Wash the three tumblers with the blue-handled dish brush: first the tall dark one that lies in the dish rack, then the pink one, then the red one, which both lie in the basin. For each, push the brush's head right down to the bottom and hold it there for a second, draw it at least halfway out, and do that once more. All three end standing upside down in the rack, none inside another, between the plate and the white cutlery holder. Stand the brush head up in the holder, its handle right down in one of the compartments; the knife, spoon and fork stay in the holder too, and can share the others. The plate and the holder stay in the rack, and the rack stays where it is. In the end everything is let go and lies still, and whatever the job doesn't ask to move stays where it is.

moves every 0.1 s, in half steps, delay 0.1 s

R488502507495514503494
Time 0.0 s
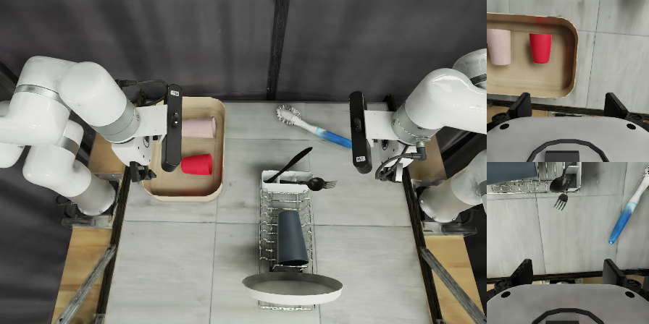C566 R582679332503600502493502400089e686610322 L446672332507600504495496600089e335619337

R476504518490528506494
R462508530482544509485
R454510536477554512488
R452512540477558512482
R452512540477556512488
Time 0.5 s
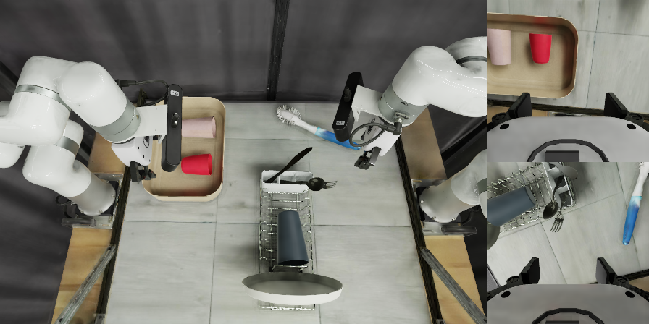C566 R572680339490599486453483413070e680608321 L446672332507600504495496600089e335619337

R452512540477556512483
R453514538479558511488
R452514537479556511483
R454516536477556512488
R457524529477556512487
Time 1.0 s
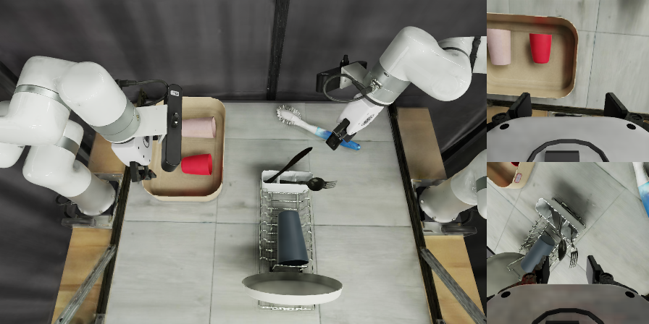C566 R557683349467592477420460455045e674605321 L446672332507600504495496600089e335619337

R461534520479556511492
R463548504478556509494
R465556493476554510500
R486540490489528505500
R503518493
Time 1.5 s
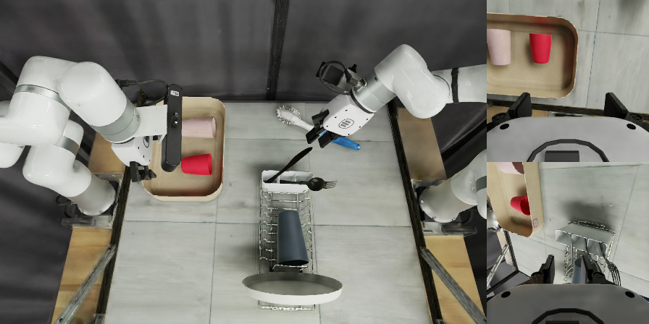C566 R548691351448583480415448502036e670604322 L446672332507600504495496600089e335619337

hold
hold
hold
R491514496
R483530492
R474550485
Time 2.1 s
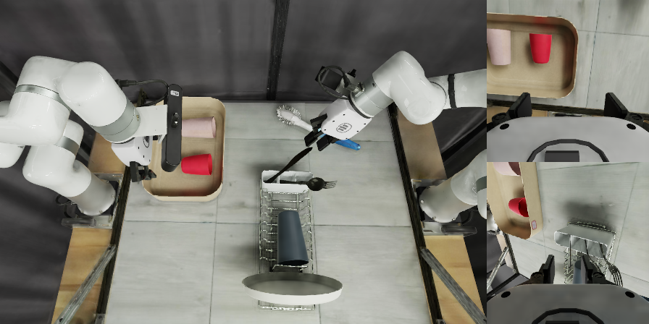C566 R546695350448583481415447503036e666604323 L446672332507600504495496600089e335619337

R467560485497498499500
R475552487
R484536493
R492516498499500498463
R497508499501500497463
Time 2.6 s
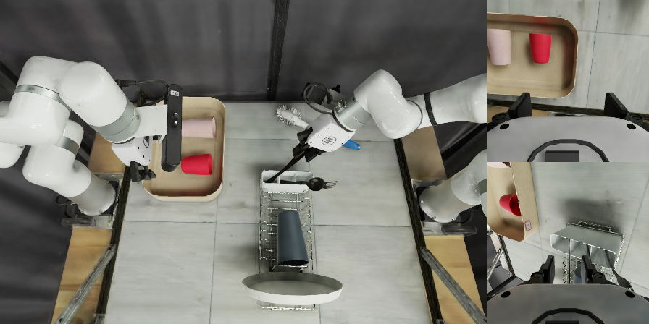C566 R540705347448583479415448503024e656602326 L446672332507600504495496600089e335619337

R498500501500502500475
R500500500500500500495
hold
hold
hold
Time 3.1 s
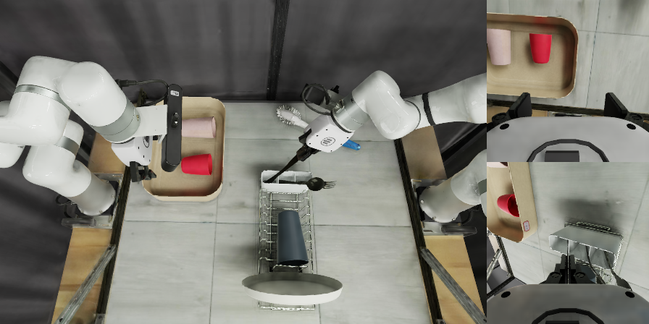C566 R540705347448583480415448503002e657603326 L446672332507600504495496600089e335619337

R502484496502502499498
R506466491505502497498
R509446488508502495498
R512436485508504495498
R511428484510504496498
R511430484511504495498
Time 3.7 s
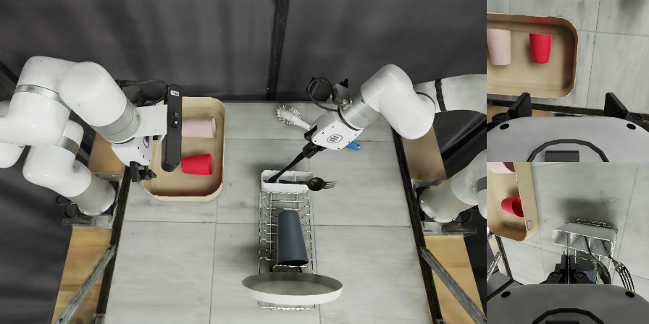C566 R543694345452587486412453504002e665603322 L446672332507600504495496600089e335619337

R511432484511504495498
R514432482511504495498
R538448478513504494498
R561464474516504495498
R541484482510504496498
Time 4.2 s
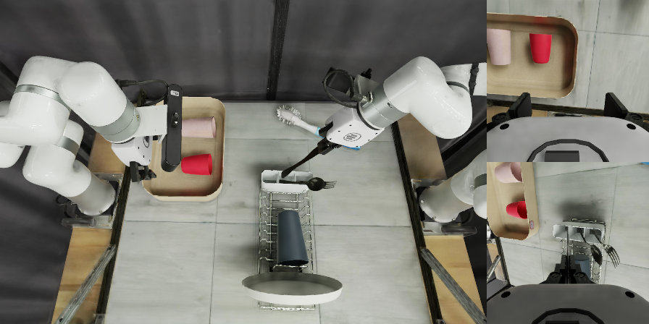C566 R550680340458591498409458504002e676607314 L446672332507600504495496600089e335619337

R510494494
hold
hold
hold
R497516499
R497530499
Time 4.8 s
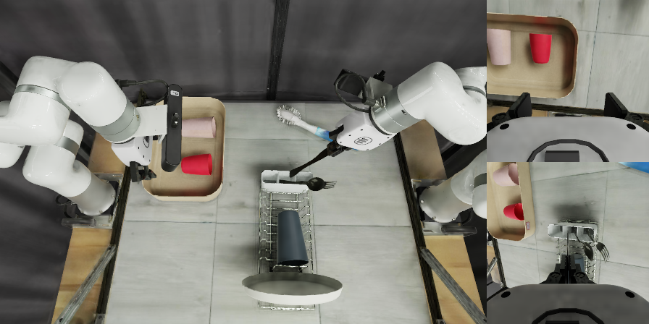C566 R553679339458591501409458504002e681609311 L446672332507600504495496600089e335619337

R498548497
R494554494
R490556495
R486554497
R485552498
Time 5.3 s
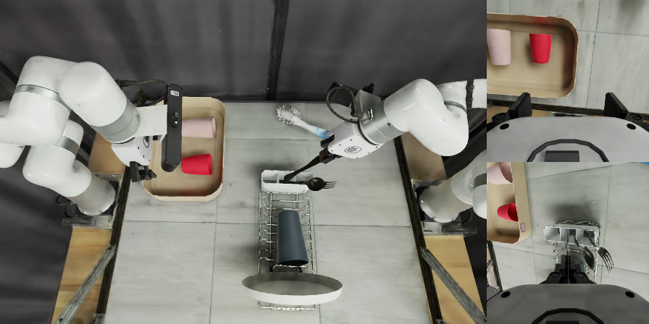C566 R550691339458591501409458504002e675607313 L446672332507600504495496600089e335619337

R485550498
R493530497499498498540
R501512497499498498540
R500502500500500500540
R500502500500500500521
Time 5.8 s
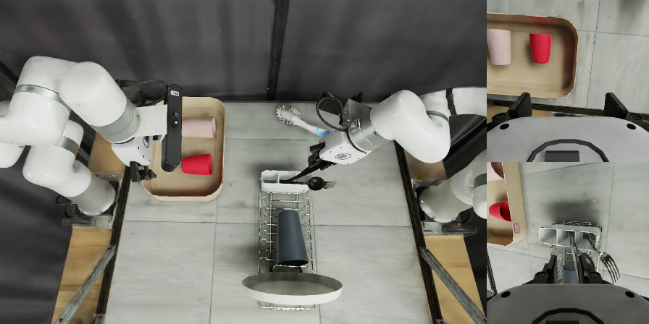C566 R548697338459591501409459504041e670605315 L446672332507600504495496600089e335619337

R500500500500500500508
hold
hold
hold
R505492511 L522506493497486499500
R508484524 L543514485496472498500
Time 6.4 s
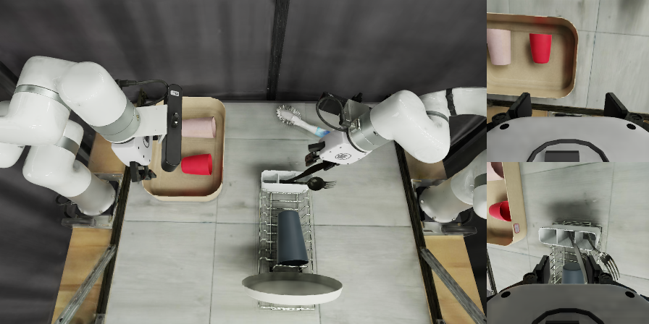C566 R549697339459591501409459503049e670605315 L447672332508600503493497600089e337618336

R512474542 L565524479496462498500
R515468554500498500500 L580530474494454499500
R518478564502486496505 L584536472493454500500
R519490568506478494505 L584538472494454499500
R521508572507470489511 L581540471494456499500
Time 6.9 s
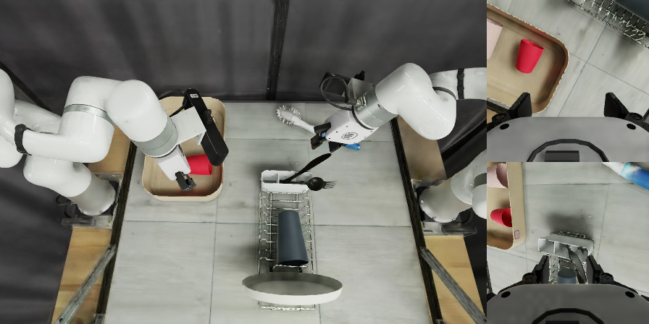C566 R553692351461592499408461494052e671605316 L466679325511599501453504588089e352609331

R522520573508460486509 L583542470493458500500
R521528572508458486512 L581544471493458500500
R521530572508458486508 L581548471494460499500
R522536566508460486510 L583550470496462500500
R522542562508462486507 L583552470496462500500
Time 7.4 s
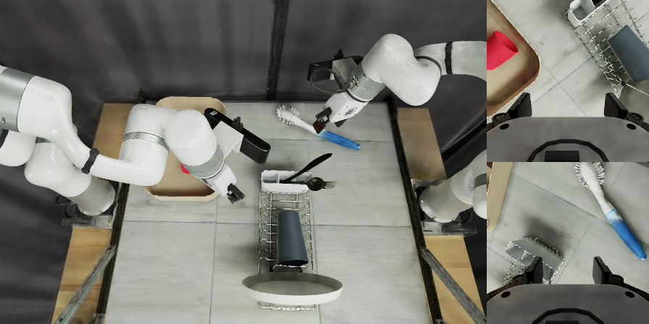C566 R559699369476597494414476455068e662603323 L488690318513599500421510560089e376603329

R524552551508464486507 L583556470494462499500
R524558546506466487500 L581558468494464499500
R523568537506466487500 L581560471494466499500
R523574533507468489500 L583562470493466497500
R526580524507470489500 L580566469494466499500
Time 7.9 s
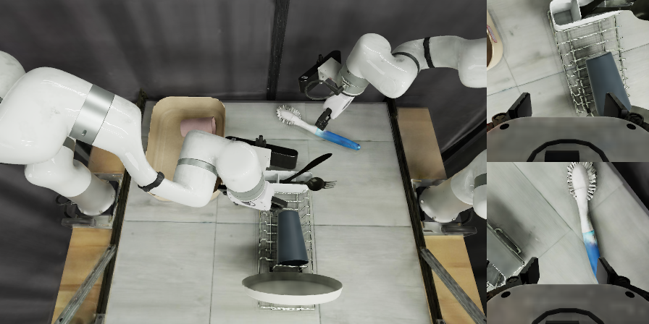C566 R565714382489599495434489426076e649603329 L510704311516599501405515527089e401605330

R527584521506472487500 L581568471494468499500
R529586520504472488500 L582568473494470499500
R527586521504472488500 L581570475494470499500
R519552512502484492500 L550542485497482499500
R507516500 L513514499
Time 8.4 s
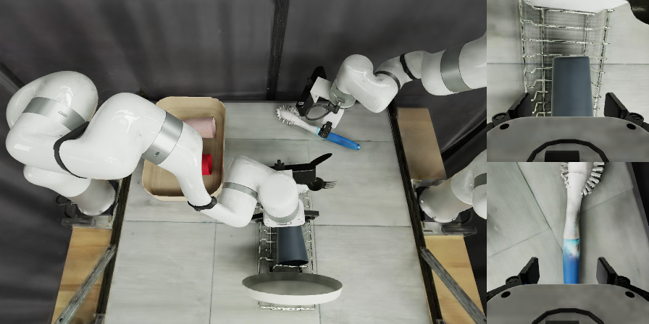C566 R572735387500600499456499410076e635605335 L530722303516599501401516497089e424615329

L504496500
hold
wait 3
R500514500 L504520502
R497530499 L507540503
R501552497 L507566503
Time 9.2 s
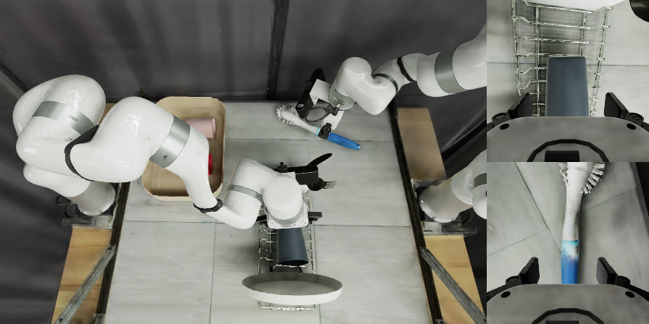C566 R571736388499600499456499410076e633606336 L531723303517598501402517497089e427617329

R499564498499502498500 L509580504
R502554496 L505568504
R502538496 L504548502
R502518499502500499460 L504520500500500500460
R503506498502500499460 L500508500500500500460
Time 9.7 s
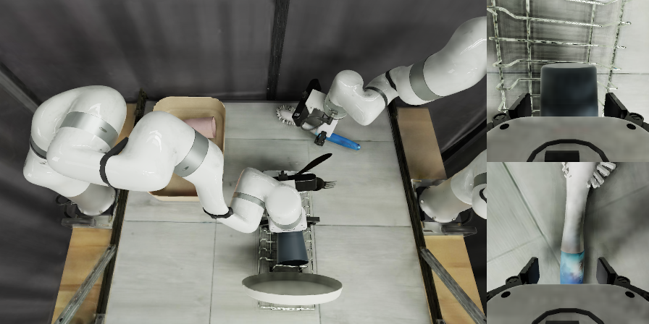C566 R571748388500600500455500411066e624610339 L533738304517599501401517497079e434623328

R502500499500498500460 L500500500500500500460
R500500500500500500460 L500500500500500500460
R500502500500500500465 L500500500500500500460
R500502500500500500469 L500500500500500500460
R502500499499500498469
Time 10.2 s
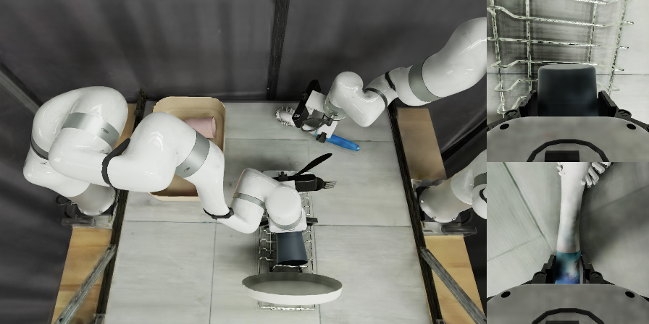C566 R571748388500600500455500410031e624610339 L533738304517599501401517497074e434624328

R502500499499500498469
hold
hold
R500490500 L501472502
R500478500 L500446504
R496456500501498502490 L501416506497498499490
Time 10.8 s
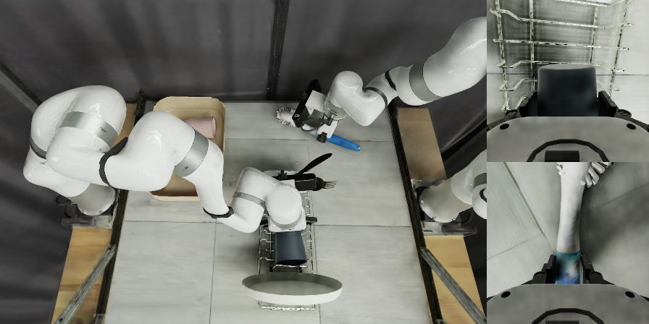C566 R571746387501600499455500411031e626609338 L533734305516599501401516497074e432621329

R494440499 L496402509
R489432497501494502490 L479408520490490506490
R483434496501492502490 L459422528483480515490
R476434491499490503490 L435440547479470523490
R476436489499486503490 L420450550475466527490
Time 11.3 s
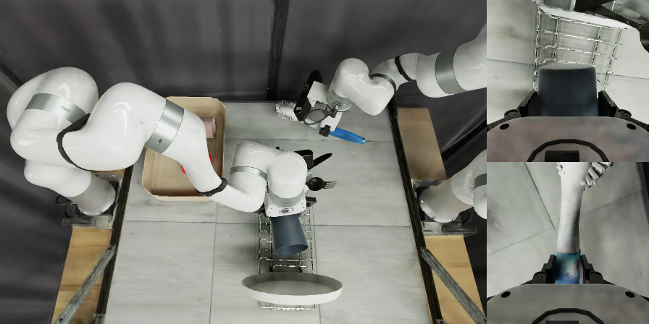C566 R569731385501600499461499408031e635605334 L523714311504599490402502481074e421614332

R470438486501482502490 L411458558474464530490
R468438482501482502490 L413458557474462530490
R461440479501478502490 L417460563474462530490
R461442479501476502490 L419464567472462531490
R459444476501476502490 L425470573472462531490
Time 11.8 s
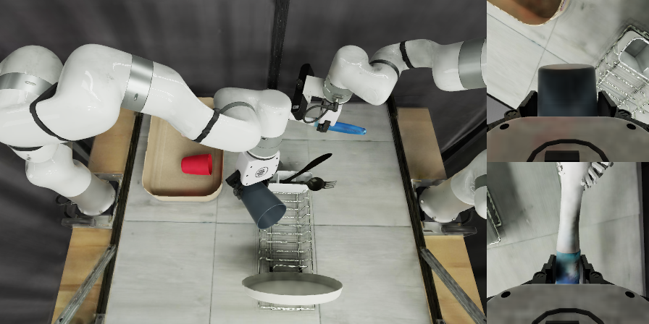C566 R562718381501600499477499403031e641604331 L502704324484592465416469456074e412609338

R460442478501476502490 L429474575474462530490
R457442477501476502490 L432480580474460530490
R457442477502476503490 L436484582472462531490
R459442476501476502490 L442490588472462531490
R459442476501476502490 L448492594472460531490
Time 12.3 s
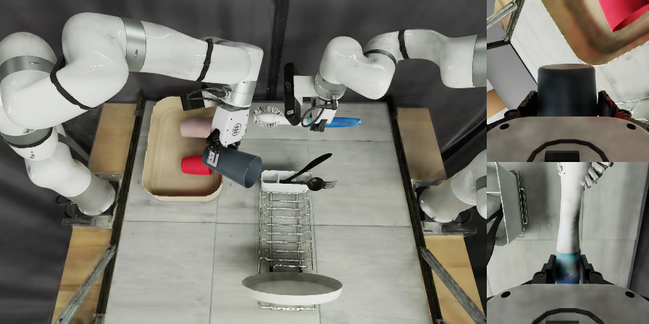C566 R552703374501600499502499400031e642604330 L481698346476570433453431445074e410610347

R474466488501486502490 L449494595472460531490
R491488496 L449498595473462533490
L450498597473462533490
L451498596472462531490
L473502559486478518490
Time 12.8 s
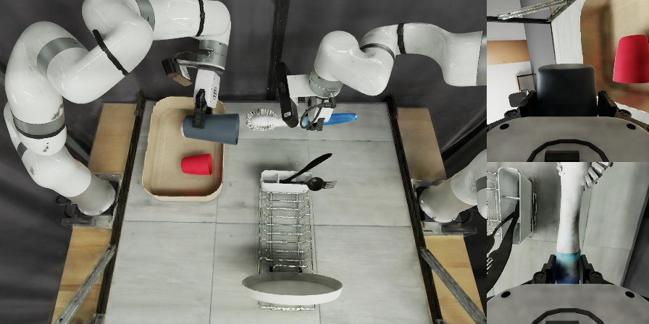C566 R549699372501600499508499400031e641604330 L467695370487543410496410458074e414616360

L494504520498494504490
L502498496
hold
hold
hold
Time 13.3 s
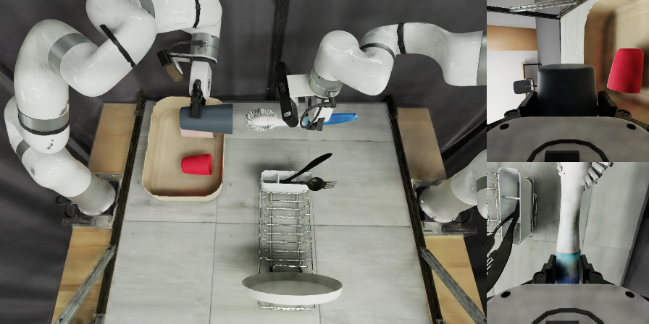C566 R549698372501600499508499400031e641604330 L466696372489541410499409458074e415618364

hold
R488502503
R475504506499500503490
R450506507
R433504506501498502490
R409502502
R394500500
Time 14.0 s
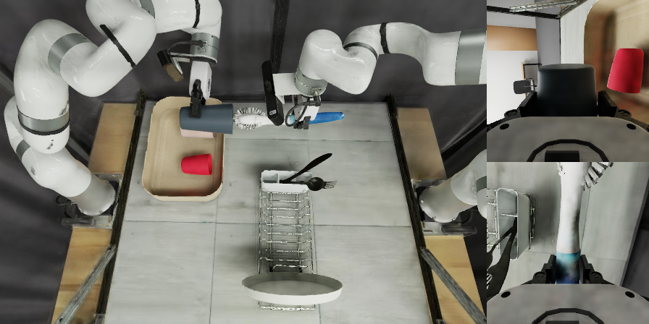C566 R535699373499600499508499400031e629608332 L466696372489541410499409458074e415618364

R388498501
R386496502
R388496501
R390496500
R416496501
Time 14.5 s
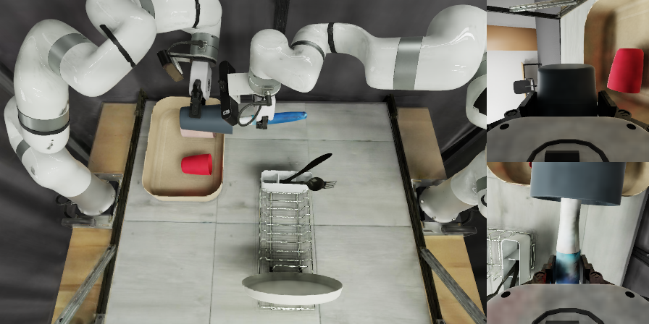C566 R510699374500600499508499400031e610618336 L466696372489541410499409458074e415618364

R442496501
R472498504
R488500500
hold
hold
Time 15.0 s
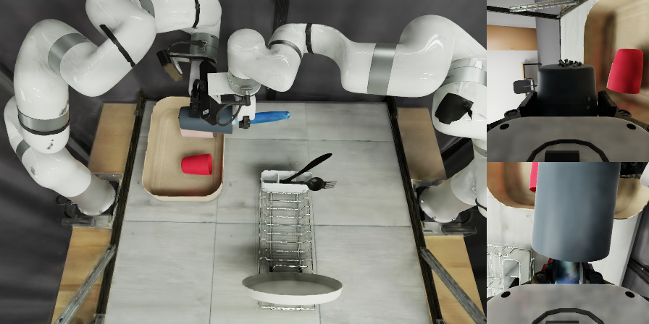C566 R500699374499600500508500400031e604623337 L466696372489541410499409458074e415618364

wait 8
R525500499
R548500498
R583500498
R605506498
R617506498
R616506496
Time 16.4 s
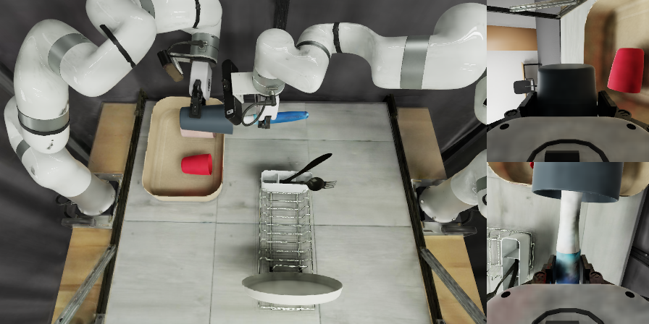C566 R517698374498600500509500400031e614615335 L467696372489541410499409458074e415618364

R548506498
R483506499
R431504498
R408498500
R402498502
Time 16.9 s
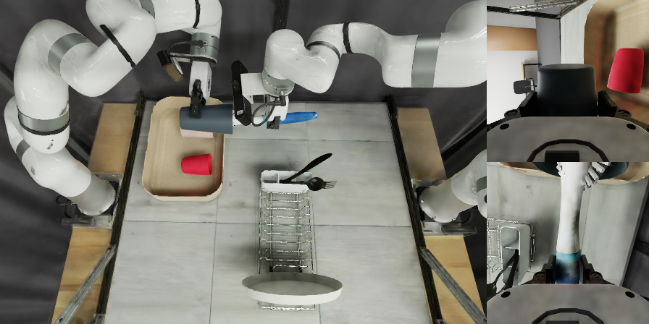C566 R515699373499600499508499400031e615615335 L466696372489541410499409458074e415618364

R408496503
R434498503
R453496503
R478498502
R492500503
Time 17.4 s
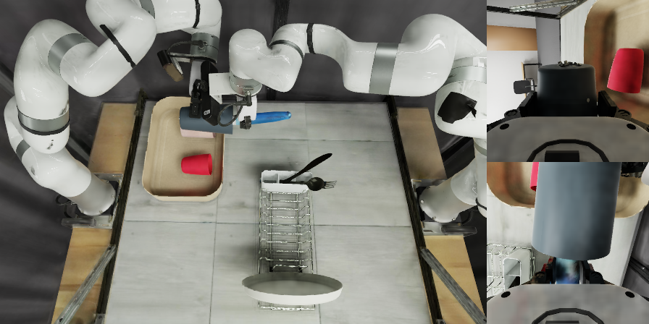C566 R501699374499600499508500400031e603624338 L466696372489541410499409458074e415618364

hold
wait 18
R522500498
R546500498
R579500498
R600504499
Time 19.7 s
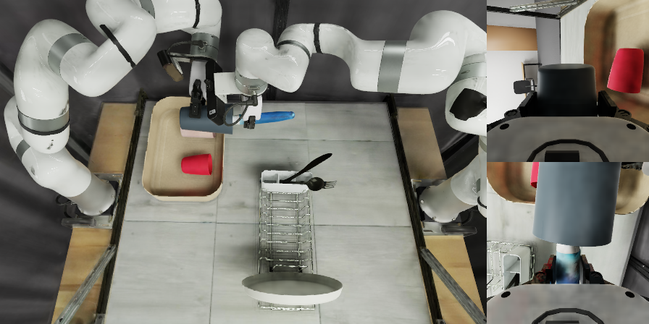C566 R506698374498600500509500400031e607620337 L466696372489541410499409458074e415618364

R609506498
R611508497
R611508497
R608506499
R609508498 L508498486490490504490
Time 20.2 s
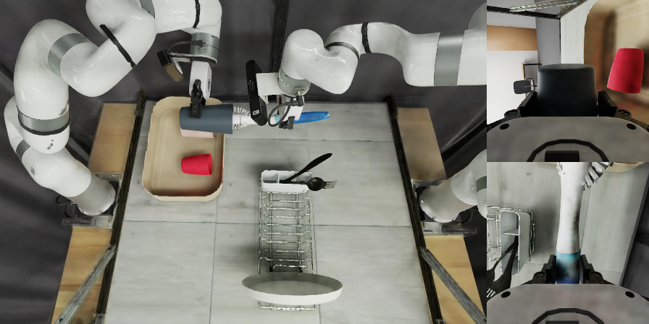C566 R532699373498600500509500400031e628608332 L466696372489541410499409458074e415618364

R609506498 L514496470479480508490
R564504498 L515496456471470513490
R522504498 L519496448463464516490
R503504498 L519496443461464517490
R502502499 L518496442461464517490
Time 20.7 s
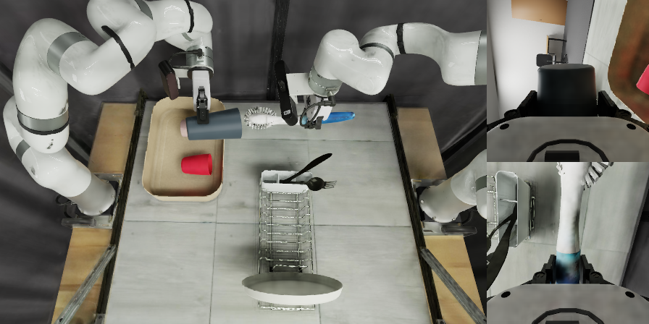C566 R547699373498600500508500400031e641604330 L473694361513515402517402487074e414617364

L518494442461464517490
L516496443461462517490
L517496440461462517490
L516494438461464517490
L516494438460466515490
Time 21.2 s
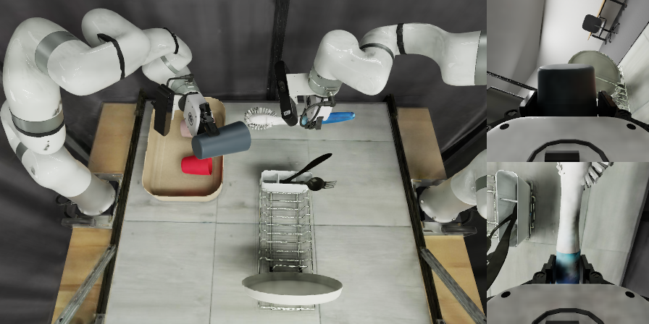C566 R548699373499600500509500400031e641604330 L480692347548486413528409530074e411614361

L516496438460464515490
L516498436461464517490
L515496434459466518490
L516496436460466515490
L514498435461466517490
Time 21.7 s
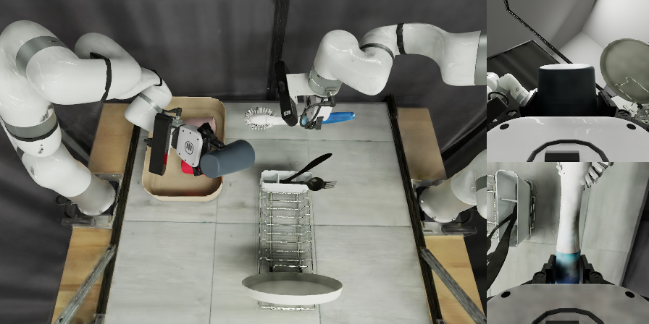C566 R548699373499600500509500400031e641604330 L487690334577468445520430569074e409611353

L523500439459466518490
L530502439460468515490
L541508441462470514490
L553512446463470516490
L571514451462470514490
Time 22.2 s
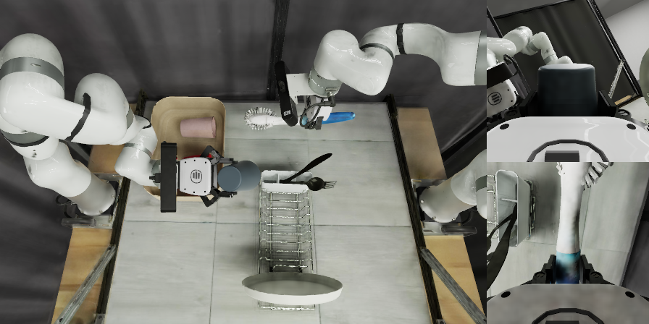C566 R548699373499600500509500400031e641604330 L497691326594468485500458591074e412609344

L586514456459468514490
L596516461461470513490
L601512470464470511490
L595518486469474507490
L590522493475480506490
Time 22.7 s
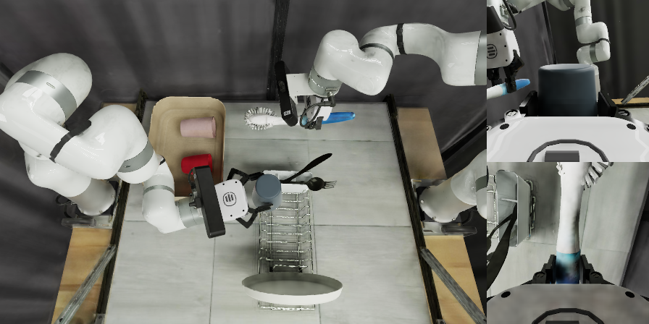C566 R548699373499600500509500400031e641604330 L519697321595483525473488596074e421614339

L583532512484486505490
L577534518489492502490
L541524517494494501490
L511508507
hold
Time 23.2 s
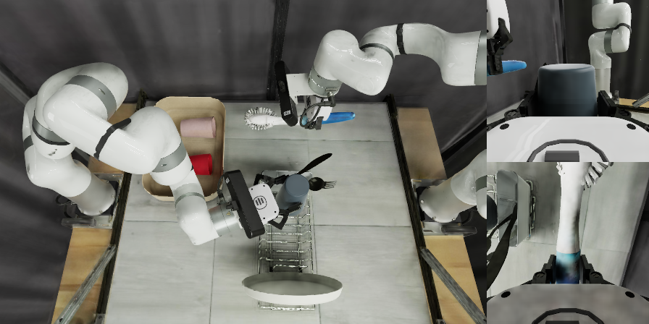C566 R548699373499600500509500400031e641604330 L536704323593489535464498593074e433623343

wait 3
L500514500
L497528499
L497546502
L498552501
L500548504
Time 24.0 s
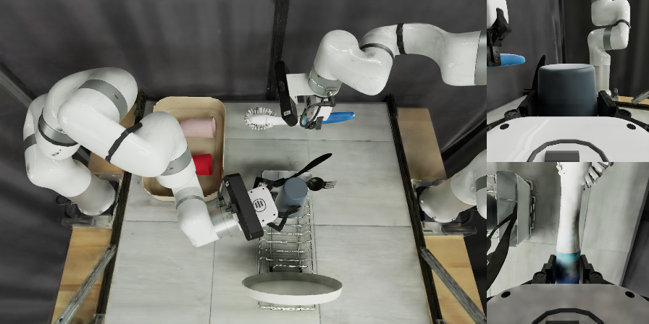C566 R548699373499600500509500400031e641604330 L535711323593489535464498593074e437627343

L503540505
L504534507
L503534505
L502520503501500502514
L501508502501500502511
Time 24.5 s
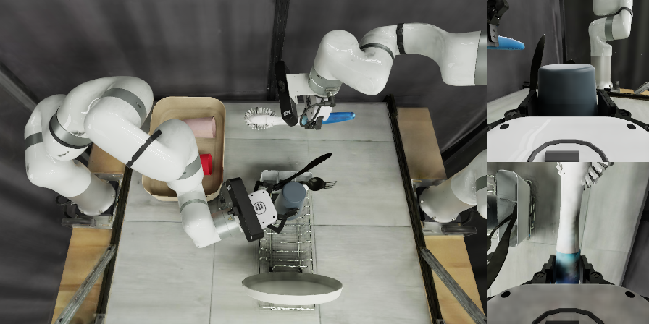C566 R548699373499600500509500400031e641604330 L536719324593489535464498593074e442634344

L501500502500500500509
hold
hold
hold
L479496492
L456494483
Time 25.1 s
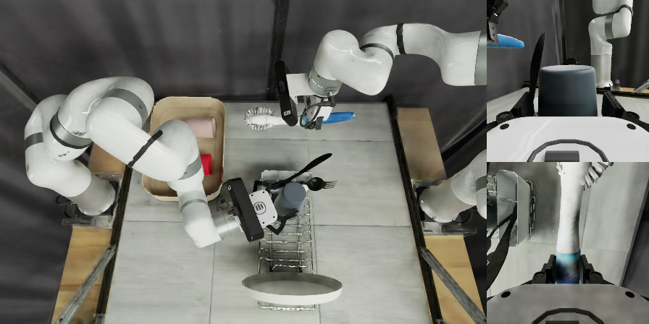C566 R548699373499600500509500400031e641604330 L535719324593489535464498593084e442633344

L436490474504506502500
L429486476509512504500
L434478492520524506500
L444474504529536508500
L449470524536538508500
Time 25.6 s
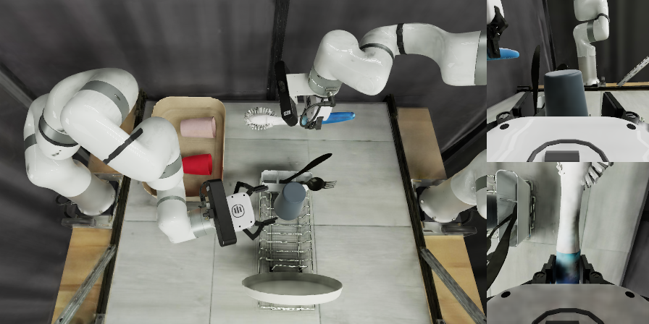C566 R548699373499600500509500400031e641604330 L519714319598489516482484597084e431623343

L450470526539538509500
L452468530538538507500
L454466529538538507500
L456466535538536507500
L458462531536538506500
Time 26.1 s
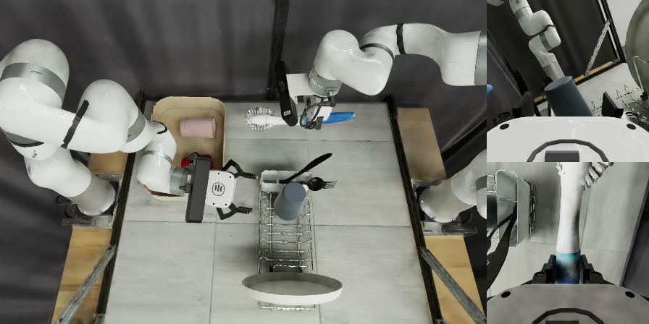C566 R548699373499600500509500400031e641604330 L507707322596500473524452585084e408608340

L460462530535536507500
L461462529534536505500
L460462527535540504500
L462462530536538506500
L463464532537536503500
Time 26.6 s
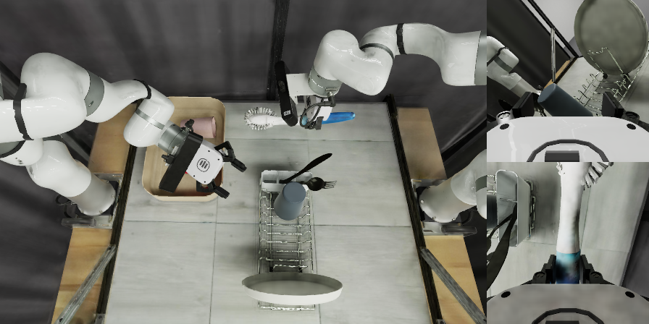C566 R548699373499600500509500400031e641604330 L495701327580519443554435554084e389603334

L462468533539538502500
L459478540539536502500
L462480545539534499500
L458490550539534499505
L458494554539534499505
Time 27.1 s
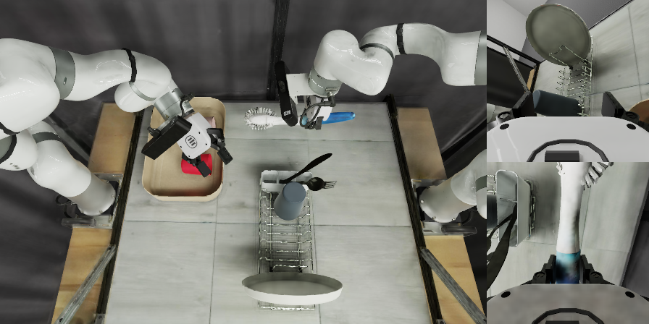C566 R548699373499600500509500400031e641604330 L482696336552548430567426499085e380602328

L458502561540532496500
L457506567542532492500
L456512572542532492500
L455516575542530492500
L452524582543528490500
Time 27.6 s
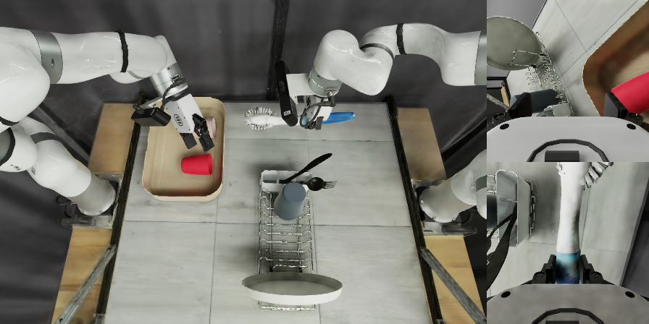C566 R548699373499600500509500400031e641604330 L470699352535571439557432454089e378603327

L451528584542530488500
L448530584543530490500
L449530581543530490500
L450534576541528491500
L449540574543528490500
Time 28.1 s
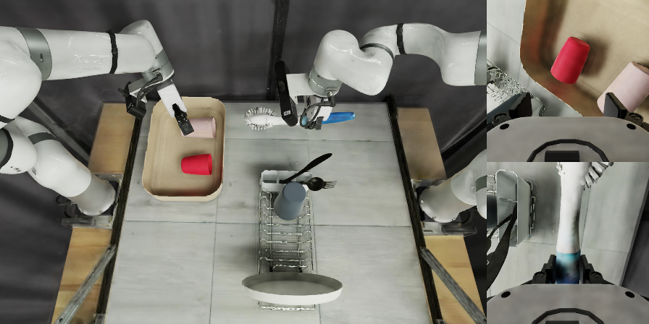C566 R548699373499600500509500400031e641604330 L457707375529589464530456416089e376603325

L453552560542530488500
L453562550541530491500
L456578535540528492500
L462588526540528492500
L472560504518516498500
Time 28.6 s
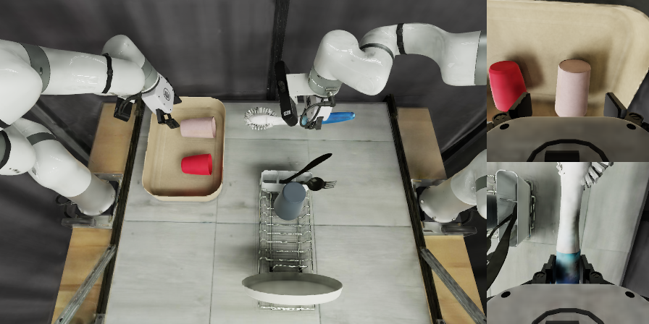C566 R548699373499600500509500400031e641604330 L446722392534594496499496400089e374603324

L485524488
hold
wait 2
L520508506
L541516512
L539548506
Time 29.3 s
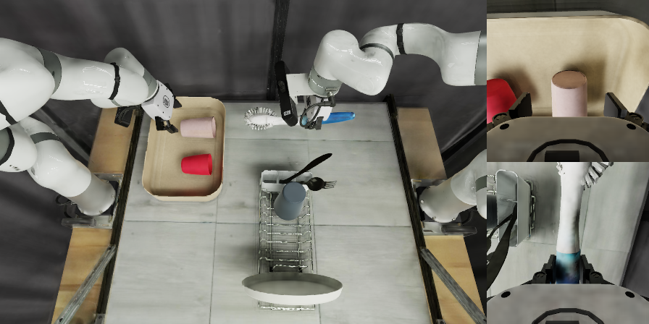C566 R548699373499600500509500400031e641604330 L446728392534594498496499400089e378603330

L533574501
L519570493
L515550498
L507524500501500502460
L502508499500500500460
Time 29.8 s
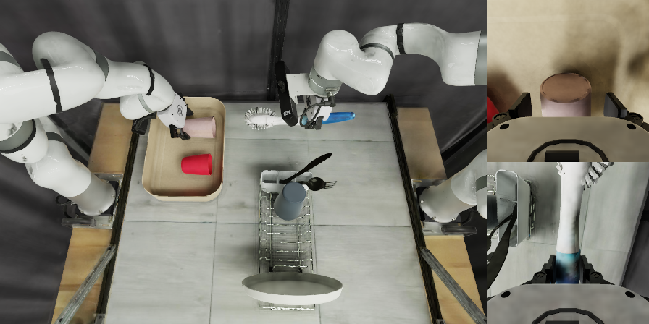C566 R548699373499600500509500400031e641604330 L453742393534594498495499400084e394604342

L502500499500500500460
L500500500500500500460
L500500500500500500460
L500500500500500500460
hold
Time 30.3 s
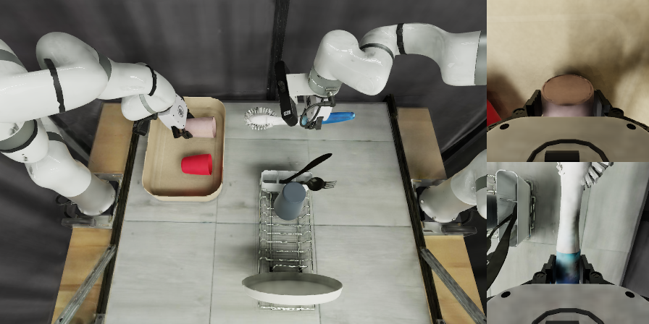C566 R548699373499600500509500400031e641604330 L453742392534594498495499400064e394604342

L500476500496500500490
L500452500494500501490
L503424501488500500490
L506408494481500500490
L518402496478498499490
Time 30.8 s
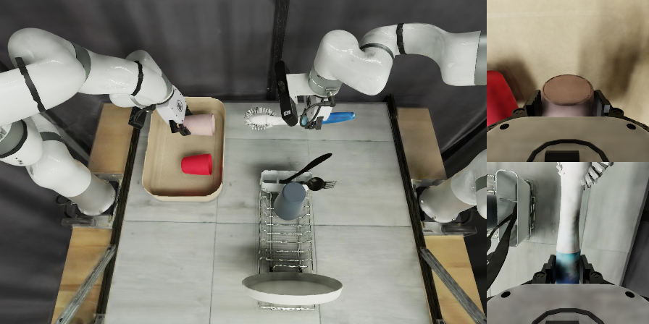C566 R548699373499600500509500400031e641604330 L453731390531594488495490401064e387603338

L528408485472500501490
L537418477466500502490
L544424473462500503490
L551428464457500506490
L551432461455500507490
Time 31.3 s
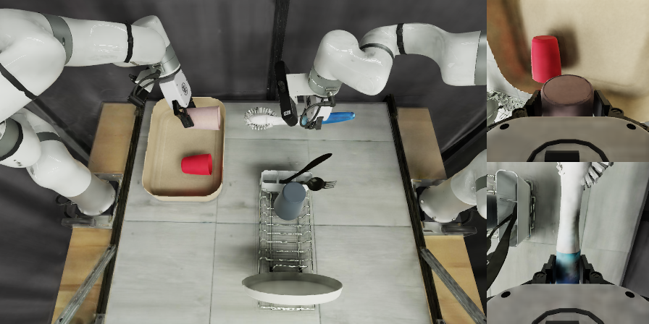C566 R548699373499600500509500400031e641604330 L462708380527584453497452412064e385603338

L553434460454502505490
L550436459454500505490
L531464481476500503490
L511492503
hold
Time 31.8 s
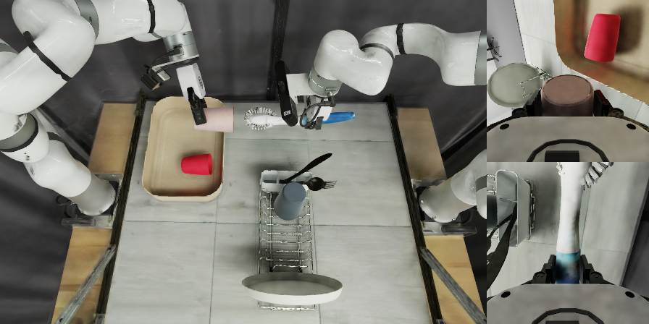C566 R548699373499600500509500400031e641604330 L471696372524568431499429430064e394604345

hold
hold
R489502497
R476502496500502500490
R446500493
R421500495
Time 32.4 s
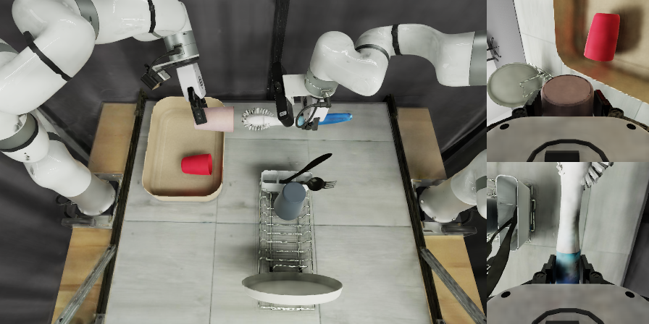C566 R544700373499600499507499400031e637605331 L471696372524568431499429430064e394604345

R403500499
R393498503
R390494505
R393496503
R419494503
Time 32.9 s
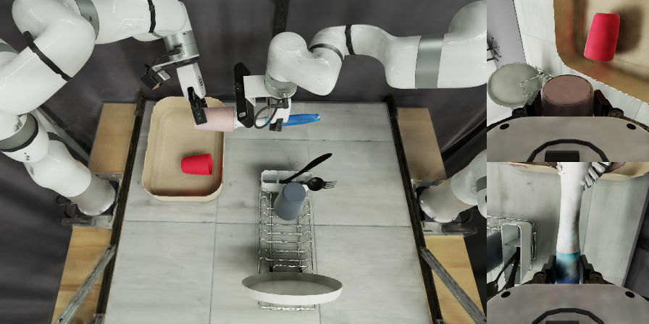C566 R517700373500600499507499400031e617613334 L471696372524568431499429430064e394604345

R444496502
R472496504
R489498502
hold
hold
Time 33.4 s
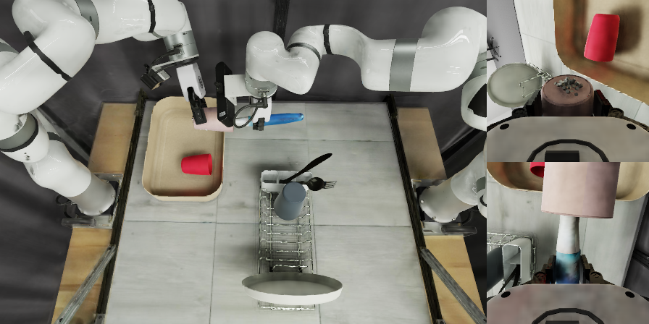C566 R510700373499600499508500400031e612616336 L471697373524568431499429430064e394604345

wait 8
R518498498
R537498498
R567500498
R589506499
R598506498
R597506496
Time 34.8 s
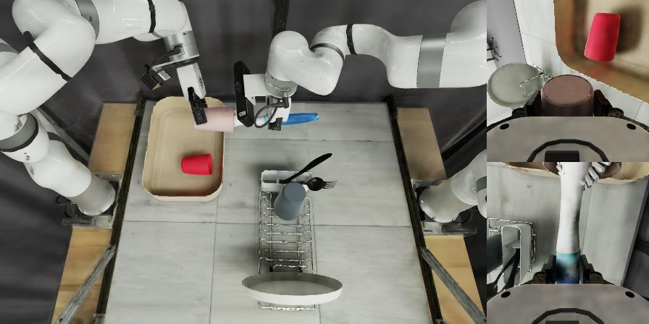C566 R526699373498600500508500400031e620611334 L471696372524568431499429430064e394604345

R529504498
R462502500
R413502500
R395498502
R414498502
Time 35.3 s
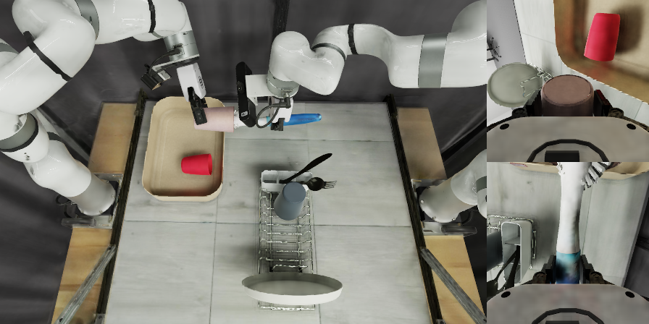C566 R518699373500600499507499400031e618612334 L471696372524568431499429430064e394604345

R440498502
R472496504
R491500501
hold
hold
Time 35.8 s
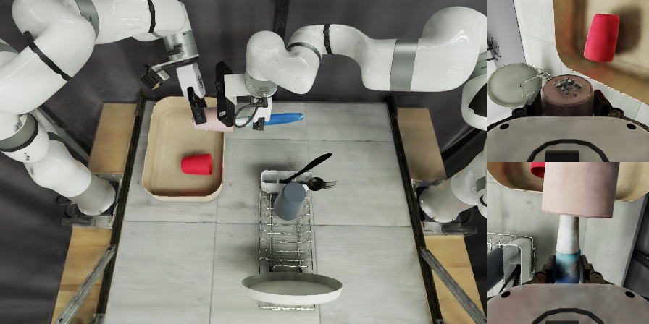C566 R510699373499600499508500400031e611617336 L471697373524568431499429430064e394604345

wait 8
R523500500
R547500499
R582500499
R602504498
R611506497
R611508497
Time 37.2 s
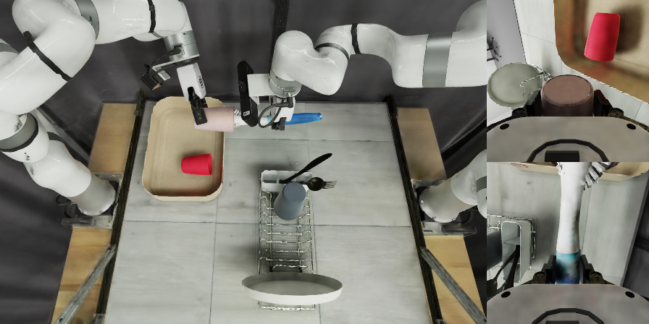C566 R529699373498600500508500400031e626609333 L471696372524568431499429430064e394604345

R610506495 L506500482491490508490
R608506496 L511498465482480516490
R566506497 L516496443473474521490
R524504497 L520494433467468527490
R503502498 L519494429466468528490
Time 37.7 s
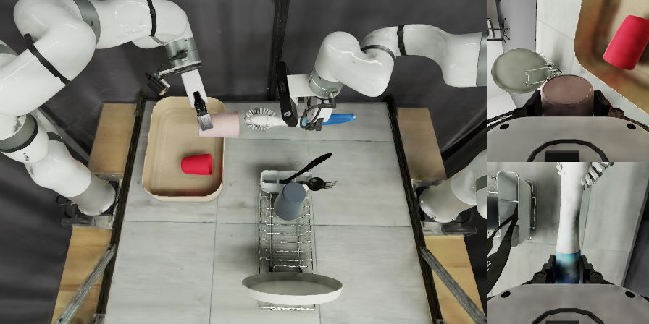C566 R548700372499600500507500400031e642604329 L475695362529559424525419447064e394604343

L519494429466468528490
L519494429466468528490
L519496429467466527490
L518496427466466528490
L517494426466468528490
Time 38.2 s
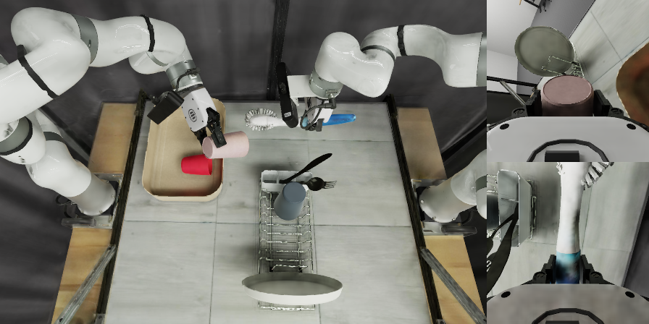C566 R548700372499600500508500400031e642604329 L482693345542542420558420489064e390603339

L517496428467468527490
L517496428467468527490
L522500425466468528490
L528500424467470527490
L535506424472472527490
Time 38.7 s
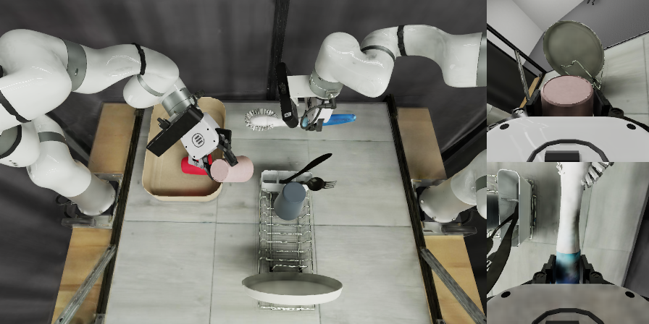C566 R548700372499600500508500400031e642604329 L489691329557531424573439530064e384602334

L543508426471472525490
L553512422473476524490
L560518423474476523490
L572518420476478522490
L580522420476478522490
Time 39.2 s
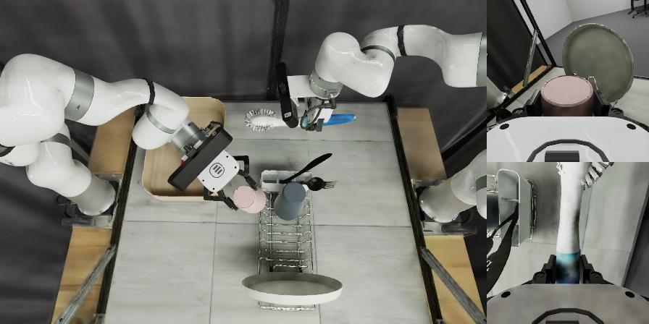C566 R548700372499600500508500400031e642604329 L504694311571526435570468564064e387603332

L585522421477480519490
L586526423477480519490
L582530430480484517490
L575536435484488512490
L565546450490490506490
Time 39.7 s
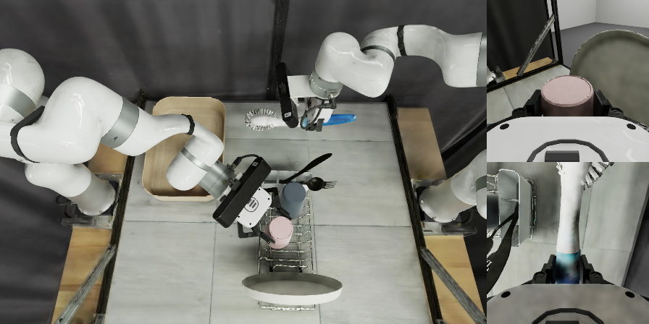C566 R548700372499600500508500400031e642604329 L528702292579527445558496582064e408607332

L557554455494496506490
L533534477
L512508493
hold
hold
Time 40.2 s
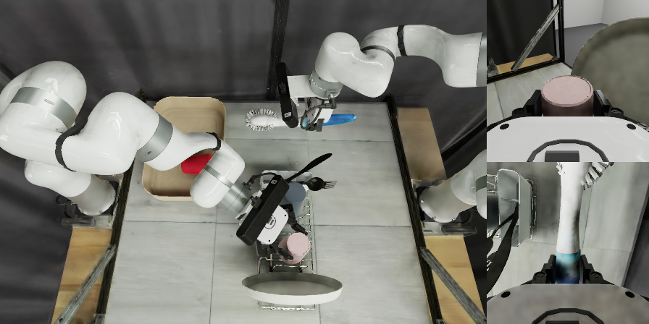C566 R548700372499600500508500400031e642604329 L535708286579528446556499583064e420613332

hold
L498514501
L498528501499500498490
L498544501
L499550503
L503544498
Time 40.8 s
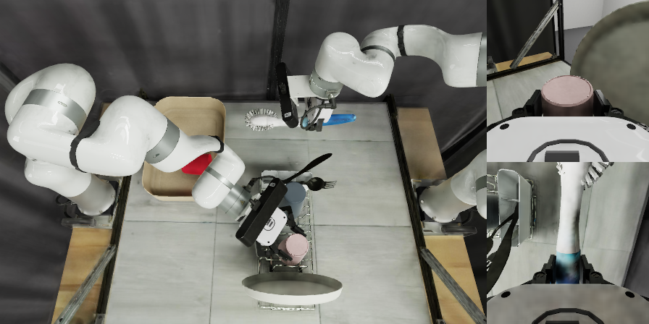C566 R548700372499600500508500400031e642604329 L535714286580527446557499583064e423615333

L507536496
L506532494
L505532497
L503520498500500500514
L502508499500500500507
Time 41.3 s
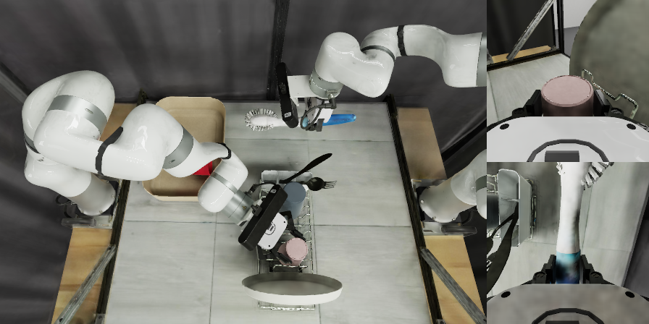C566 R548700372499600500508500400031e642604329 L536723285580527446556499583064e430619333

L502500499499500498506
hold
hold
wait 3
L485498510
L472498520
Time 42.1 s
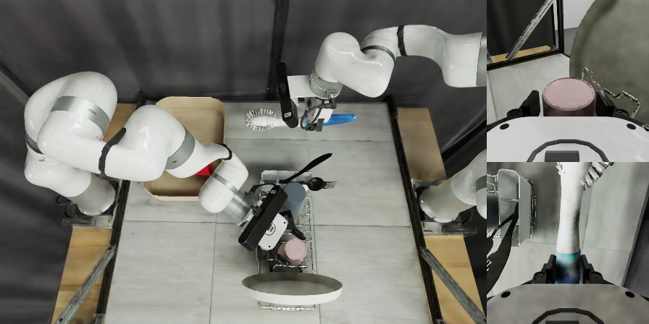C566 R548700372499600500508500400031e642604329 L536723285580526446556499583071e429619333

L467462523
L466424521
L468400520504504495500
L464404525508508495500
L451426542519516488500
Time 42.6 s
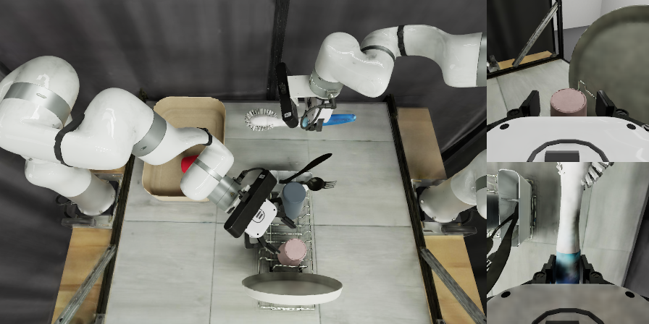C566 R548700372499600500508500400031e642604329 L526707292578527444559497581071e413609334

L441446553528524480500
L430470569532526480506
L426478574536530478506
L425480577537530480508
L427478576536530478505
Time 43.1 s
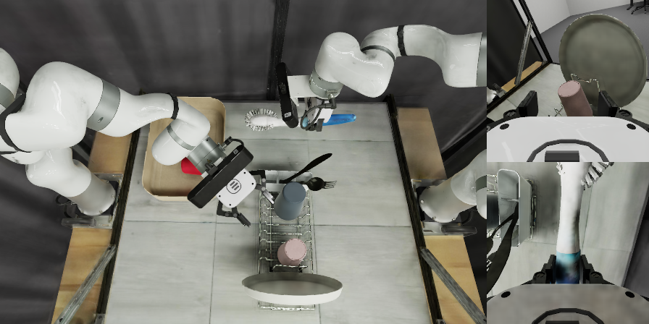C566 R548700372499600500508500400031e642604329 L510698306567532433574465558076e395604333

L428478573536532478506
L430484577536530478500
L434488572536530478505
L437492570535530481500
L440498566535534481500
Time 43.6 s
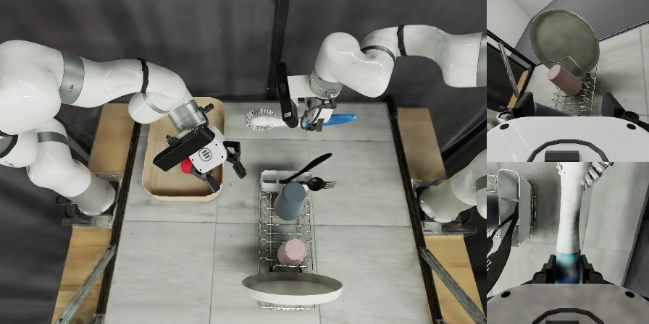C566 R548700372499600500508500400031e642604329 L490695324552545427576437515084e382602332

L442502566535534481500
L446508562533534482500
L449512558533534482500
L452520556534536483500
L453524553535536485500
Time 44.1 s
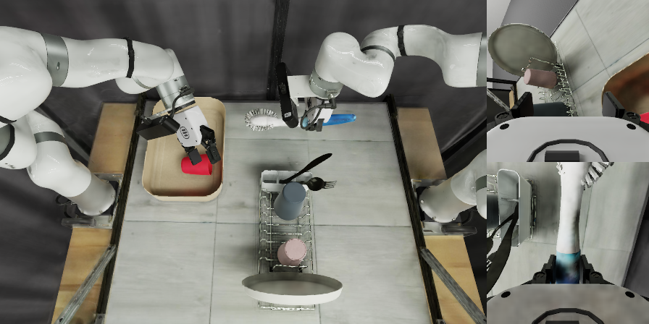C566 R548700372499600500508500400031e642604329 L473699341533563430558428462085e378602331

L453528550536536487500
L455530549535538485500
L456536546535538485500
L454540547535536488500
L454550540535536488500
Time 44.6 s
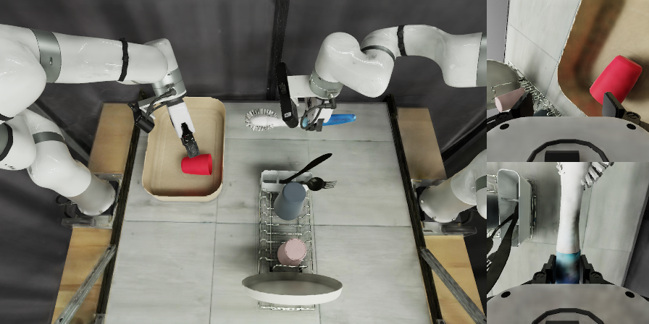C566 R548700372499600500508500400031e642604329 L460708355520582446527442423085e376603330

L459560537534536486500
L459578528533536489500
L459592525531536490500
L471558506517520497500
L486518492
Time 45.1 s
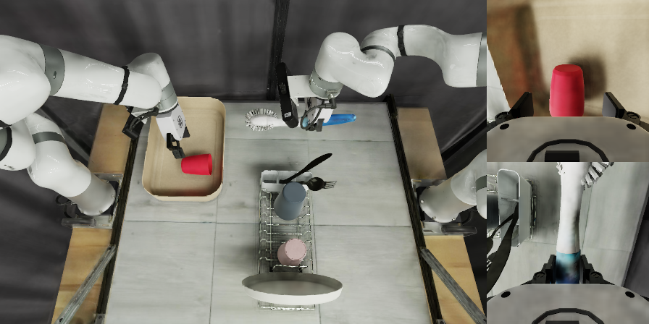C566 R548700372499600500508500400031e642604329 L451726363516592465496466406085e376603330

hold
hold
hold
L505518492
L508538486
L505562474
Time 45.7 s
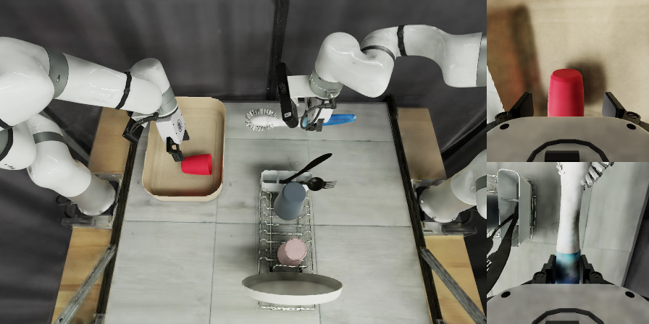C566 R548700372499600500508500400031e642604329 L453730362517593466496466406085e380603332

L507574470
L502562473
L500544481
L501522490498502501460
L500508496498502501460
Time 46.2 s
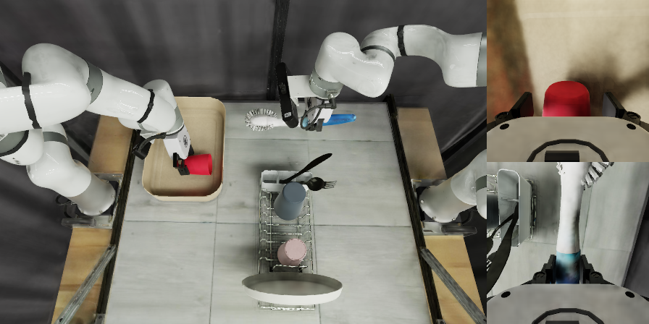C566 R548700372499600500508500400031e642604329 L454742356516592465495466406076e390603337

L503500501500500500460
L500500500500500500460
L500500500500500500460
L500500500500500500460
L500468500498500501490
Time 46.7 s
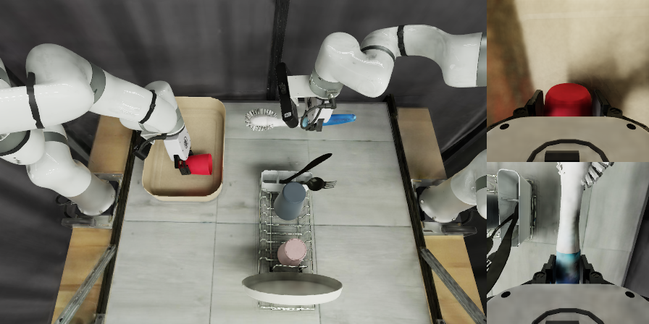C566 R548700372499600500508500400031e642604329 L454743356516592465495466406062e389603337

L500438500496500500490
L514410510492500498490
L518394514487500501490
L537392533484500501490
L548400543479502501490
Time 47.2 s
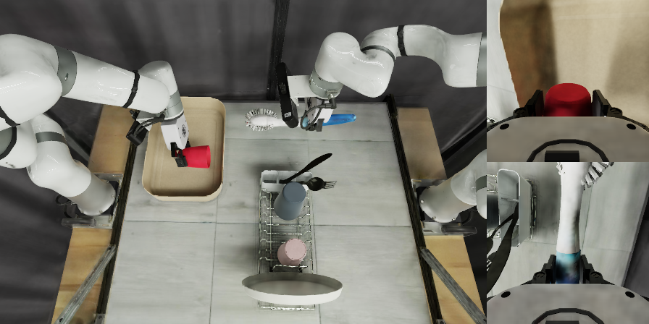C566 R548700372499600500508500400031e642604329 L456721357512588454495454411062e383603335

L562410554474500504490
L569416561471500506490
L574420567469502507490
L576422568469502507490
L548456548485500502490
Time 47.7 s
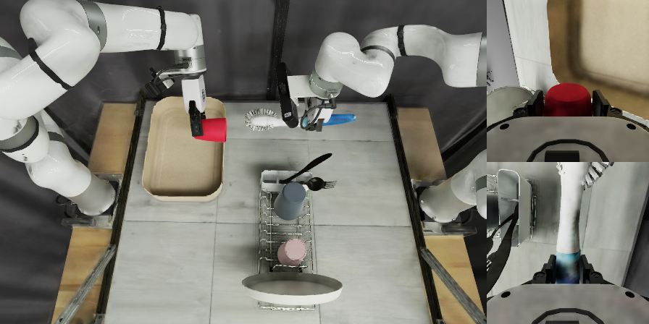C566 R548700372499600500508500400031e642604329 L472698369505570429498429430062e397605345

L519492526
hold
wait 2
R490498499
R478494499499502498490
R455492500
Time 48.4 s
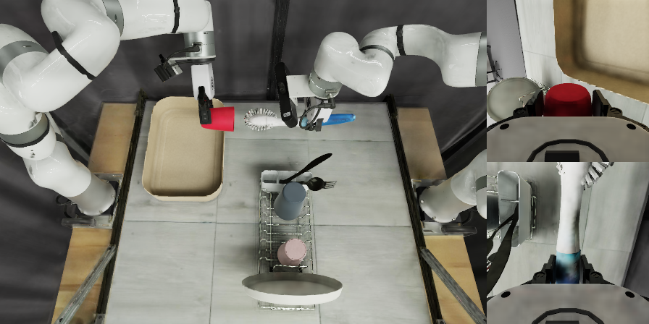C566 R547699372500600499507499400031e638605330 L474697372506570429498429430062e403607349

R434492501501500497490
R414496502
R398498502
R401498503
R405498503
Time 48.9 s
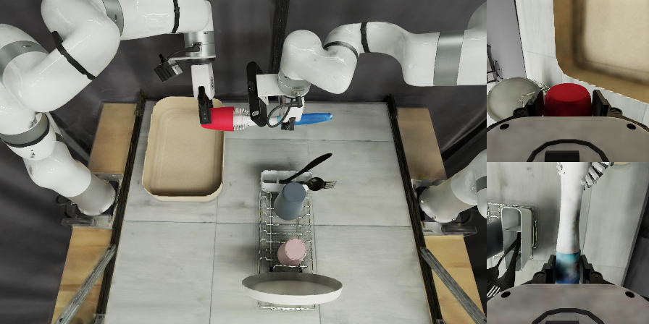C566 R528698372502600499507499400031e624609333 L474697372506570429498429430062e403607349

R429498504
R450498503
R475498501
R490500499
R496498498
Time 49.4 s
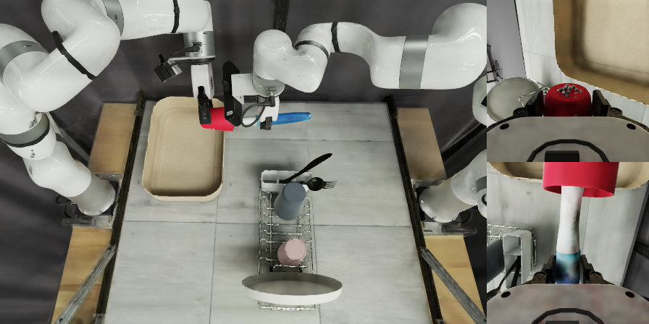C566 R516699373501600499507499400031e614615335 L474697373506570429498429430062e403608349

R496498498
R496498498
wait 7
R513498499
R528498496
R557498497
R577502499
R586502498
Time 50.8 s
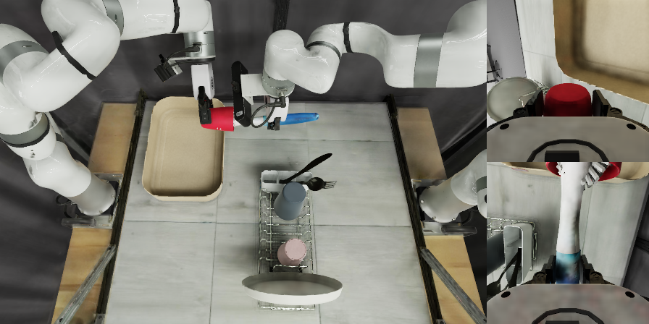C566 R525698372500600500507500400031e620611334 L474697373506570429498429430062e403608349

R588504497
R528504499
R467502499
R425504500
R405500503
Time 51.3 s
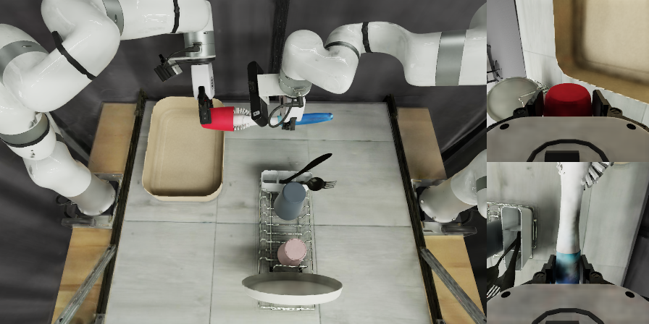C566 R527698372501600499507499400031e624610333 L474697373506570429498429430062e403608349

R422500504
R446500503
R474498504
R491500501
hold
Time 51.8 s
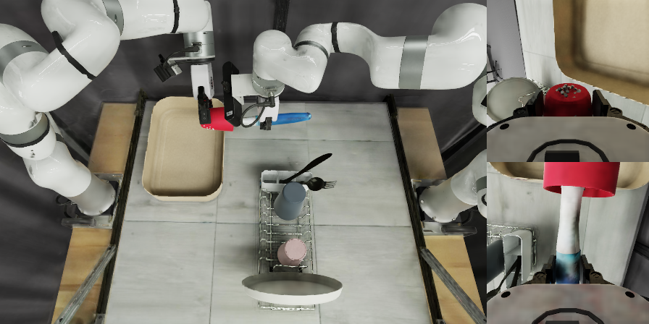C566 R516699373501600499507499400031e614615335 L474697373506570429498429430062e403607349

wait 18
R518498498
R537498498
R567498498
R589502499
R598502498
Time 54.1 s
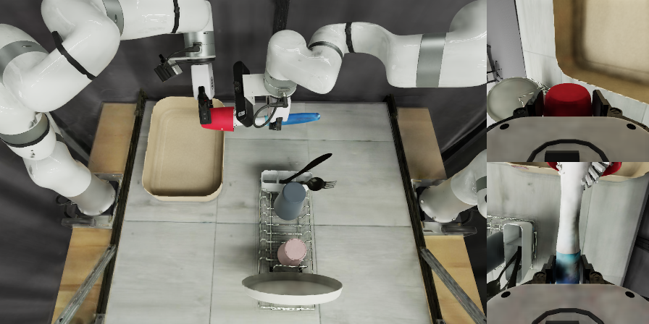C566 R524698372500600500507500400031e621611334 L474697372506570429498429430062e403608349

R597504496
R596502495 L505498485490490506490
R597502496 L508496471480480510490
R557502497 L509498457472472512490
R518504498 L511496449466466517490
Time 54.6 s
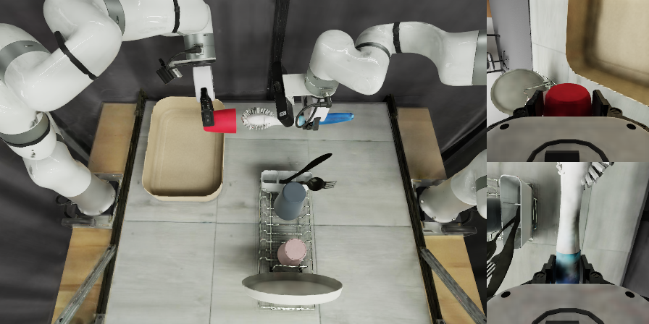C566 R548698372500600499507499400031e640604330 L477695367512561422512421440062e403608349

L510496444464466518490
L511498446463464516490
R496498498495496508490 L510498444463464516490
R490494495491494512490 L507498444462464519490
R485490495487490520490 L509496443462466519490
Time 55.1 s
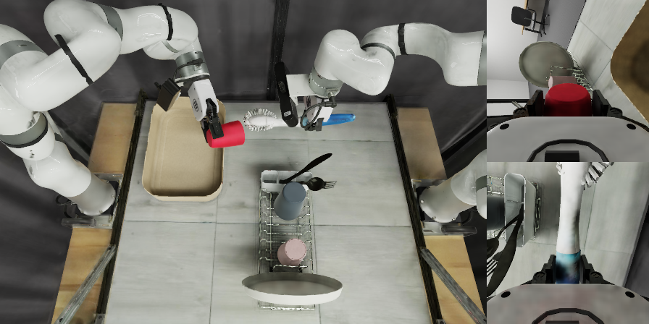C566 R547697371496600496510496401031e642603329 L481693353534535413539410480062e401607348

R476488489482484528490 L511496442463466516490
R479486489480486529490 L510498440463464516490
R478488490479486530490 L507498439462464519490
R479488492479484530490 L507498439462466519490
R479488492480486529490 L509496438463466516490
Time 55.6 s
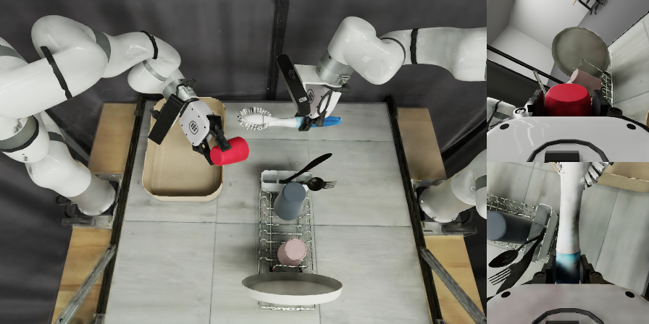C566 R539693367470592474530483406031e645603330 L486692339561513421552419527062e394604342

R478486490480486529490 L508498436463466516490
R478488490479484527490 L505498436464468518490
R477488493480486529490 L510504437464468518490
R475488494480486529490 L515508437464468518490
R476488491479484527490 L521518435464468518490
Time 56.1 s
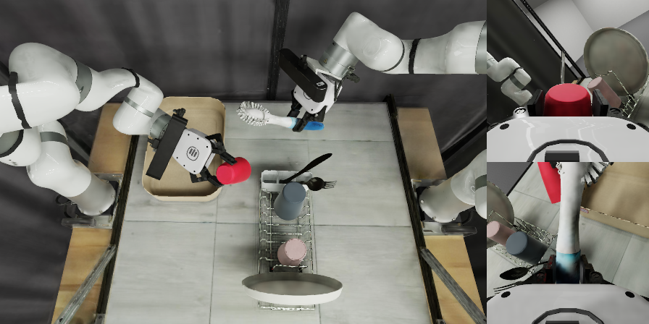C566 R533690364453575454548477415031e642604332 L491691327582500443546441566062e386603335

R476488491480484529490 L525522435466468517490
R476490489480486529490 L533534435464470518490
R479492485479486527490 L540538435466470517490
R479496478480484529490 L548546437467472518490
R479498473480484529490 L554546436466474517490
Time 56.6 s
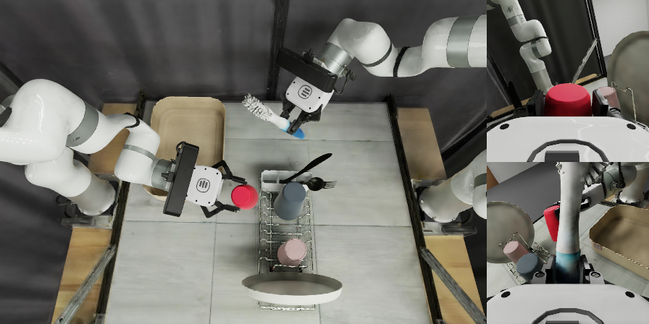C566 R526685358444546431569480430031e632607337 L503699313598500478522478595062e393604331

R480502463479484527490 L562542448471476513490
R481504458479482527490 L563538454476480510490
R484508451479482527490 L571532470484486505490
R483510450479484527490 L573530478490494504490
R484512440479484527490 L577526492493494504490
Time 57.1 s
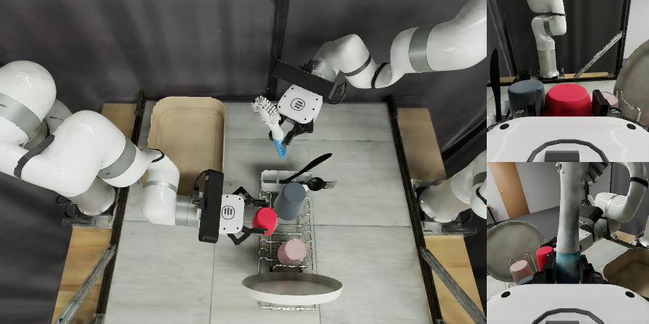C566 R520685346448515416583490446031e621613343 L520708304600506494506498600062e411608328

R485514434479482530490 L580522495497496502490
R493512462488490515490 L549512500
R497510492 L515504502
R499496503
hold
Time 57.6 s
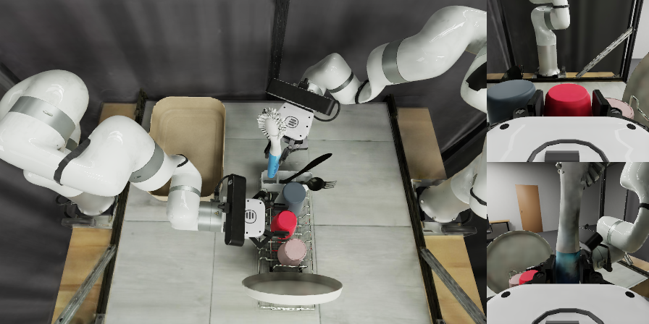C566 R518687338453502412588496453031e614618346 L530711304600507496504500600062e421613328

hold
R498514501 L500514500
R498526501 L498528501
R498544501498500497490 L497544502
R497554499499500494490 L497548502
R494554499499500491490 L496546500
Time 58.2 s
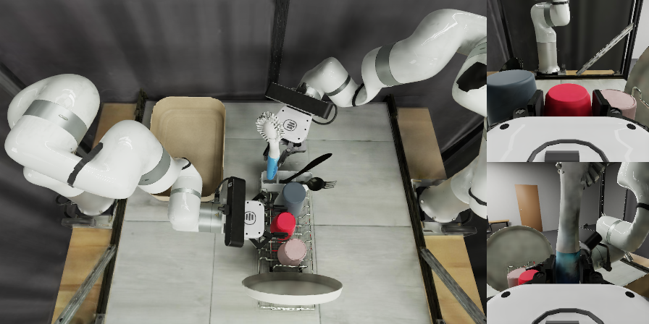C566 R518695338453502412588494453031e611621348 L529718304600506496504500600062e426616328

R493546500498498489490 L494540499
R490540499499498487490 L497534499
R488538500499500487490 L497534499
R488534500499500487490 L498522501498500501514
R490536499498500485490 L498510501498500501508
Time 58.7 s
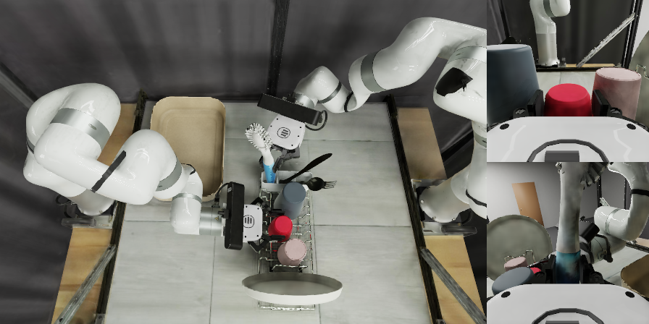C566 R516705338453506412587484453031e606625350 L529725304600507496504500600062e432621328

R489534497498500485490 L500500500500500500507
R488534500499500487490
R493520500500498493533
R499506498499498498533
R499500498500500500529
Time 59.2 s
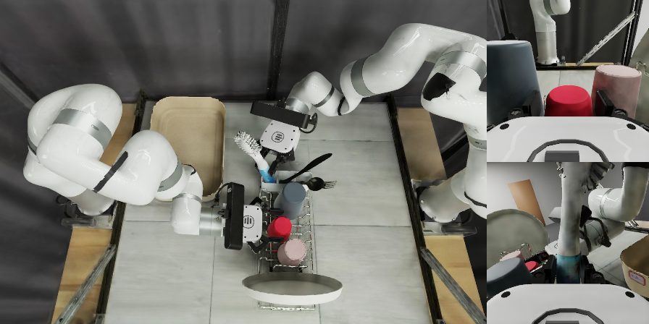C566 R514711338455509411585474454053e603629351 L529726304600507496504500600069e432621328

R500502500500500500511
hold
hold
hold
R505500508 L482496502
R512498519 L463492502
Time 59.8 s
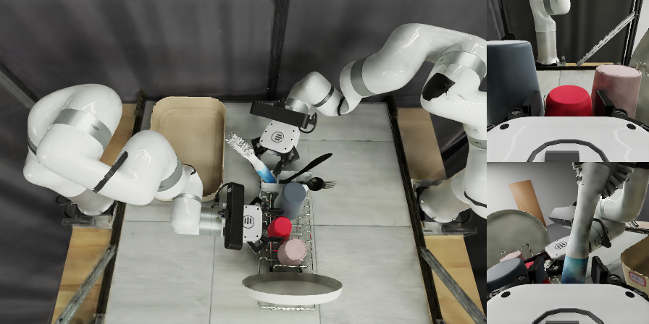C566 R514712339455509411585474454063e603629351 L527725304600507496504500600069e431620328

R517496534 L440488502
R520496544 L424484503
R530482548500502500509 L414478502500500500507
R536466546500502500509 L411472501500500500507
R544444548500500500523 L408464500501502502518
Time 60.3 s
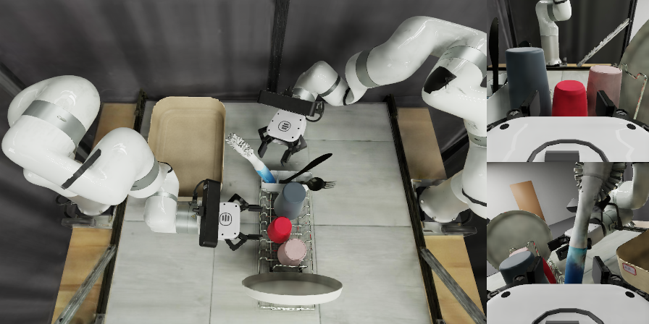C566 R520709348455509411585474454068e605629354 L511721305600507497503501600073e423614327

R552436545500500500518 L408456500501502502514
R530460529503502501512 L447470498502502499509
R508488509 L483488496
hold
hold
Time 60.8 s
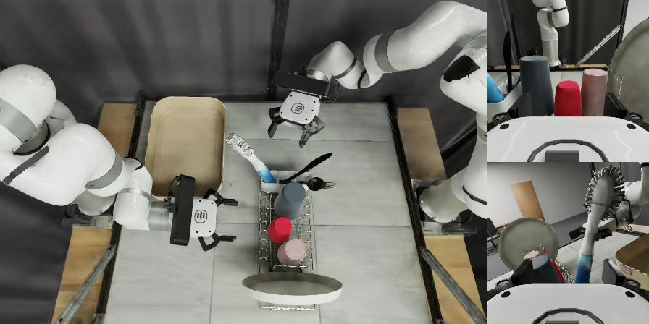C566 R528699355454510412585474453088e611623354 L497714305600507496504500600089e409607326

hold
hold
hold
hold
hold
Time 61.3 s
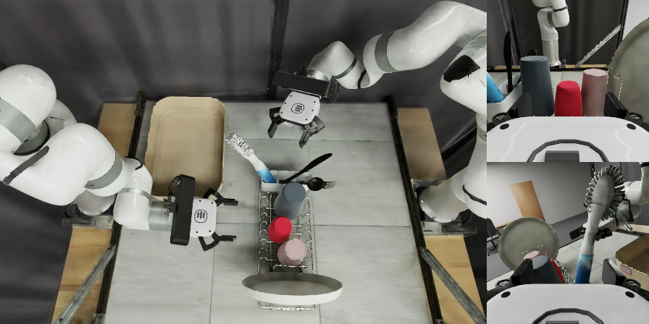C566 R528699355454510412585474453088e611623354 L497715305600507496504500600089e409607326

hold
hold
hold
hold
hold
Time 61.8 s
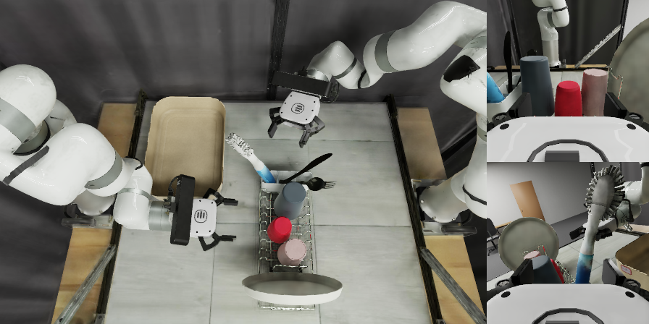C566 R528699355454510412585474453088e611623354 L497715305600507496504500600089e409607326

hold
hold
hold
hold
hold
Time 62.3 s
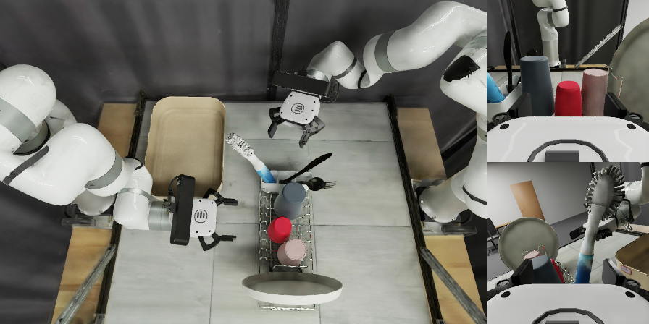C566 R528699355454510412585474453088e611623354 L497715305600507496504500600089e409607326

done
